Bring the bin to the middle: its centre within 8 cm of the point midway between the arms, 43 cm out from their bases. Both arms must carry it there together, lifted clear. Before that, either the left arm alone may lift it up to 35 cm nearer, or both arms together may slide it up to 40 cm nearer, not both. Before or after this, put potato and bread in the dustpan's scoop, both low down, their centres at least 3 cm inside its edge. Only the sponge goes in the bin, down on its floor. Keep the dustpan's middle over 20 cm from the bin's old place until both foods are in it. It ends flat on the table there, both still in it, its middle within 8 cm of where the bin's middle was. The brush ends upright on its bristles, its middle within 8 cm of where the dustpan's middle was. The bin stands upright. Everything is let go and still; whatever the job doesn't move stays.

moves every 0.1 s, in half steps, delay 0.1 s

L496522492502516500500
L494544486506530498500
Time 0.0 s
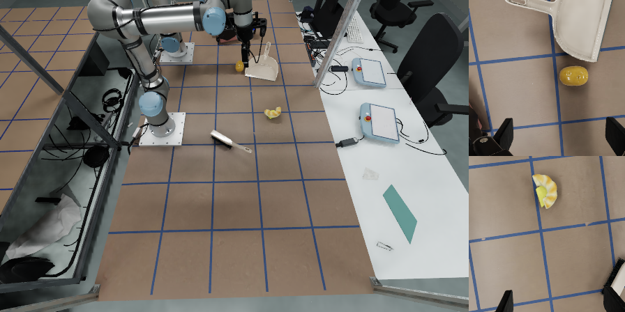C561 R512658467512599494489495401088 L510661596496600496492495400088

L488584472510558496500
L482618462514582494500
L478646452516602490500
L474662446518614488500
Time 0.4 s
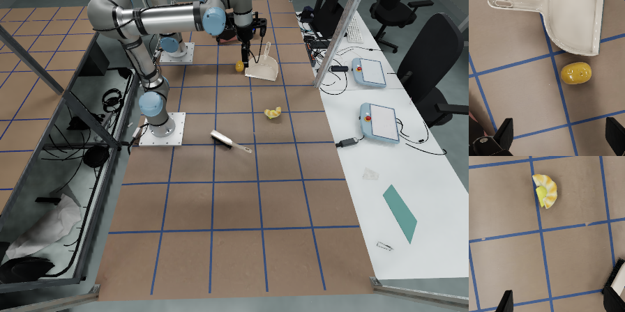C561 R512658467512599494489495401088 L509670593497600500472499404088

L472674442516622486500
L472678440516624484500
L472684438514626480500
L472688436512628478500
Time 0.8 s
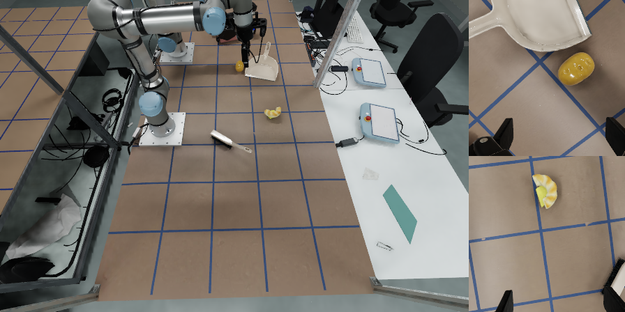C561 R512658467512599494489495401088 L507690586504600506430507429088

L472692440508622478500
L472694442506614480500
L476666454504590484500
L482638466502566488500
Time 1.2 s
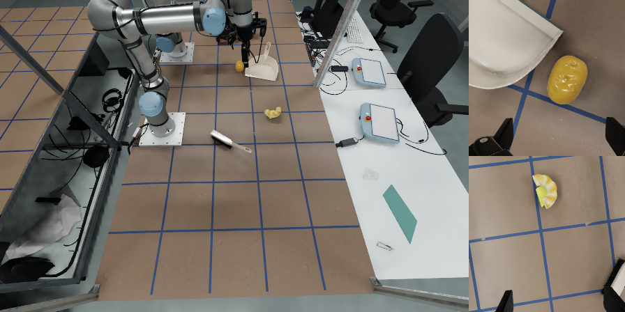C561 R512658467512599494489495401088 L504713579516599505405517472088

L486594478502542492500
L492558488500524496500
L496532494500512498500
L498516496
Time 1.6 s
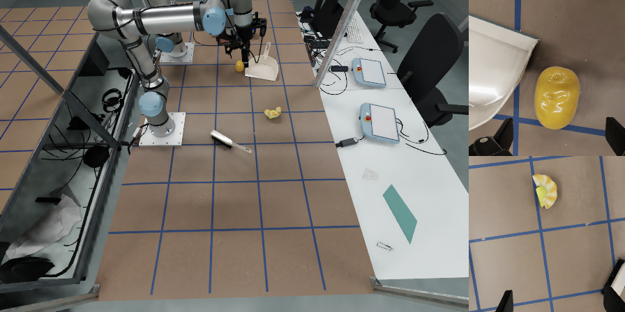C561 R512658467512599494489495401088 L502726576520598501402520493088

L498508498
hold
hold
hold
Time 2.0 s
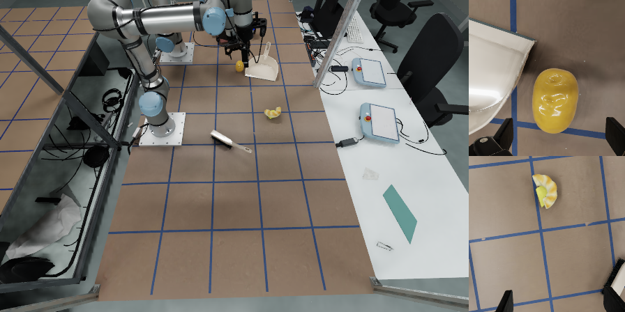C561 R512658467512599494489495401088 L502728576521598501402521495088

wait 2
L506524500
L510550502
L516582502
L520604504
L520600504
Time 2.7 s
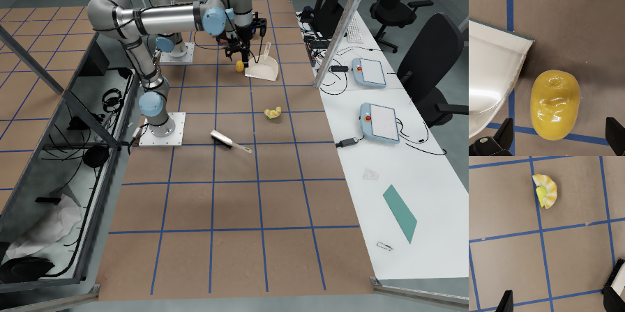C561 R512658467512599494489495401088 L503733576521598501402521495088

L518590504
L512562504500498500460
L508540502500498500460
L504522502500500500460
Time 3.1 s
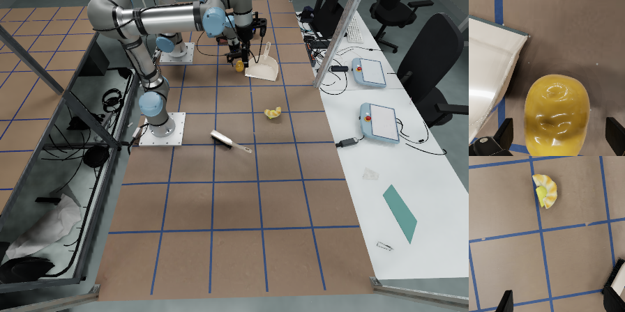C561 R512658467512599494489495401088 L505744576521598501402521495088

L502510502
L500504502500500500460
L500502502500500500460
L500500502500500500460
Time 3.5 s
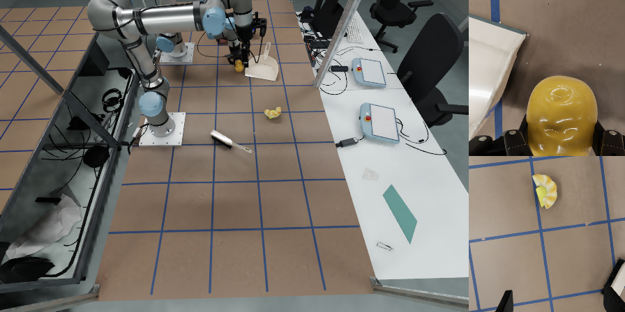C561 R512658467512599494489495401088 L505745576521598501402521495055

L500500502500500500460
L500500500500500500460
L500500500500500500460
hold
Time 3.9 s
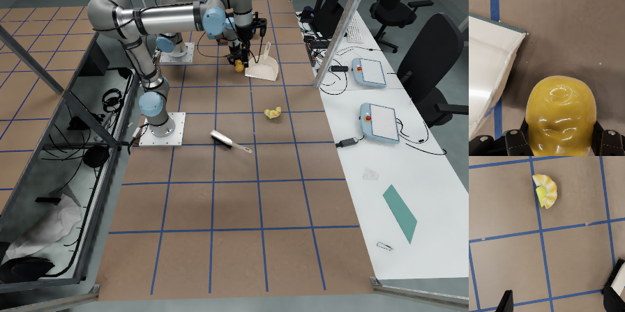C561 R512658467512599494489495401088 L505746576521598501402521495054

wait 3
R514520496500496502500 L500476500
R528538492502494502500 L500452500
R556574486502486504500 L516410496
R578606479502482506500 L536374492
R598632475504476508495 L578370483500498498490
R610650471504474508495 L614376475500496498490
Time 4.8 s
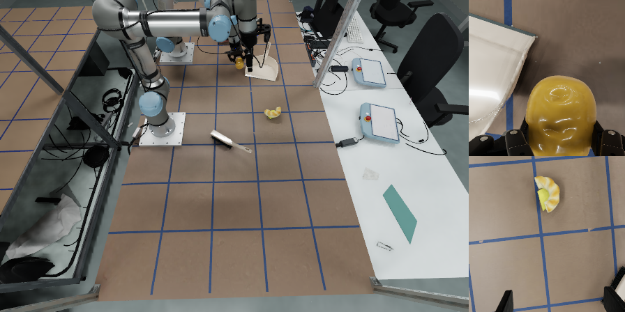C561 R517665465511599495494496400088 L507737576520598501402520495054

R618660469504472510493 L650406469
R622666467504470510490 L674432463500494500490
R622670467504470510493 L690462461500494500490
R626668467502470510495 L698482459500494500490
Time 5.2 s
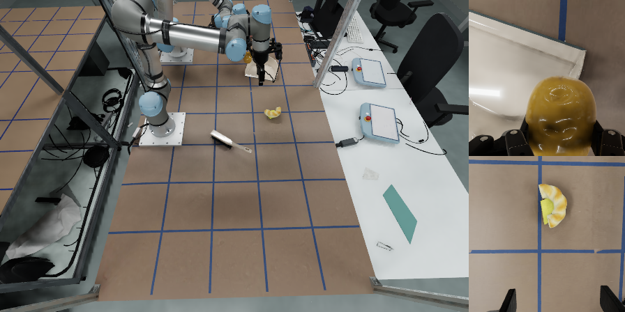C561 R531684462507600498506497400082 L523725573521598501402521493054

R624670467502470508495 L694500459500494500490
R622672467502470508500 L686514461502494500490
R612670471502472508500 L650528467
R602666473502476508500 L614538475
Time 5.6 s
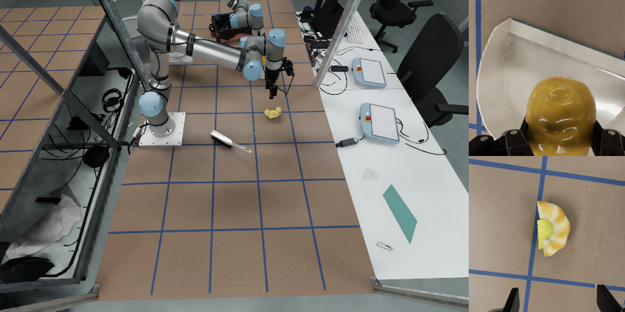C561 R546704458503600499518499402078 L546724568521598502403521491054

R578642479502482506500 L574532483
R556620484500486504500 L542522490
R536582490500492502500 L522512494
R520552494 L512506496
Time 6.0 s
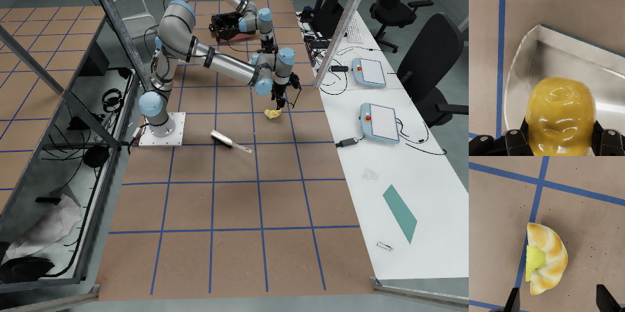C561 R556722455500600500527500404077 L556728566521598502403521490054

R512528496 L506502498
R506514498
R504506498
R502502498
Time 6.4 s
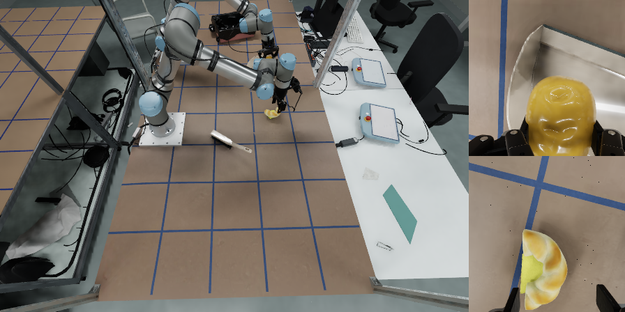C561 R557726455500600500528500404077 L557729565521598503403521490054

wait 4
R500522500 L498530500
R502544500 L498560500
R502570498 L498580502
R500590498 L498594502
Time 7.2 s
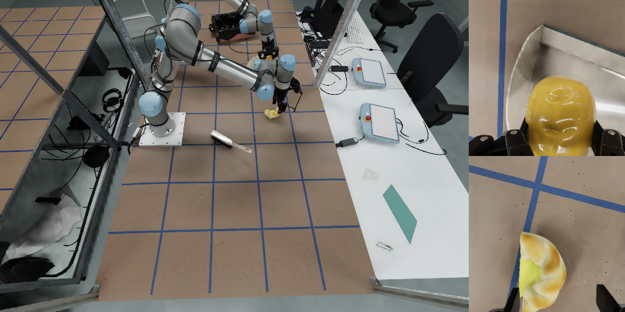C561 R558728455501600500528500404077 L558731565521598503403521490054

R498586498 L498584502
R498578500 L498572502
R496556500500502502460 L498550502498500500523
R496536500500502502460 L500532502498500500523
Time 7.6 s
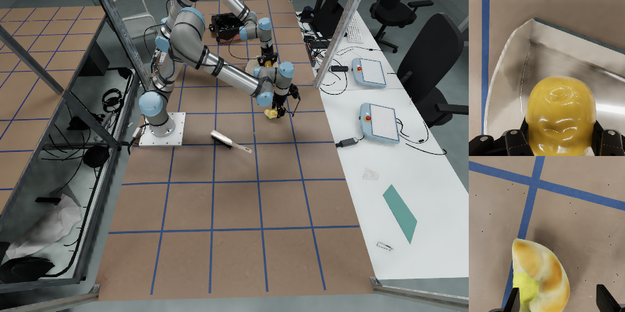C561 R558738454501600500528500404077 L557741565521598503403521490054

R496522500500502502460 L500520502498500500523
R496512500 L500512502500500500523
R496508502500500500460 L498506502500500500522
R496504502500500500460 L498504500500500500506
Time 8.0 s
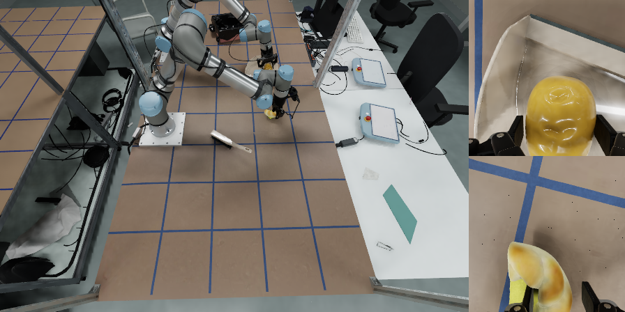C561 R558741454500600500527500404044 L558744565521598502403521490074

R498502502500500500463
R498500502500500500463
R500498500500500500465
R500498500500500500466
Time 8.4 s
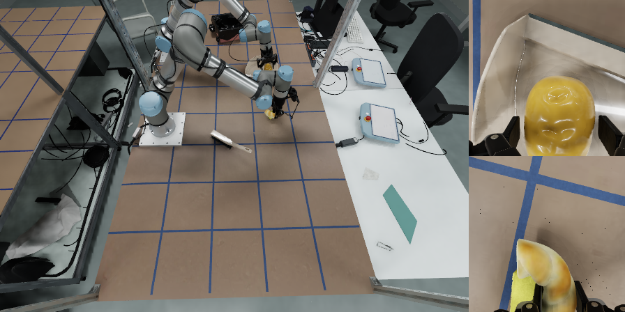C561 R558742454500600500527500404035 L557744565521598502403521490077

R500498500500500500466
R500498500500500500466
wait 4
R500470508 L500474500
R500444514500498500490 L500448500
R492418556500490500490 L486416532500488502500
R485400598500482498490 L474388564500478502500
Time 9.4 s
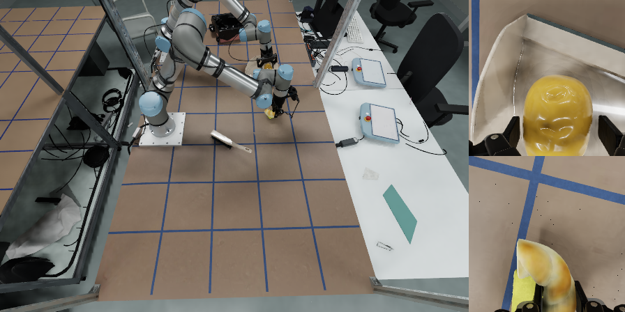C561 R557739455499600500527500404034 L557743565520598502403520490077

R475412644500472498490 L453392610498464504500
R467428680500466498490 L435406646498452504500
R461452702500462500490 L421428673498444506500
R460470716500458500490 L413444687498438506500
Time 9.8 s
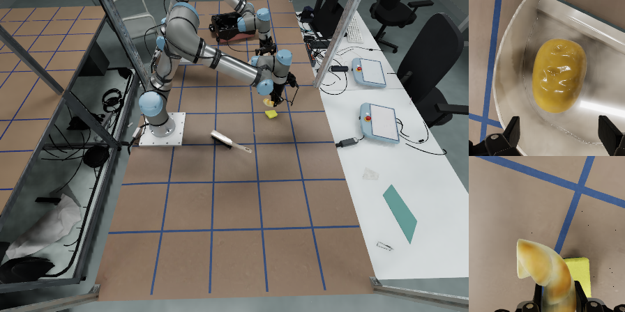C561 R555729470500600500537500407034 L552730576519598504405519477077

R458482722500458500490 L409456695498436506500
R458490726500458500490 L407462697496434506500
R456498728500458500490 L405464699496434506500
R456500728500458500490 L405466699496434506500
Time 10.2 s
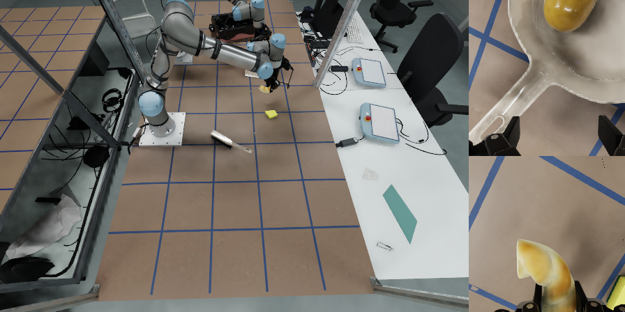C561 R550726497500600500552500415034 L542725599514599508413516453077

R456500728500456500490 L405468699496434506500
R456500728500456500490 L405468699494434506500
R456502730500456500490 L405468699494434506500
R456504730500456500490 L405468699494434504500
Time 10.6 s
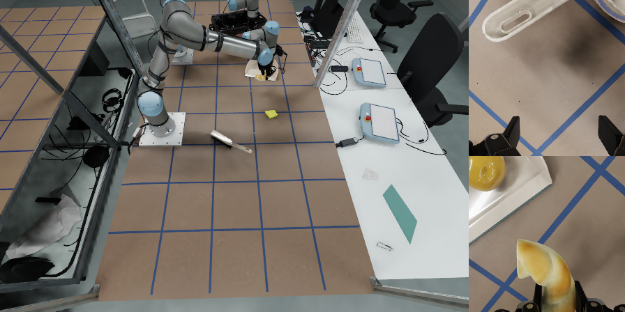C561 R545725524500600500566500425034 L531721624509599509429513431077

R456512724500458500490 L405468699494434504500
R458520716500460500490 L405468699494434504500
R465532676500468500490 L405468699492434504495
R471542638500474502490 L405468699492434502495
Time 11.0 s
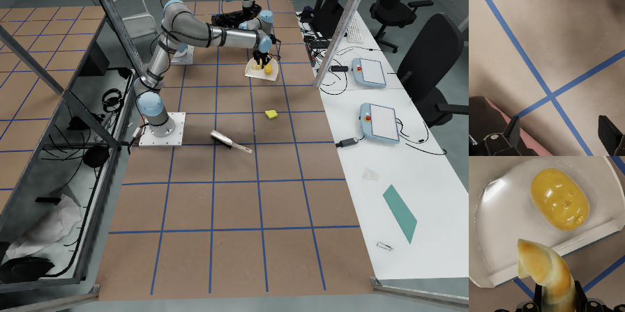C561 R540726551500600500578500438034 L520717648505600508450510414077

R481536590500484502490 L405468699492434502495
R488528554500490502490 L405468699492434502490
R494518528 L405468699492434502500
R498512514 L407466699494434500500
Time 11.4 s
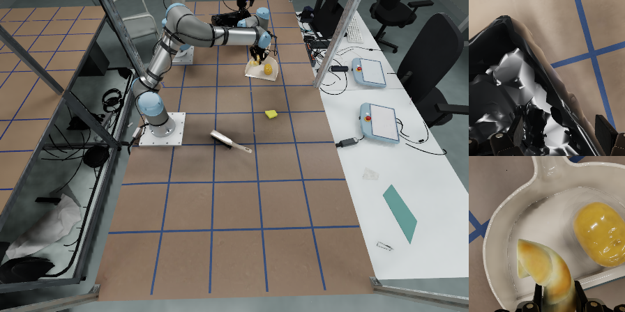C561 R537730563500600500583500445034 L509714671501600506475506403072

R500508506 L407468699494434500500
R500506504 L407470699494434500500
R500506502 L411482695494436498500
R500504502 L413496689492438498500
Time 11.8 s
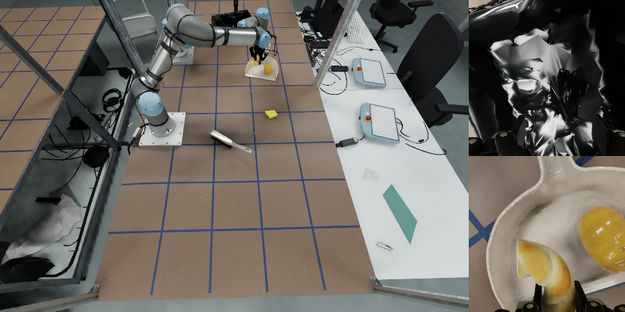C561 R537730565500600500584500445034 L498710695500600503503503400067

L429514653494450498500
L445530616496462498500
L465528574496474500500
L480522544498486500500
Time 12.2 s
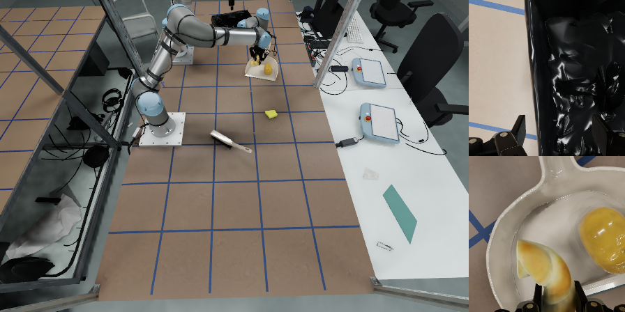C561 R537731565499600500584501446034 L489711714500600500524500403067

L490512524500492500500
L496506512
L500502508
L500500504
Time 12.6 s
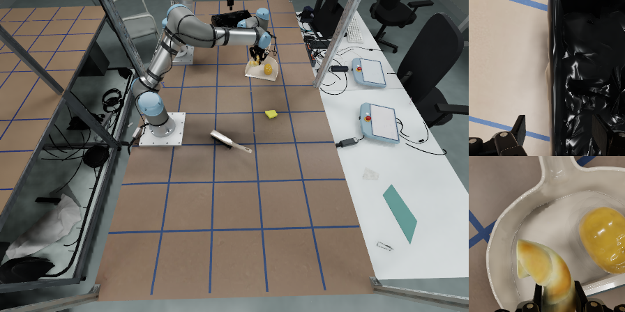C561 R537731565499600500584501446034 L487713718500600500529500404067

hold
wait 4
R500528498 L502522492
R500558498 L502546484500496500500
R500580498 L502574484
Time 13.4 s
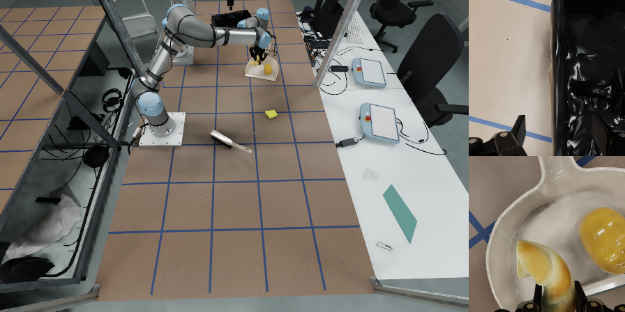C561 R537731565500600500584500445034 L487714719500600500529500404067

R500596498 L502596484
R500588498 L500594488
R498576498 L500584492
R498554498500500500521 L500560494498500500460
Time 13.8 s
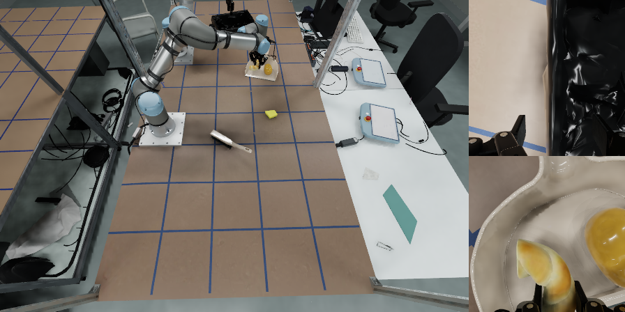C561 R537740565500600500584500445034 L487723717500600501531501405067

R498538498500500500521 L500538496498500500460
R498524498500500500521 L500522496498500500460
R498516498500500500521 L500512496
R498512498500500500520 L500508498500500500460
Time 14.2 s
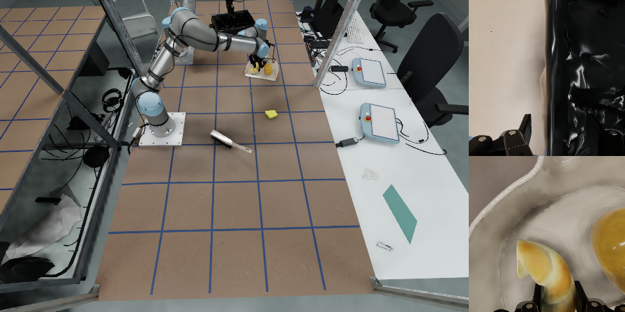C561 R537745565500600501584500445043 L487729717500600500531500405048

R498508498 L500506498500500500460
R500508498 L500504498500500500473
R500504498 L500502498500500500473
L500500498500500500474
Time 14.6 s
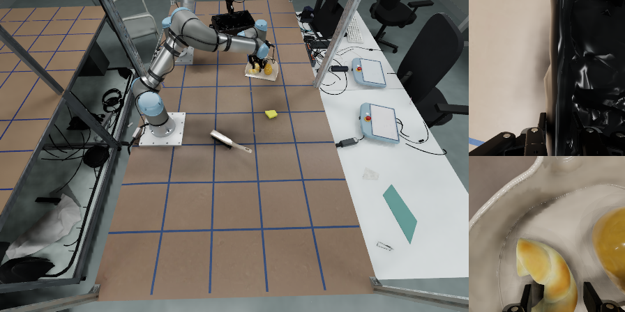C561 R537746565500600501584500445055 L487729717500600500531500405026

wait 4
R500474500 L498474492
R500450500 L498448486
R486410520500508500500 L496422446
R474372542500516498500 L497400412
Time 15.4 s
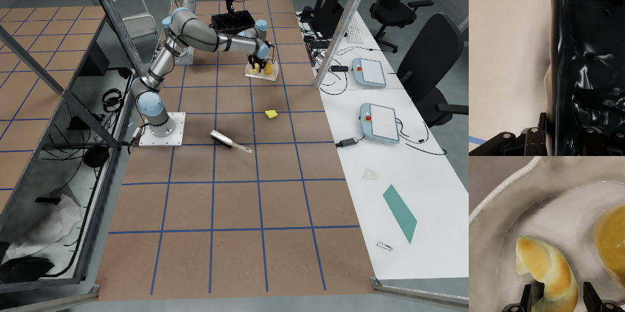C561 R537745564499600500584501445055 L487728716500600500531500405026

R451358574500528498500 L495408368
R431356603500538498500 L493428330
R415362625500548498507 L491458306
R405370639500552500507 L488480292
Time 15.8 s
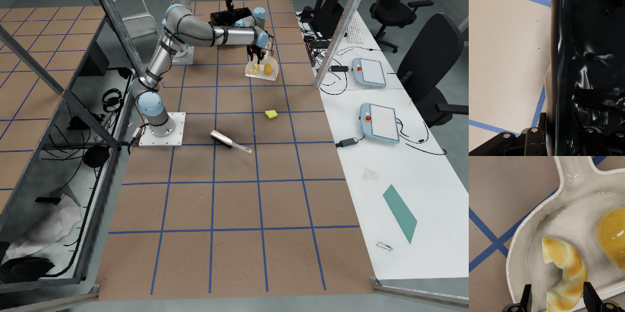C561 R532730572500600500578500437055 L487718702500600500531500405026

R397378647502556500510 L489514296
R393382651502558500510 L489540304
R389398655500560500509 L491558350
R385406659500562500506 L493570392
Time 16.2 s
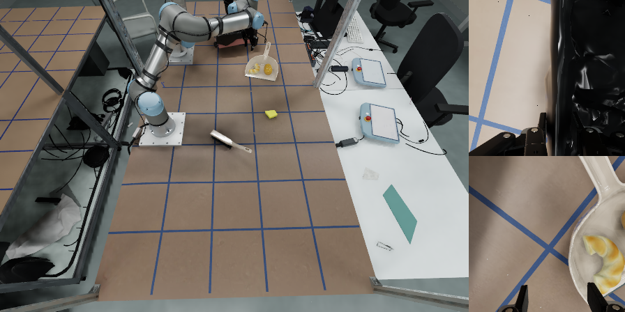C561 R520715589500600500562500421063 L486718677500600500531500405026

R389444653500560500507 L496566436
R395482645500556500505 L498558466
R419518609500542500500 L498542482
R443544576500530500500 L500526492
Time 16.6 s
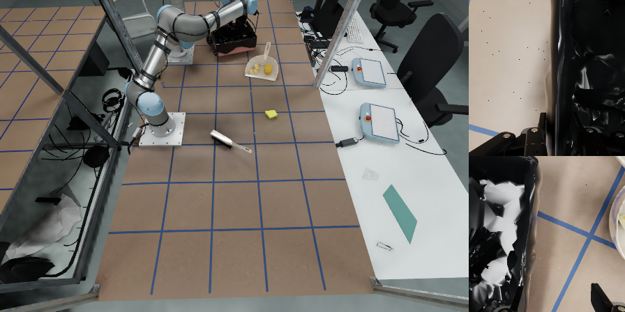C561 R507708607500600500541500409069 L485726667500600500531500405026

R466542544500518498500 L500514496
R482532524500510498500 L500506498
R492518514
R494512506
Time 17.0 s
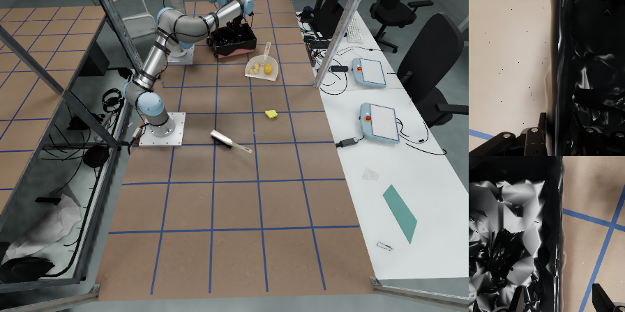C561 R502712614500600500532500405070 L485729667500600500531500405026

R496506504
R498504502
hold
hold
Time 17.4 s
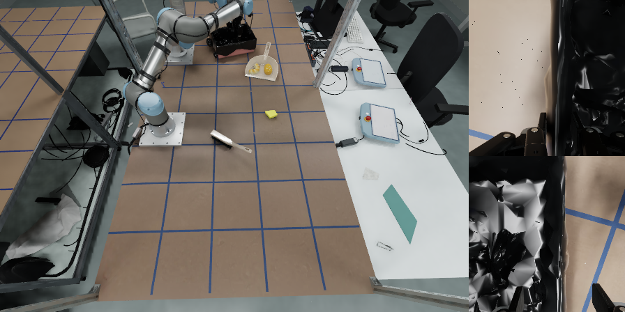C561 R502713614500600500531500405070 L485729667500600500531500405026

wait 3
R500522500
R500546502
R500574502
R500594502
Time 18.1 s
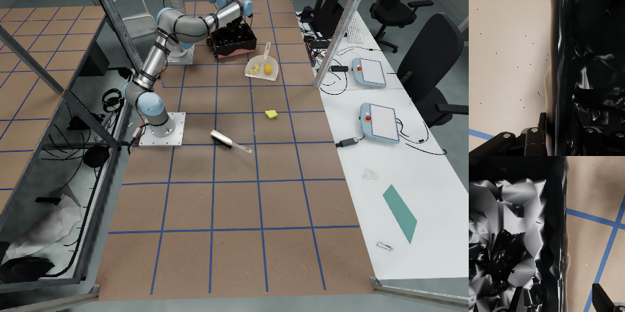C561 R502716614501600500531500405070 L485729667500600500531500405026

R500590502
R500580500
R500556500500500502460
R500536500500500502460
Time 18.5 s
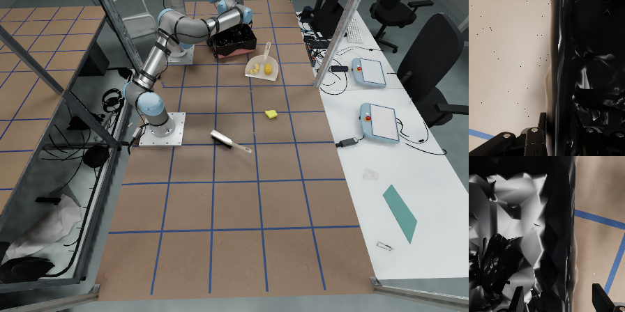C561 R502726615501600500531500405070 L485729667500600500531500405026

R500520500500500502460
R500510500
R502504498500500500460
R500502500502500500460
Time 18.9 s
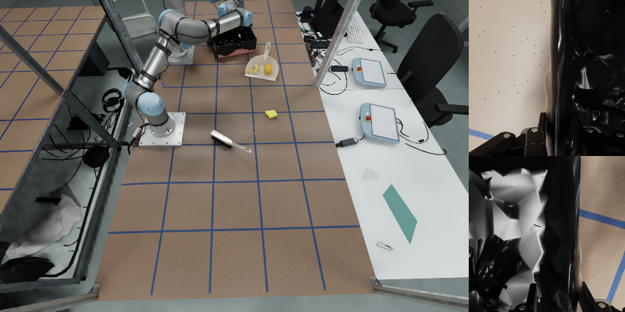C561 R502729615500600500531500405042 L485729667500600500531500405026

R498500502502500500462
R498498502502500500462
R498498502500500500462
hold
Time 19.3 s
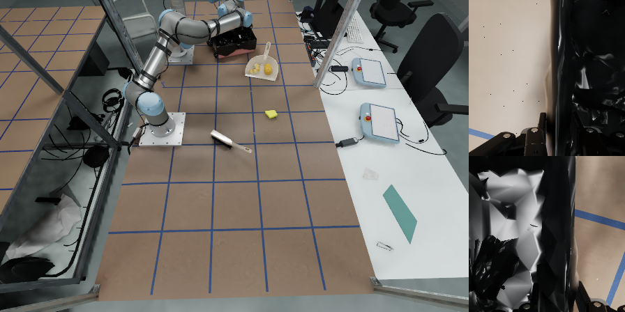C561 R502730614500600500531500405039 L485729667500600501531501405026

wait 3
R496476500 L500478496
R496452496 L502454494
R494412474500504500490 L504414474498506500490
R492376454502508500490 L510382456500510500490
R485366410502514500490 L517376414500516500490
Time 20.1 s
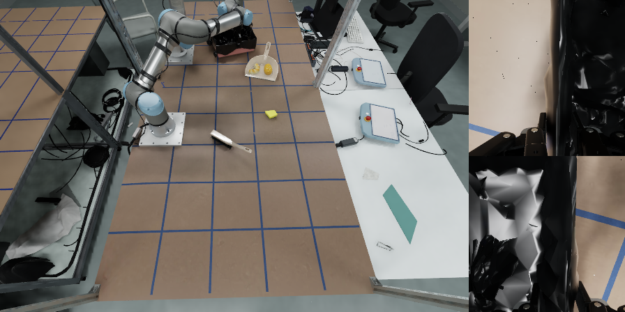C561 R502726613500600500530500405039 L485724666500600500531500405026

R481370370502522500490 L521380378500522500490
R475400334502528500490 L527408342500528500490
R471424310502532498490 L531434320500532500490
R467452296502534498490 L533460304500536500490
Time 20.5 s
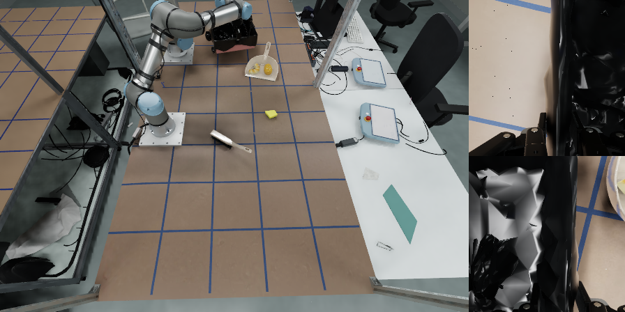C561 R500712600499600500523500403039 L488710654500600500523500403026

R464470288500536498490 L533480294500536500490
R462480286500536498490 L532490290500538500490
R462486286500538498490 L532496286500538500490
R462490286500538500490 L532498284498538500490
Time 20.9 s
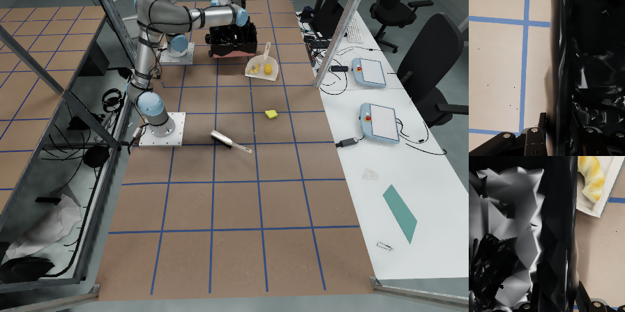C561 R496708575500600500508500400038 L492706630500600501508501400026

R462492286502538500490 L534500282498538500490
R464494288502538500490 L534502280500538500490
R464494288502538498490 L534502280500538500490
R464496290500538498490 L532504278500538500490
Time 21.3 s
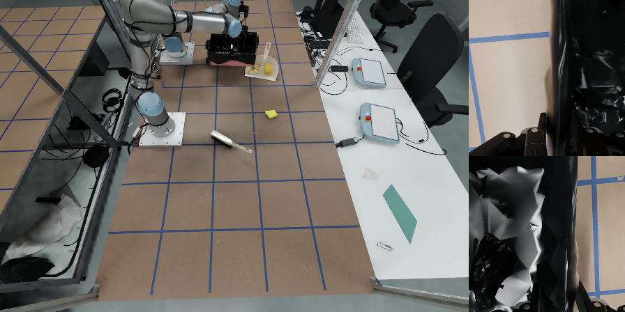C561 R492708549499600500492500400038 L497706604500600500492500400026

R464496292500538498490 L532504278500538500490
R465508294500536498490 L530516278500536500490
R467518298500536498490 L530526278500536500490
R469544320500532498490 L527552300500532500490
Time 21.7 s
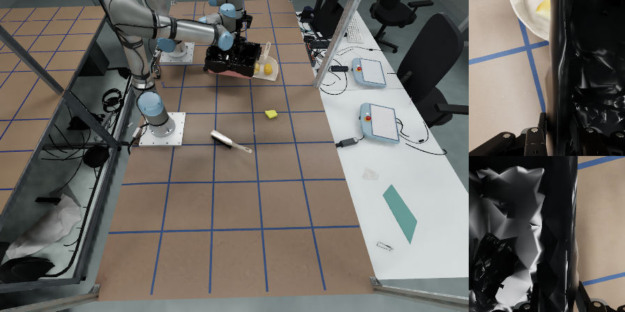C561 R488708524500600500477500403038 L501707578501600500477500403026

R473566340500530498490 L523574322500530502490
R479574386500522500490 L517582370500522502490
R487576422500514500490 L509582410500514502490
R492554456500508500490 L506562448500508500490
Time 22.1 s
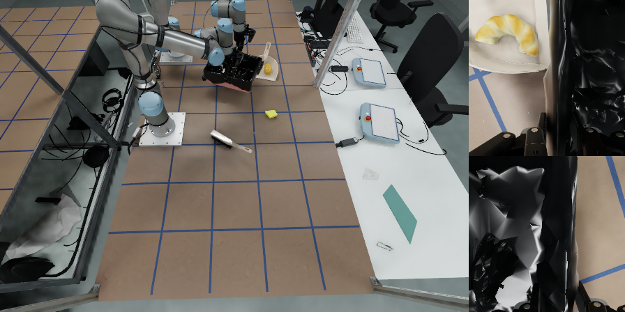C561 R485715505500600500465500406038 L504714556500600500465500406026

R496534476 L502542472
R500518490 L500526486
R500508496 L498516492
L498510496
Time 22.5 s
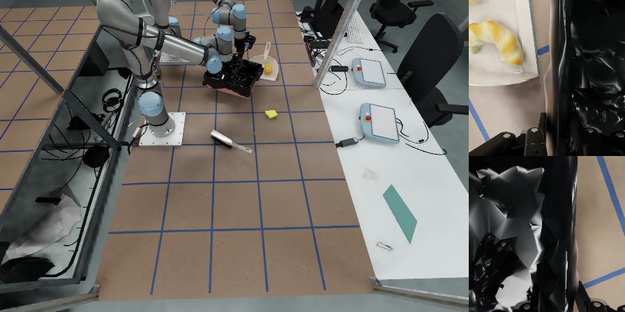C561 R484721501500600500463500407038 L505719552501600500463500407026

L498506498
L496506498
L496504498
L496504498
R500514500 L496522498
R500532500 L496538498
R500540500 L496546498
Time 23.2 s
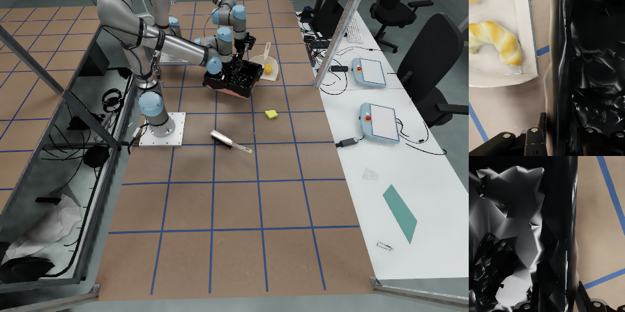C561 R484722500500600500463500407038 L505720551501600500463500407026

R500542500 L498550498
R500540500 L498546498
R500536500 L498542498
R500524502500500498527 L496532498500500502538
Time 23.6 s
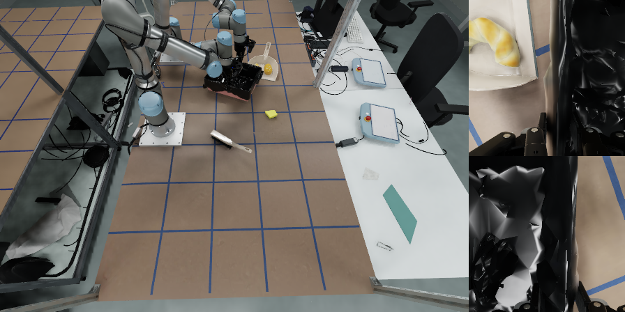C561 R484727500500600500463500407038 L505725551501600500463500407026

R500516502500500500527 L496522500500500502538
R500508502500500500527 L496514500500500502538
R502502502500500500527 L496510500500500502538
R500500502500500500525 L496508500500500500535
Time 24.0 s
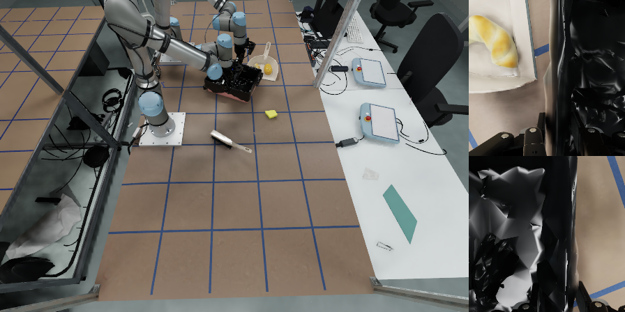C561 R484729500500600500463500407048 L505728551500600500463500407037

R500498500500500498509 L496506500500500500518
L498506500
L498504500
hold
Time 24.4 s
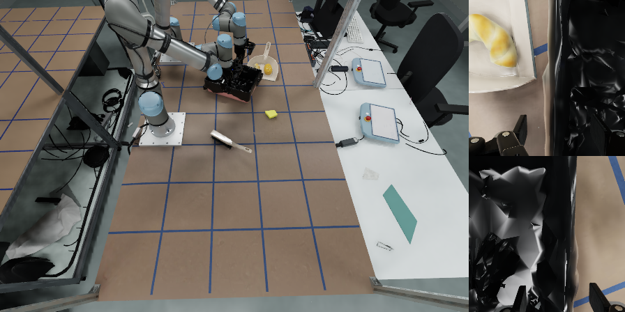C561 R484730500500600500463500407065 L505728551500600500463500407064

hold
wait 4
R508474496500502502500 L502470500
R514448494500504502500 L502442500
R554426470500516502500 L530414524500474500500
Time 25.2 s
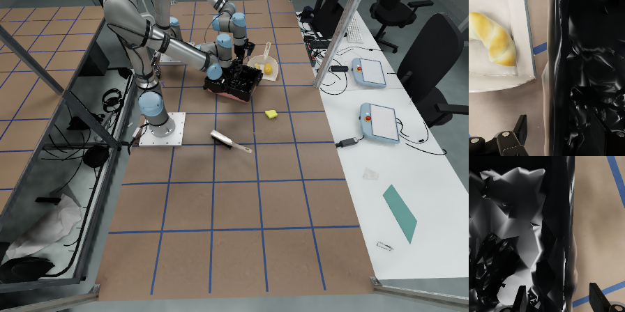C561 R484729500500600500463500407065 L504728551500600500463500407064

R592410449500526500500 L560394548500446500500
R633426425500538500506 L591406575500414500500
R663448407500548500506 L613424597500392500500
R681474395500552500510 L627446609500380500500
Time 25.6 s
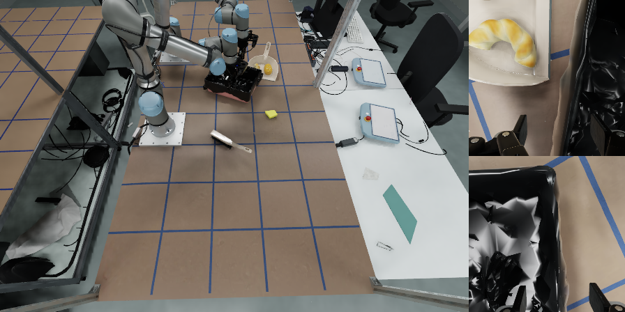C561 R493719495500600500454500411065 L510718556500600500480500402064

R691496389502556500510 L633464617500372500500
R697508385502558500510 L637476619500368500500
R699516383502558500507 L639484621500366500500
R701524383500558500508 L641490621500366500500
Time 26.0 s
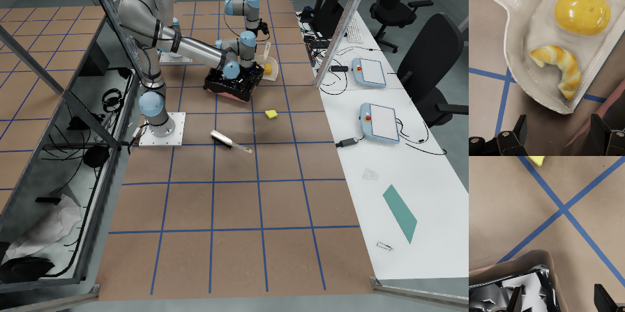C561 R516717483500600500435500424074 L525713569500600500531500405064

R699532383500558500507 L641494623500366500500
R689550389500554500507 L637504619500370500500
R679568395500552500506 L633514617500372500500
R637578417500540502500 L609530597500396500500
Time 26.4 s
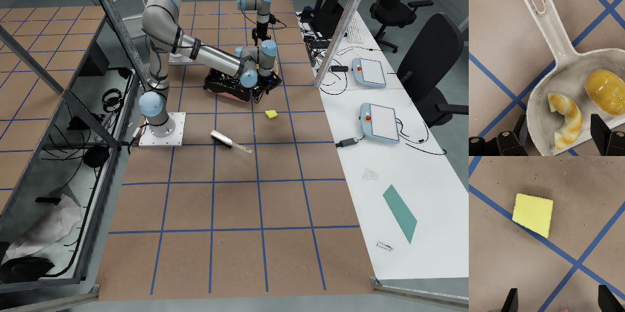C561 R539721469500600500419500441081 L542712583500600500577500436064

R600584439500530502500 L587542577500418500500
R562566462500518500500 L556536552500446500500
R534546480500510500500 L534526532500468500500
R518528490 L520514518502482500500
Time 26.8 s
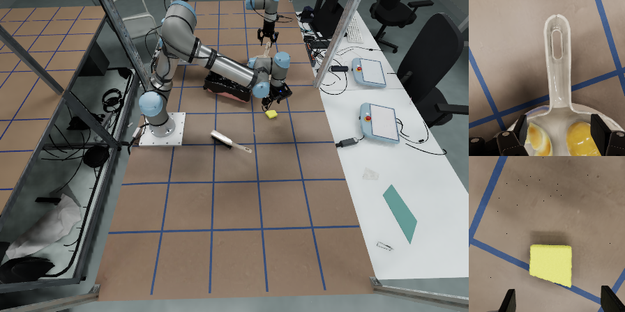C561 R553730461500600500412500453084 L553716592500600500595500468064

R510514494 L510506510502492500500
R506508496 L506502506
R504504498 L504502504
R502502498
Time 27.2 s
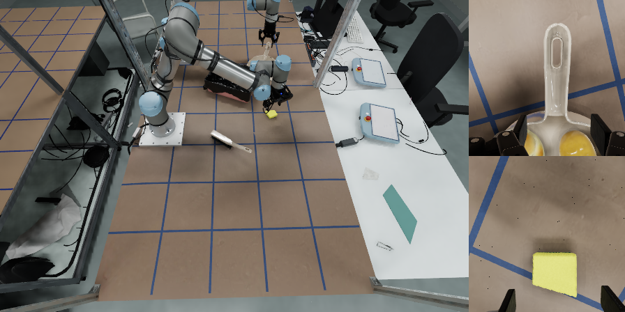C561 R554732460500600500411500454084 L555717594500600500596500473064

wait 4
R498522502500502500500 L498522502
R498544502500504500500 L498544504498504500500
R496570504500506500500 L498572504
R492588504500508502500 L498592504
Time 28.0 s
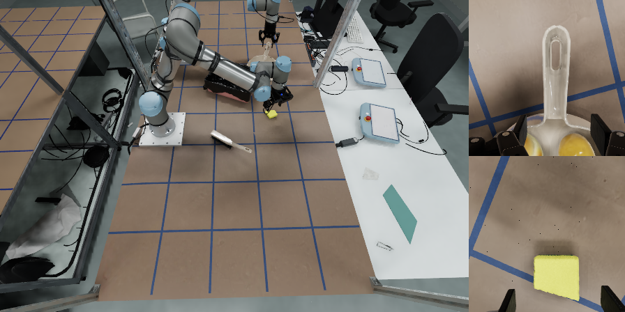C561 R555734460500600500411500455084 L555719594500600500596500473064

R492586504500508502500 L498590502
R494576504 L498580500
R494556504500504500460 L498558500500500500460
R496536502500502500460 L498536500500500500460
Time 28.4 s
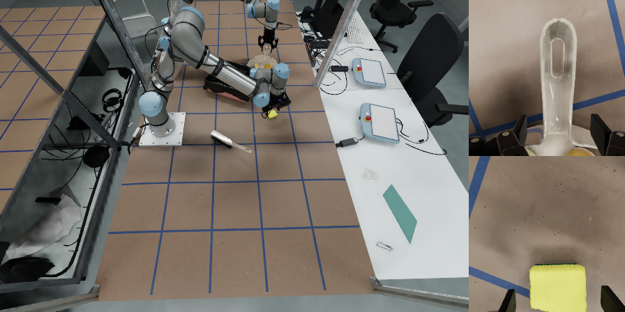C561 R554744460500600500409500458084 L555729595500600500596500472064

R496520502500500500460 L498522500500500500460
R496512502 L498512500
R496506502500500500460 L498506500500500500460
R496504502500500500460 L498504500500500500462
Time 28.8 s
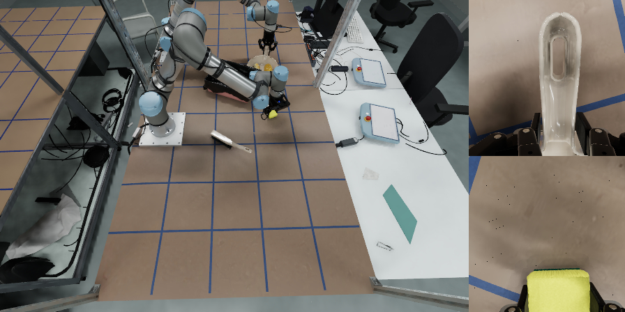C561 R554747460500600500409500458053 L555732595500600500596500472034

R496504502500500500460 L498504498500500500470
R498502502500500500460 L498502498500500502470
R498500502500500500460 L498502498500500502470
hold
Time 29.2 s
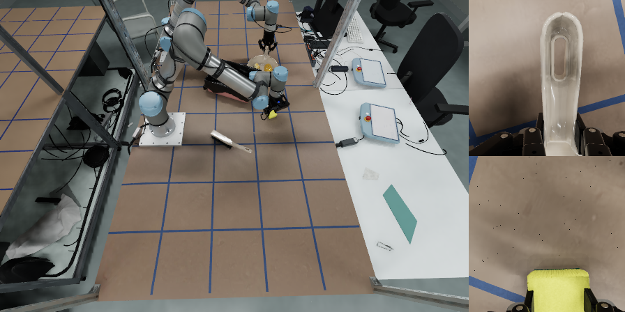C561 R554747460500600500409500458048 L555733595500600500596500472030

hold
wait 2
R500472500 L496482502
R500444500 L494462504
R494396512500494500490 L482436528
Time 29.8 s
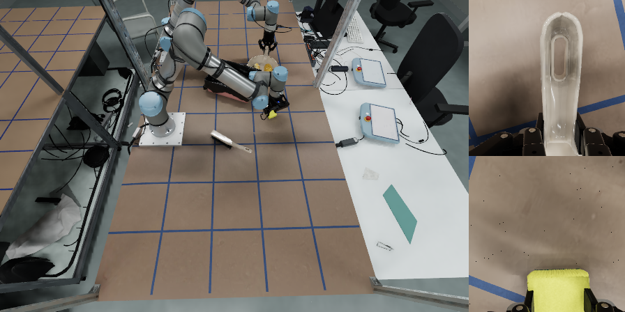C561 R553747461500600500409500458048 L555733595499600500596501472030

R488354522500490500490 L472410550
R468336554500478500490 L455410588
R449328580500468500490 L437420618
R425354615500456500490 L423442641
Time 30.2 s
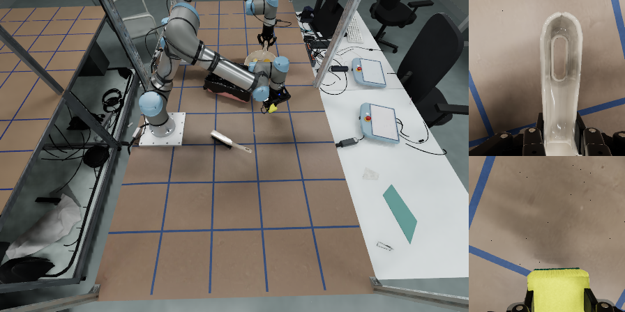C561 R552733464500600500411500455048 L552725601499600500596501472030

R407380641500446498490 L413460657
R393414661500438498490 L409476663
R381442673500434500490 L407486669
R377462681500432500490 L405492669
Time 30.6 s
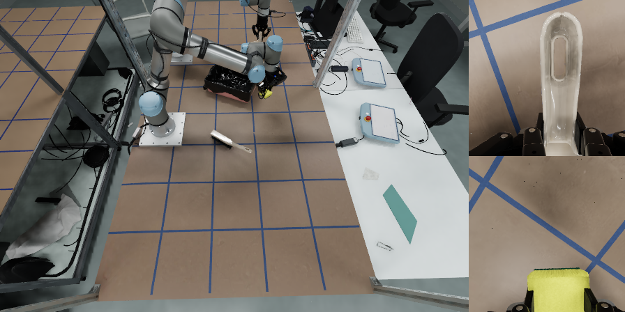C561 R542717479500600500422500437048 L542720619499600500596501472030

R375472685500430500490 L405494671
R377486681500432500490 L405496671
R379496675500434500490 L405496671
R401512643500446500490 L405498671
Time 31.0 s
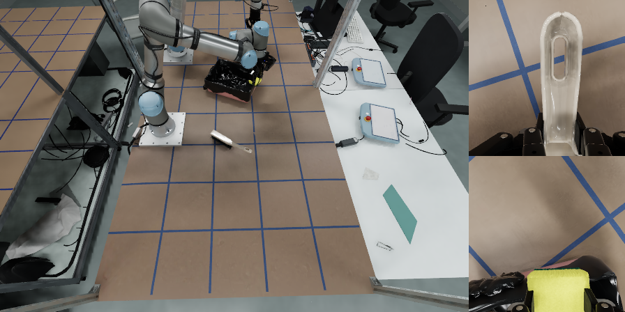C561 R527714501500600500443500418048 L531719639499600500596501472030

R423526613500456498490 L405498671
R451524572500472498490 L405498671
R470518542500482498490 L405498671
R486512522500492500490 L405498671
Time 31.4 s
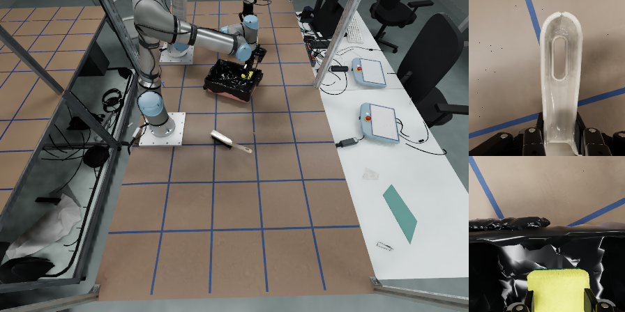C561 R517716516500600500460500408048 L520720660499600500596501472030

R494508510 L405498671
R498504504 L407502669
L407506669
L415512655
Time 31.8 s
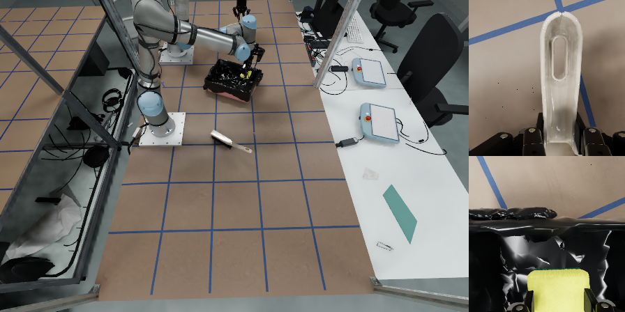C561 R515717518500600500462500407048 L508720681499600500596501472030

L423518641
L441528606
L457534578
L472528548
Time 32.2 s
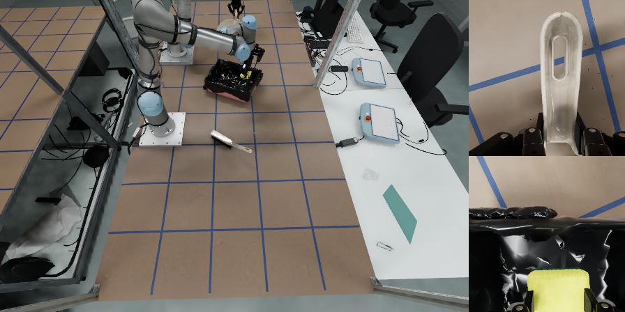C561 R515717518500600500462500407048 L499722698499600500596501472030

L484520526
L492512514
L496506506
hold
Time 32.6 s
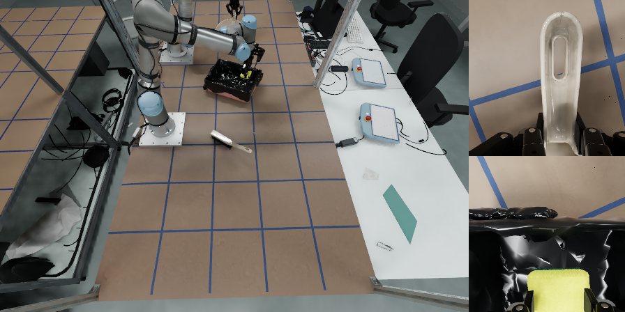C561 R515717518500600500462500407048 L496725702499600500596501472030

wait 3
R500530500 L502510498
R500560500 L502522498
R500604500 L502530498
R498638500 L500534498
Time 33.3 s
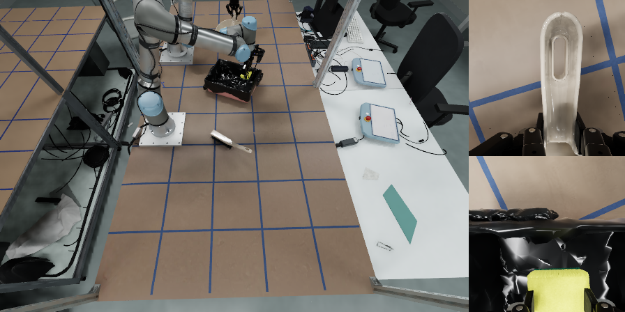C561 R516719518500600500462500407048 L496726702499600500596500472030

R498638500 L500534498
R496630500 L500530498
R496604500 L500528498
R496582498 L502526498
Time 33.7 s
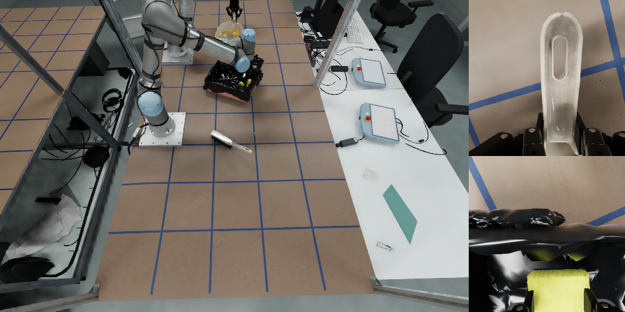C561 R516735518500600500462500407048 L496730702500600500596500472030

R496554498500498500526 L502518498500500500528
R498534498500498500526 L502512498500500500528
R498520500500498500526 L502506498500500500528
R498512500500500500526 L500504500500500500528
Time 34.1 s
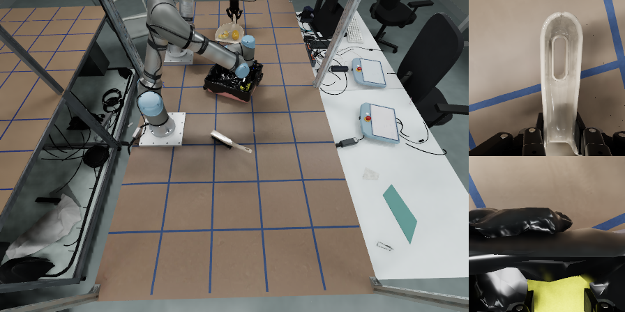C561 R516742518500600500463500407049 L496733702500600500596500472030

R498508500500500500525 L500502500500500500527
R498504500500500500510 L500502500500500500510
R498504500
hold
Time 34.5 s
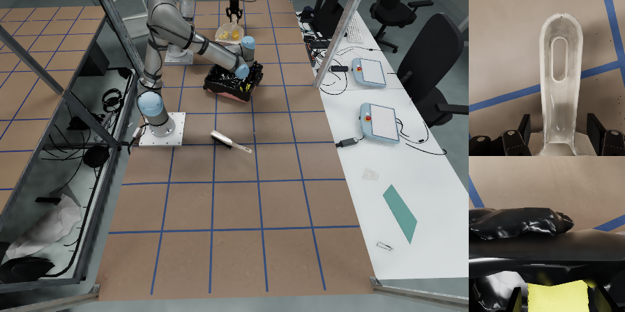C561 R516743518500600500463500407074 L496733702500600500596500472058

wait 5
R500474500 L500470500
R500448498 L500442500
R496400486 L500392500500500500518
R496358476 L502350502500500498518
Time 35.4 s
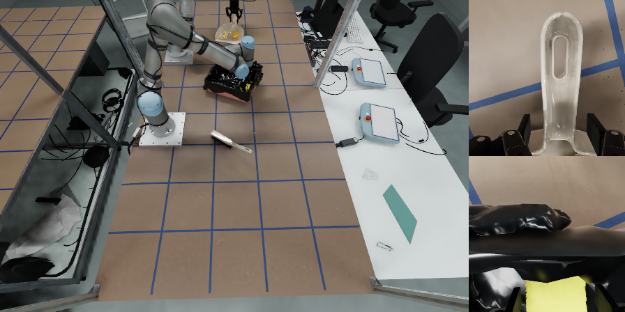C561 R515742518500600500463500407075 L496731702499600499596501472058

R484342440500504500500 L502348502500500498530
R475338406 L500360502500500498530
R463368368500508500500 L500398502502500500520
R451398336500508500500 L500434502502500500512
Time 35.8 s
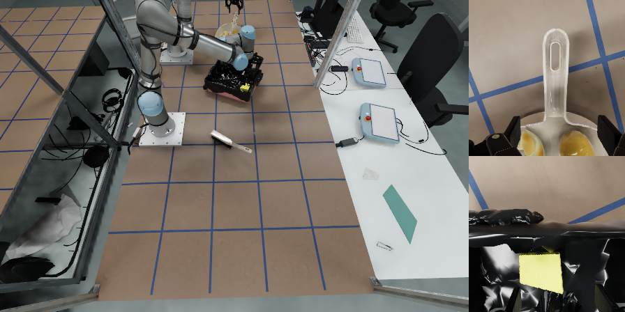C561 R514724512500600500462500408075 L496715702500600499596500472079

R443438316500510500500 L500462502502500500505
R439464302500510500500 L500478502
R437484296500510500500 L500488502
R437496294500510500500 L500492502
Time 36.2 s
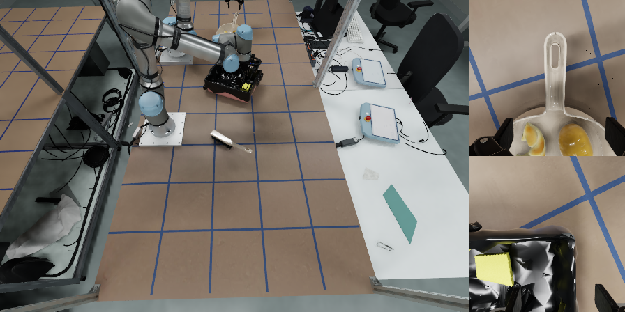C561 R508715491500600500458500409075 L496709702500600500596500472087

R436502292500512498500 L500494502
R436504292500512498500 L500496502
R434504292500512498500
R434504292500510498500
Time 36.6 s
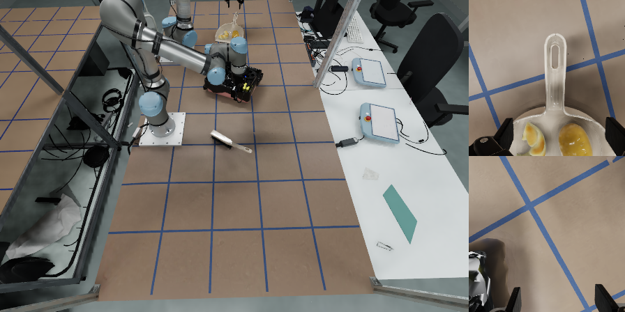C561 R500715466500600500454500411075 L496708702500600500596500472087

R434506292500510500495
R434506292500510500495
R434508292500510500494
R434510292500512500490
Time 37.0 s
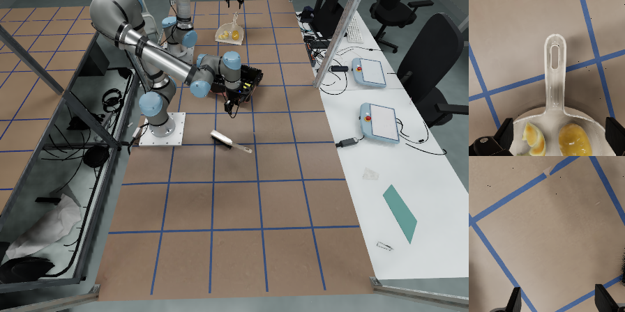C561 R493716441500600500450500413073 L496708702500600500596500472087

R437522300500510500500
R439532308500510500500
R451542348500508498500
R463550384500506498500
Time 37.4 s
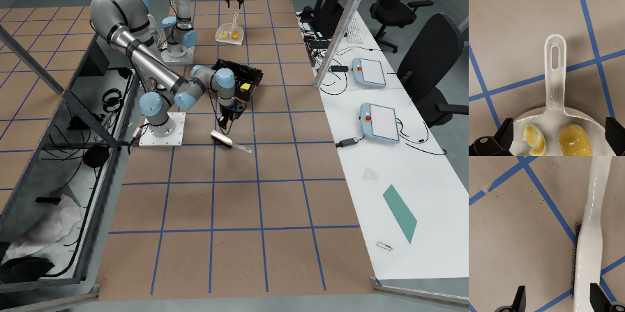C561 R485718417500600500447500415065 L496708702500600500596500472087

R475540428
R486528458
R492516478
R496508488
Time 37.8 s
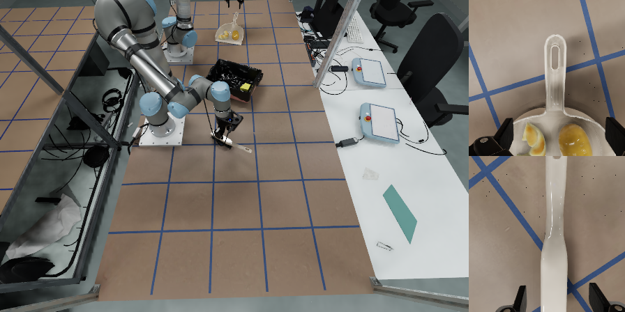C561 R482723406500600500445500416065 L496708702500600500596500472087

R498504494
hold
hold
hold
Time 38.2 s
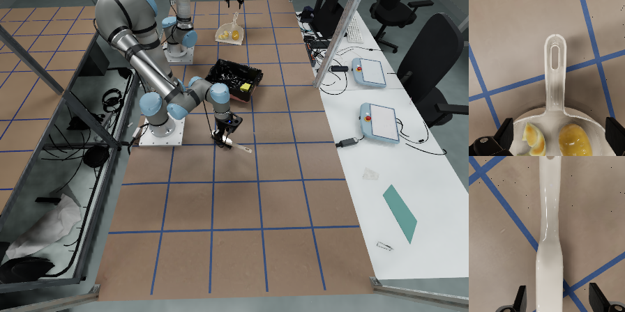C561 R482724405501600500445500417065 L496708702500600500596500472087

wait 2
R508520504500502502500
R518542506500506502500
R518568504
R514588504
R508586502
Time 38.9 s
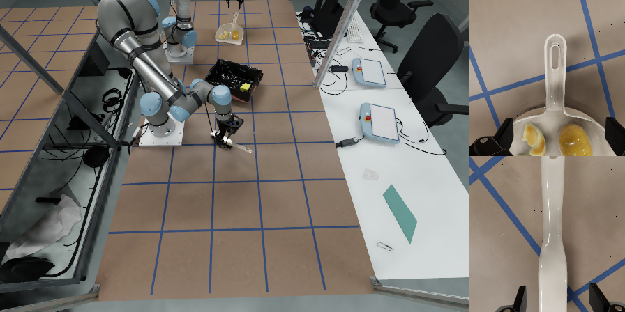C561 R483728405500600500444500417065 L496708702500600500596500472087

R504578502
R502556500500500500460
R500536500500500500460
R500520500500500500460
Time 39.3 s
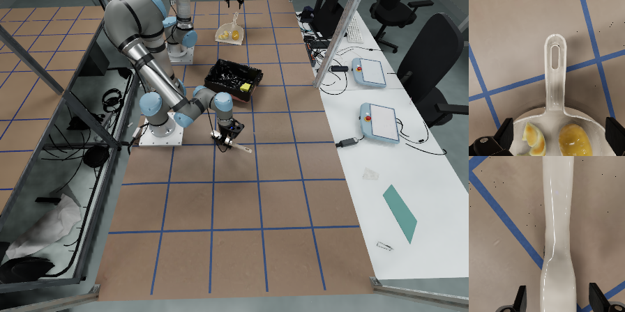C561 R484737406500600500443500418065 L496708702500600500596500472087

R500510500
R500504500500500500460
R500502500500500500462
R500502500500500500464
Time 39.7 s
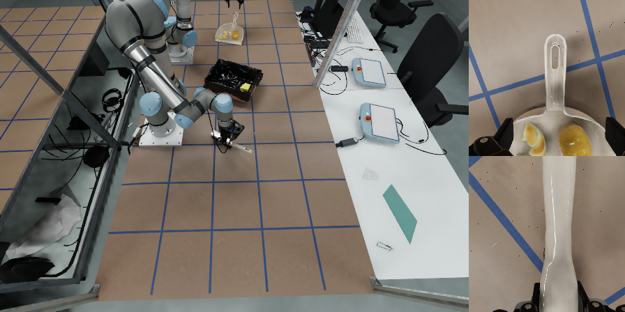C561 R484739405500600500443500418036 L496708702500600500596500472087

R498502500500500500464
R498502500500500500464
R498500502
hold
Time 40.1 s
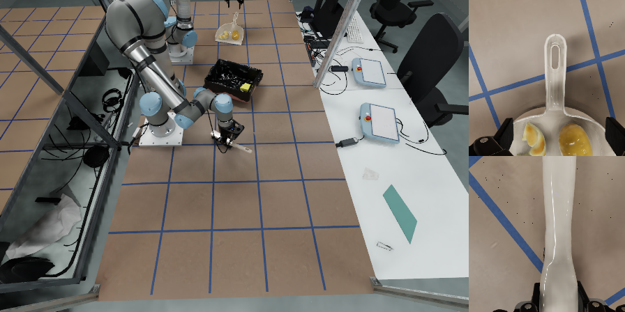C561 R484739405500600500443500418036 L496708702500600500596500472087

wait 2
R498474502
R498446502
R502398508
R508352514
R518330546500498500490
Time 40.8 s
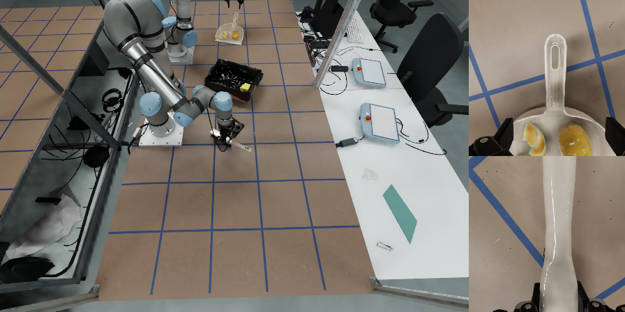C561 R484734406500600500443500418036 L496708702500600500596500472087

R527320576500496500490
R541344618500494500490
R551370652500492498490
R559410680500490498490
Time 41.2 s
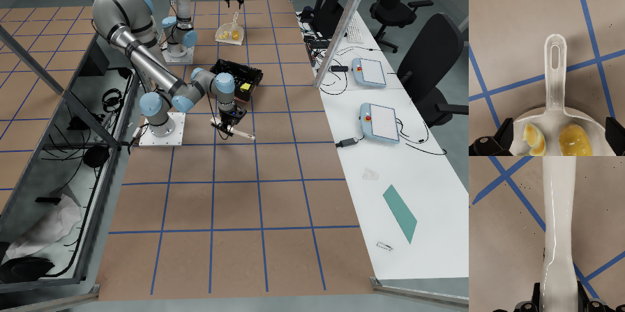C561 R487715414499600501444500417036 L496708702500600500596500472087

R563442696500488498490
R568466708500488500490
R570482712500488500490
R570490716500488500490
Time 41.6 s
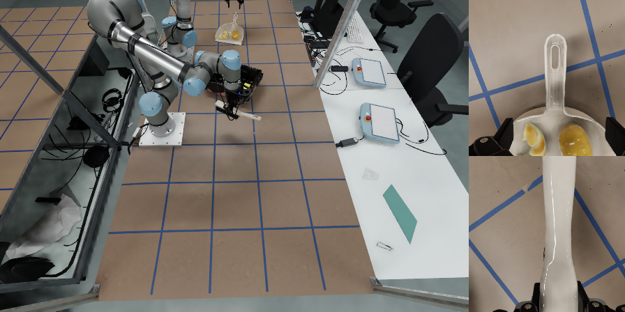C561 R494706436500600501448500415036 L496708702500600500596500472087

R570494716500488500490
R570496718500488500490
R572496717500488500490
R572496717500488498490
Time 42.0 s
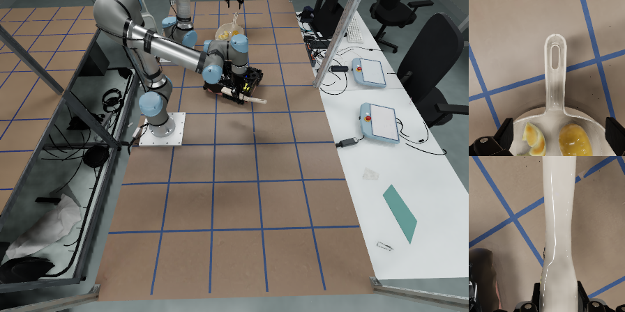C561 R503706462500600501452500412036 L496708702500600500596500472087

R572498717500488498490
R572498717500488500490
R572498717498488500490
R570498718498488500490
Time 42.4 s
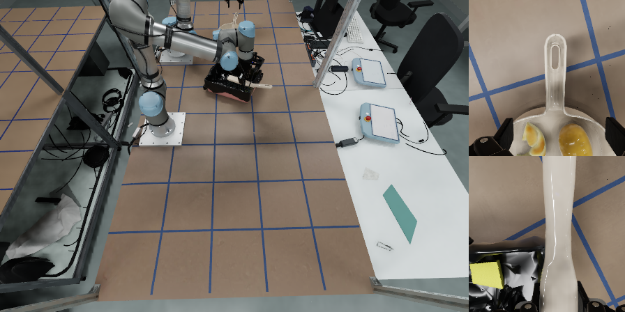C561 R512706487500600501457501410036 L496708702500600500596500472087

R570498718498488500490
R570498718500488500490
R570498718500488500490
R570498718500488500490
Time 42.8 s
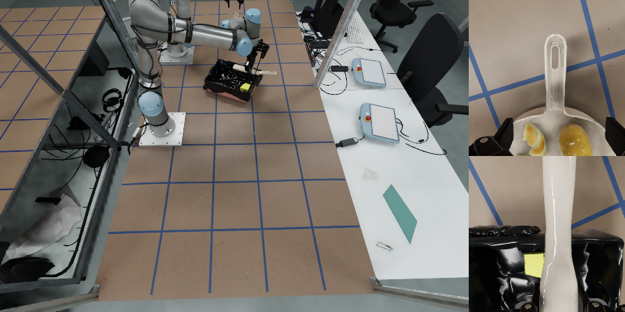C561 R520706513500600500461500408036 L496708702500600500596500472087

R570498718500488500490
R570498718500488500490
R570498716500488500490
R570504716500488500490
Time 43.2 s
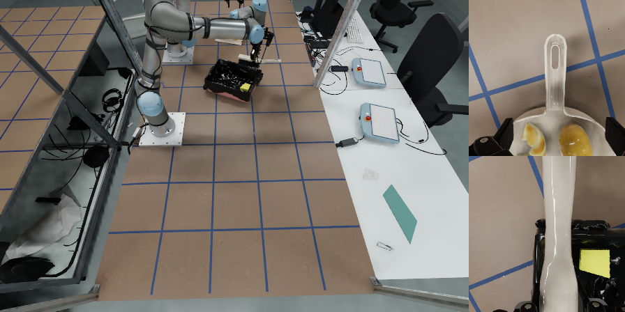C561 R529706539500600500466500406036 L496708702500600500596500472087

R570508716500488500490
R566536708500490498490
R561562698500490498490
R549602664500492500490
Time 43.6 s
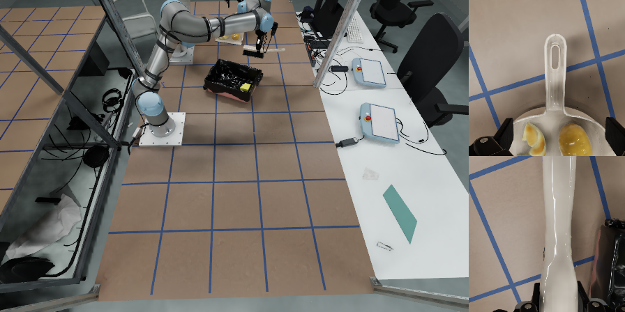C561 R538707565500600500471500404036 L496708702500600500596500472087

R539634632500492500490
R527632588
R516622556
R510586532
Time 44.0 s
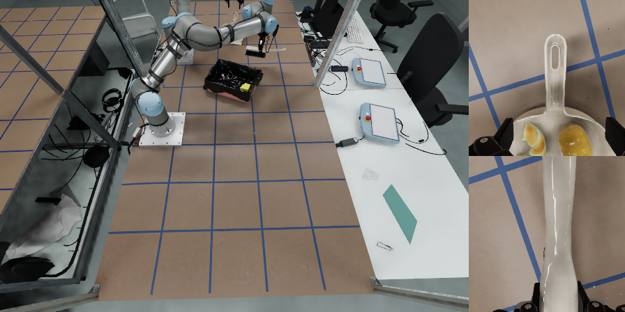C561 R543721582500600500474500404036 L496708702500600500596500472087

R504552518
R502528508
R500512504
R500504502
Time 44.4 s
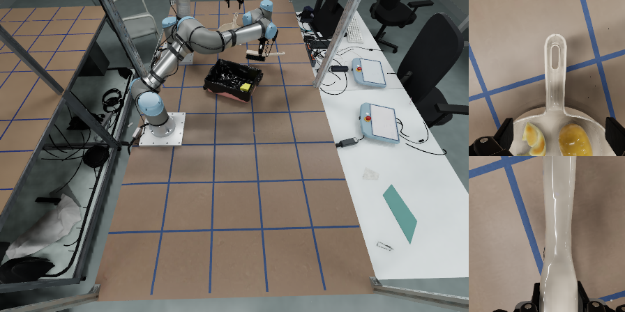C561 R544730584500600500474500403036 L496708702500600500596500472087

hold
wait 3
R500516500
R500534500
R500544500
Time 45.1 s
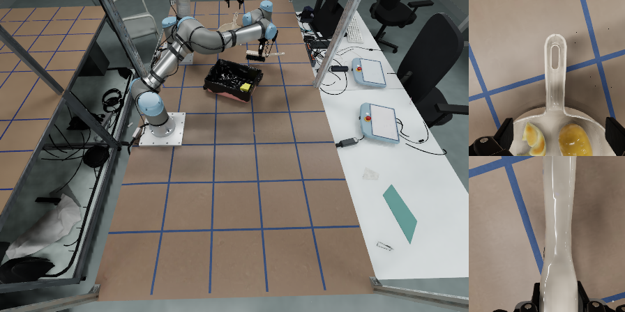C561 R544731585500600500474500403036 L496708702500600500596500472087

R500548500
R500544500
R500540500
R500528500500500500530
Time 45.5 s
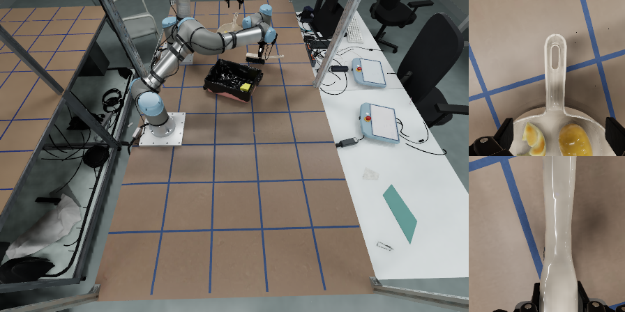C561 R544736585500600500474500403036 L496708702500600500596500472087

R500518500500500500530
R502510500500500500530
R502506500500500500530
R502504500500500500528
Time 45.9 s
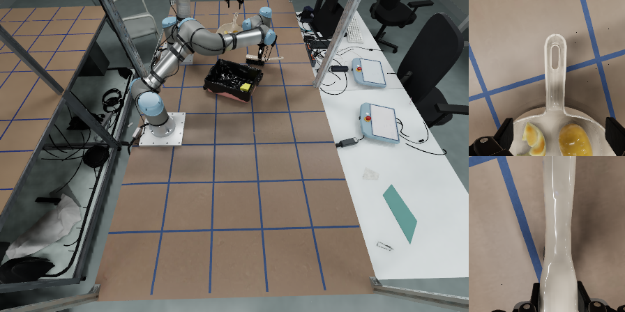C561 R544739585500600500474500403047 L496708702500600500596500472087

R502502500500500500512
R502500500
R502498500
hold
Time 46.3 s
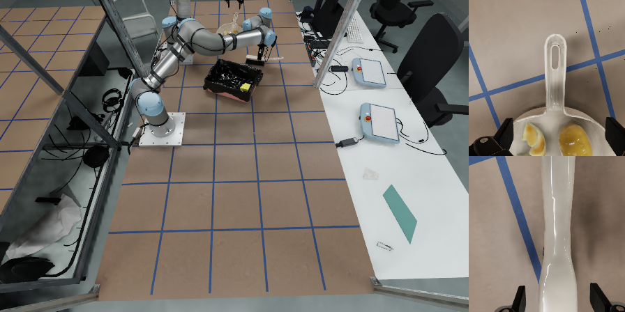C561 R544739585500600500474500403066 L496708702500600500596500472087

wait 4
R498470498
R498442498
R498392500500500500513
R500348500500500498513
R500346500500500498522
R500358500500500498522
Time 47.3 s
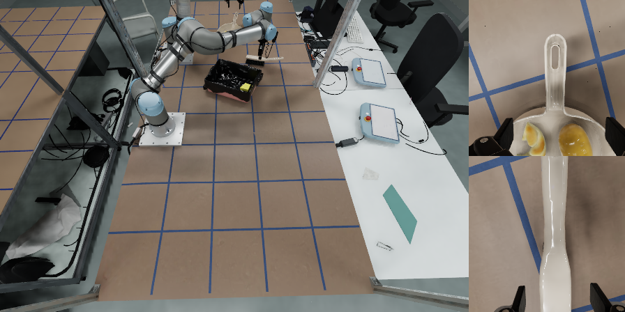C561 R544729584499600500474500403071 L496708702500600500596500472087

R498398500500500498513
R498432502500500498509
R498460502
R498476502
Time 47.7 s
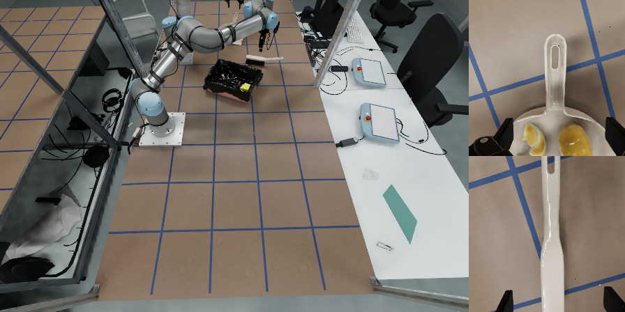C561 R544716584500600500474500403088 L496708702500600500596500472087

R500486502
R500490502
R500492502
R500494500
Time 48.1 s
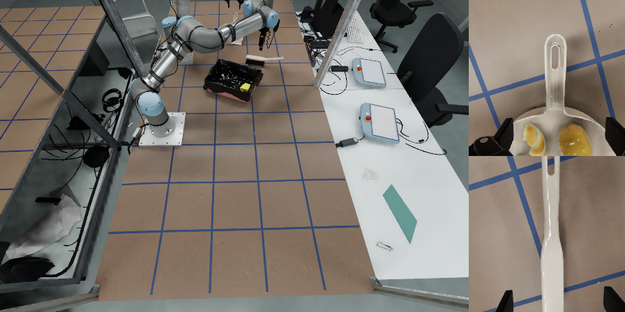C561 R544714584500600500474500403088 L496708702500600500596500472087

R498498500
hold
hold
R500506500
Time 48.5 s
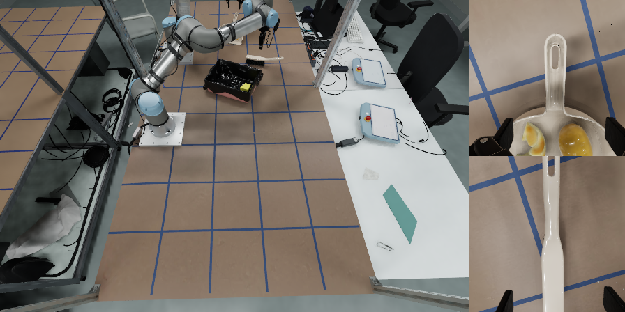C561 R544713585501600500474500403088 L496708702500600500596500472087

R500504500
hold
hold
hold
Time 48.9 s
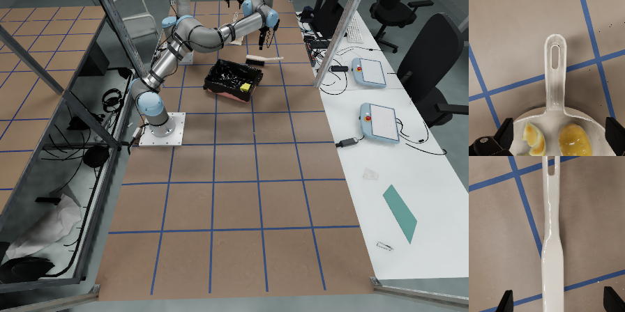C561 R544713585501600500474500403088 L496708702500600500596500472087

hold
hold
hold
hold
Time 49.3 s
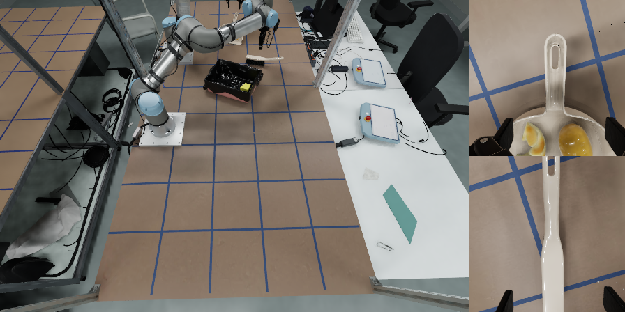C561 R544714585501600500474500403088 L496708702500600500596500472087

hold
hold
hold
hold
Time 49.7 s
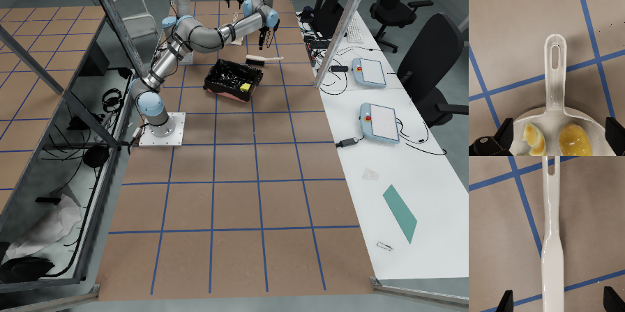C561 R544714585500600500474500403088 L496708702500600500596500472087

done
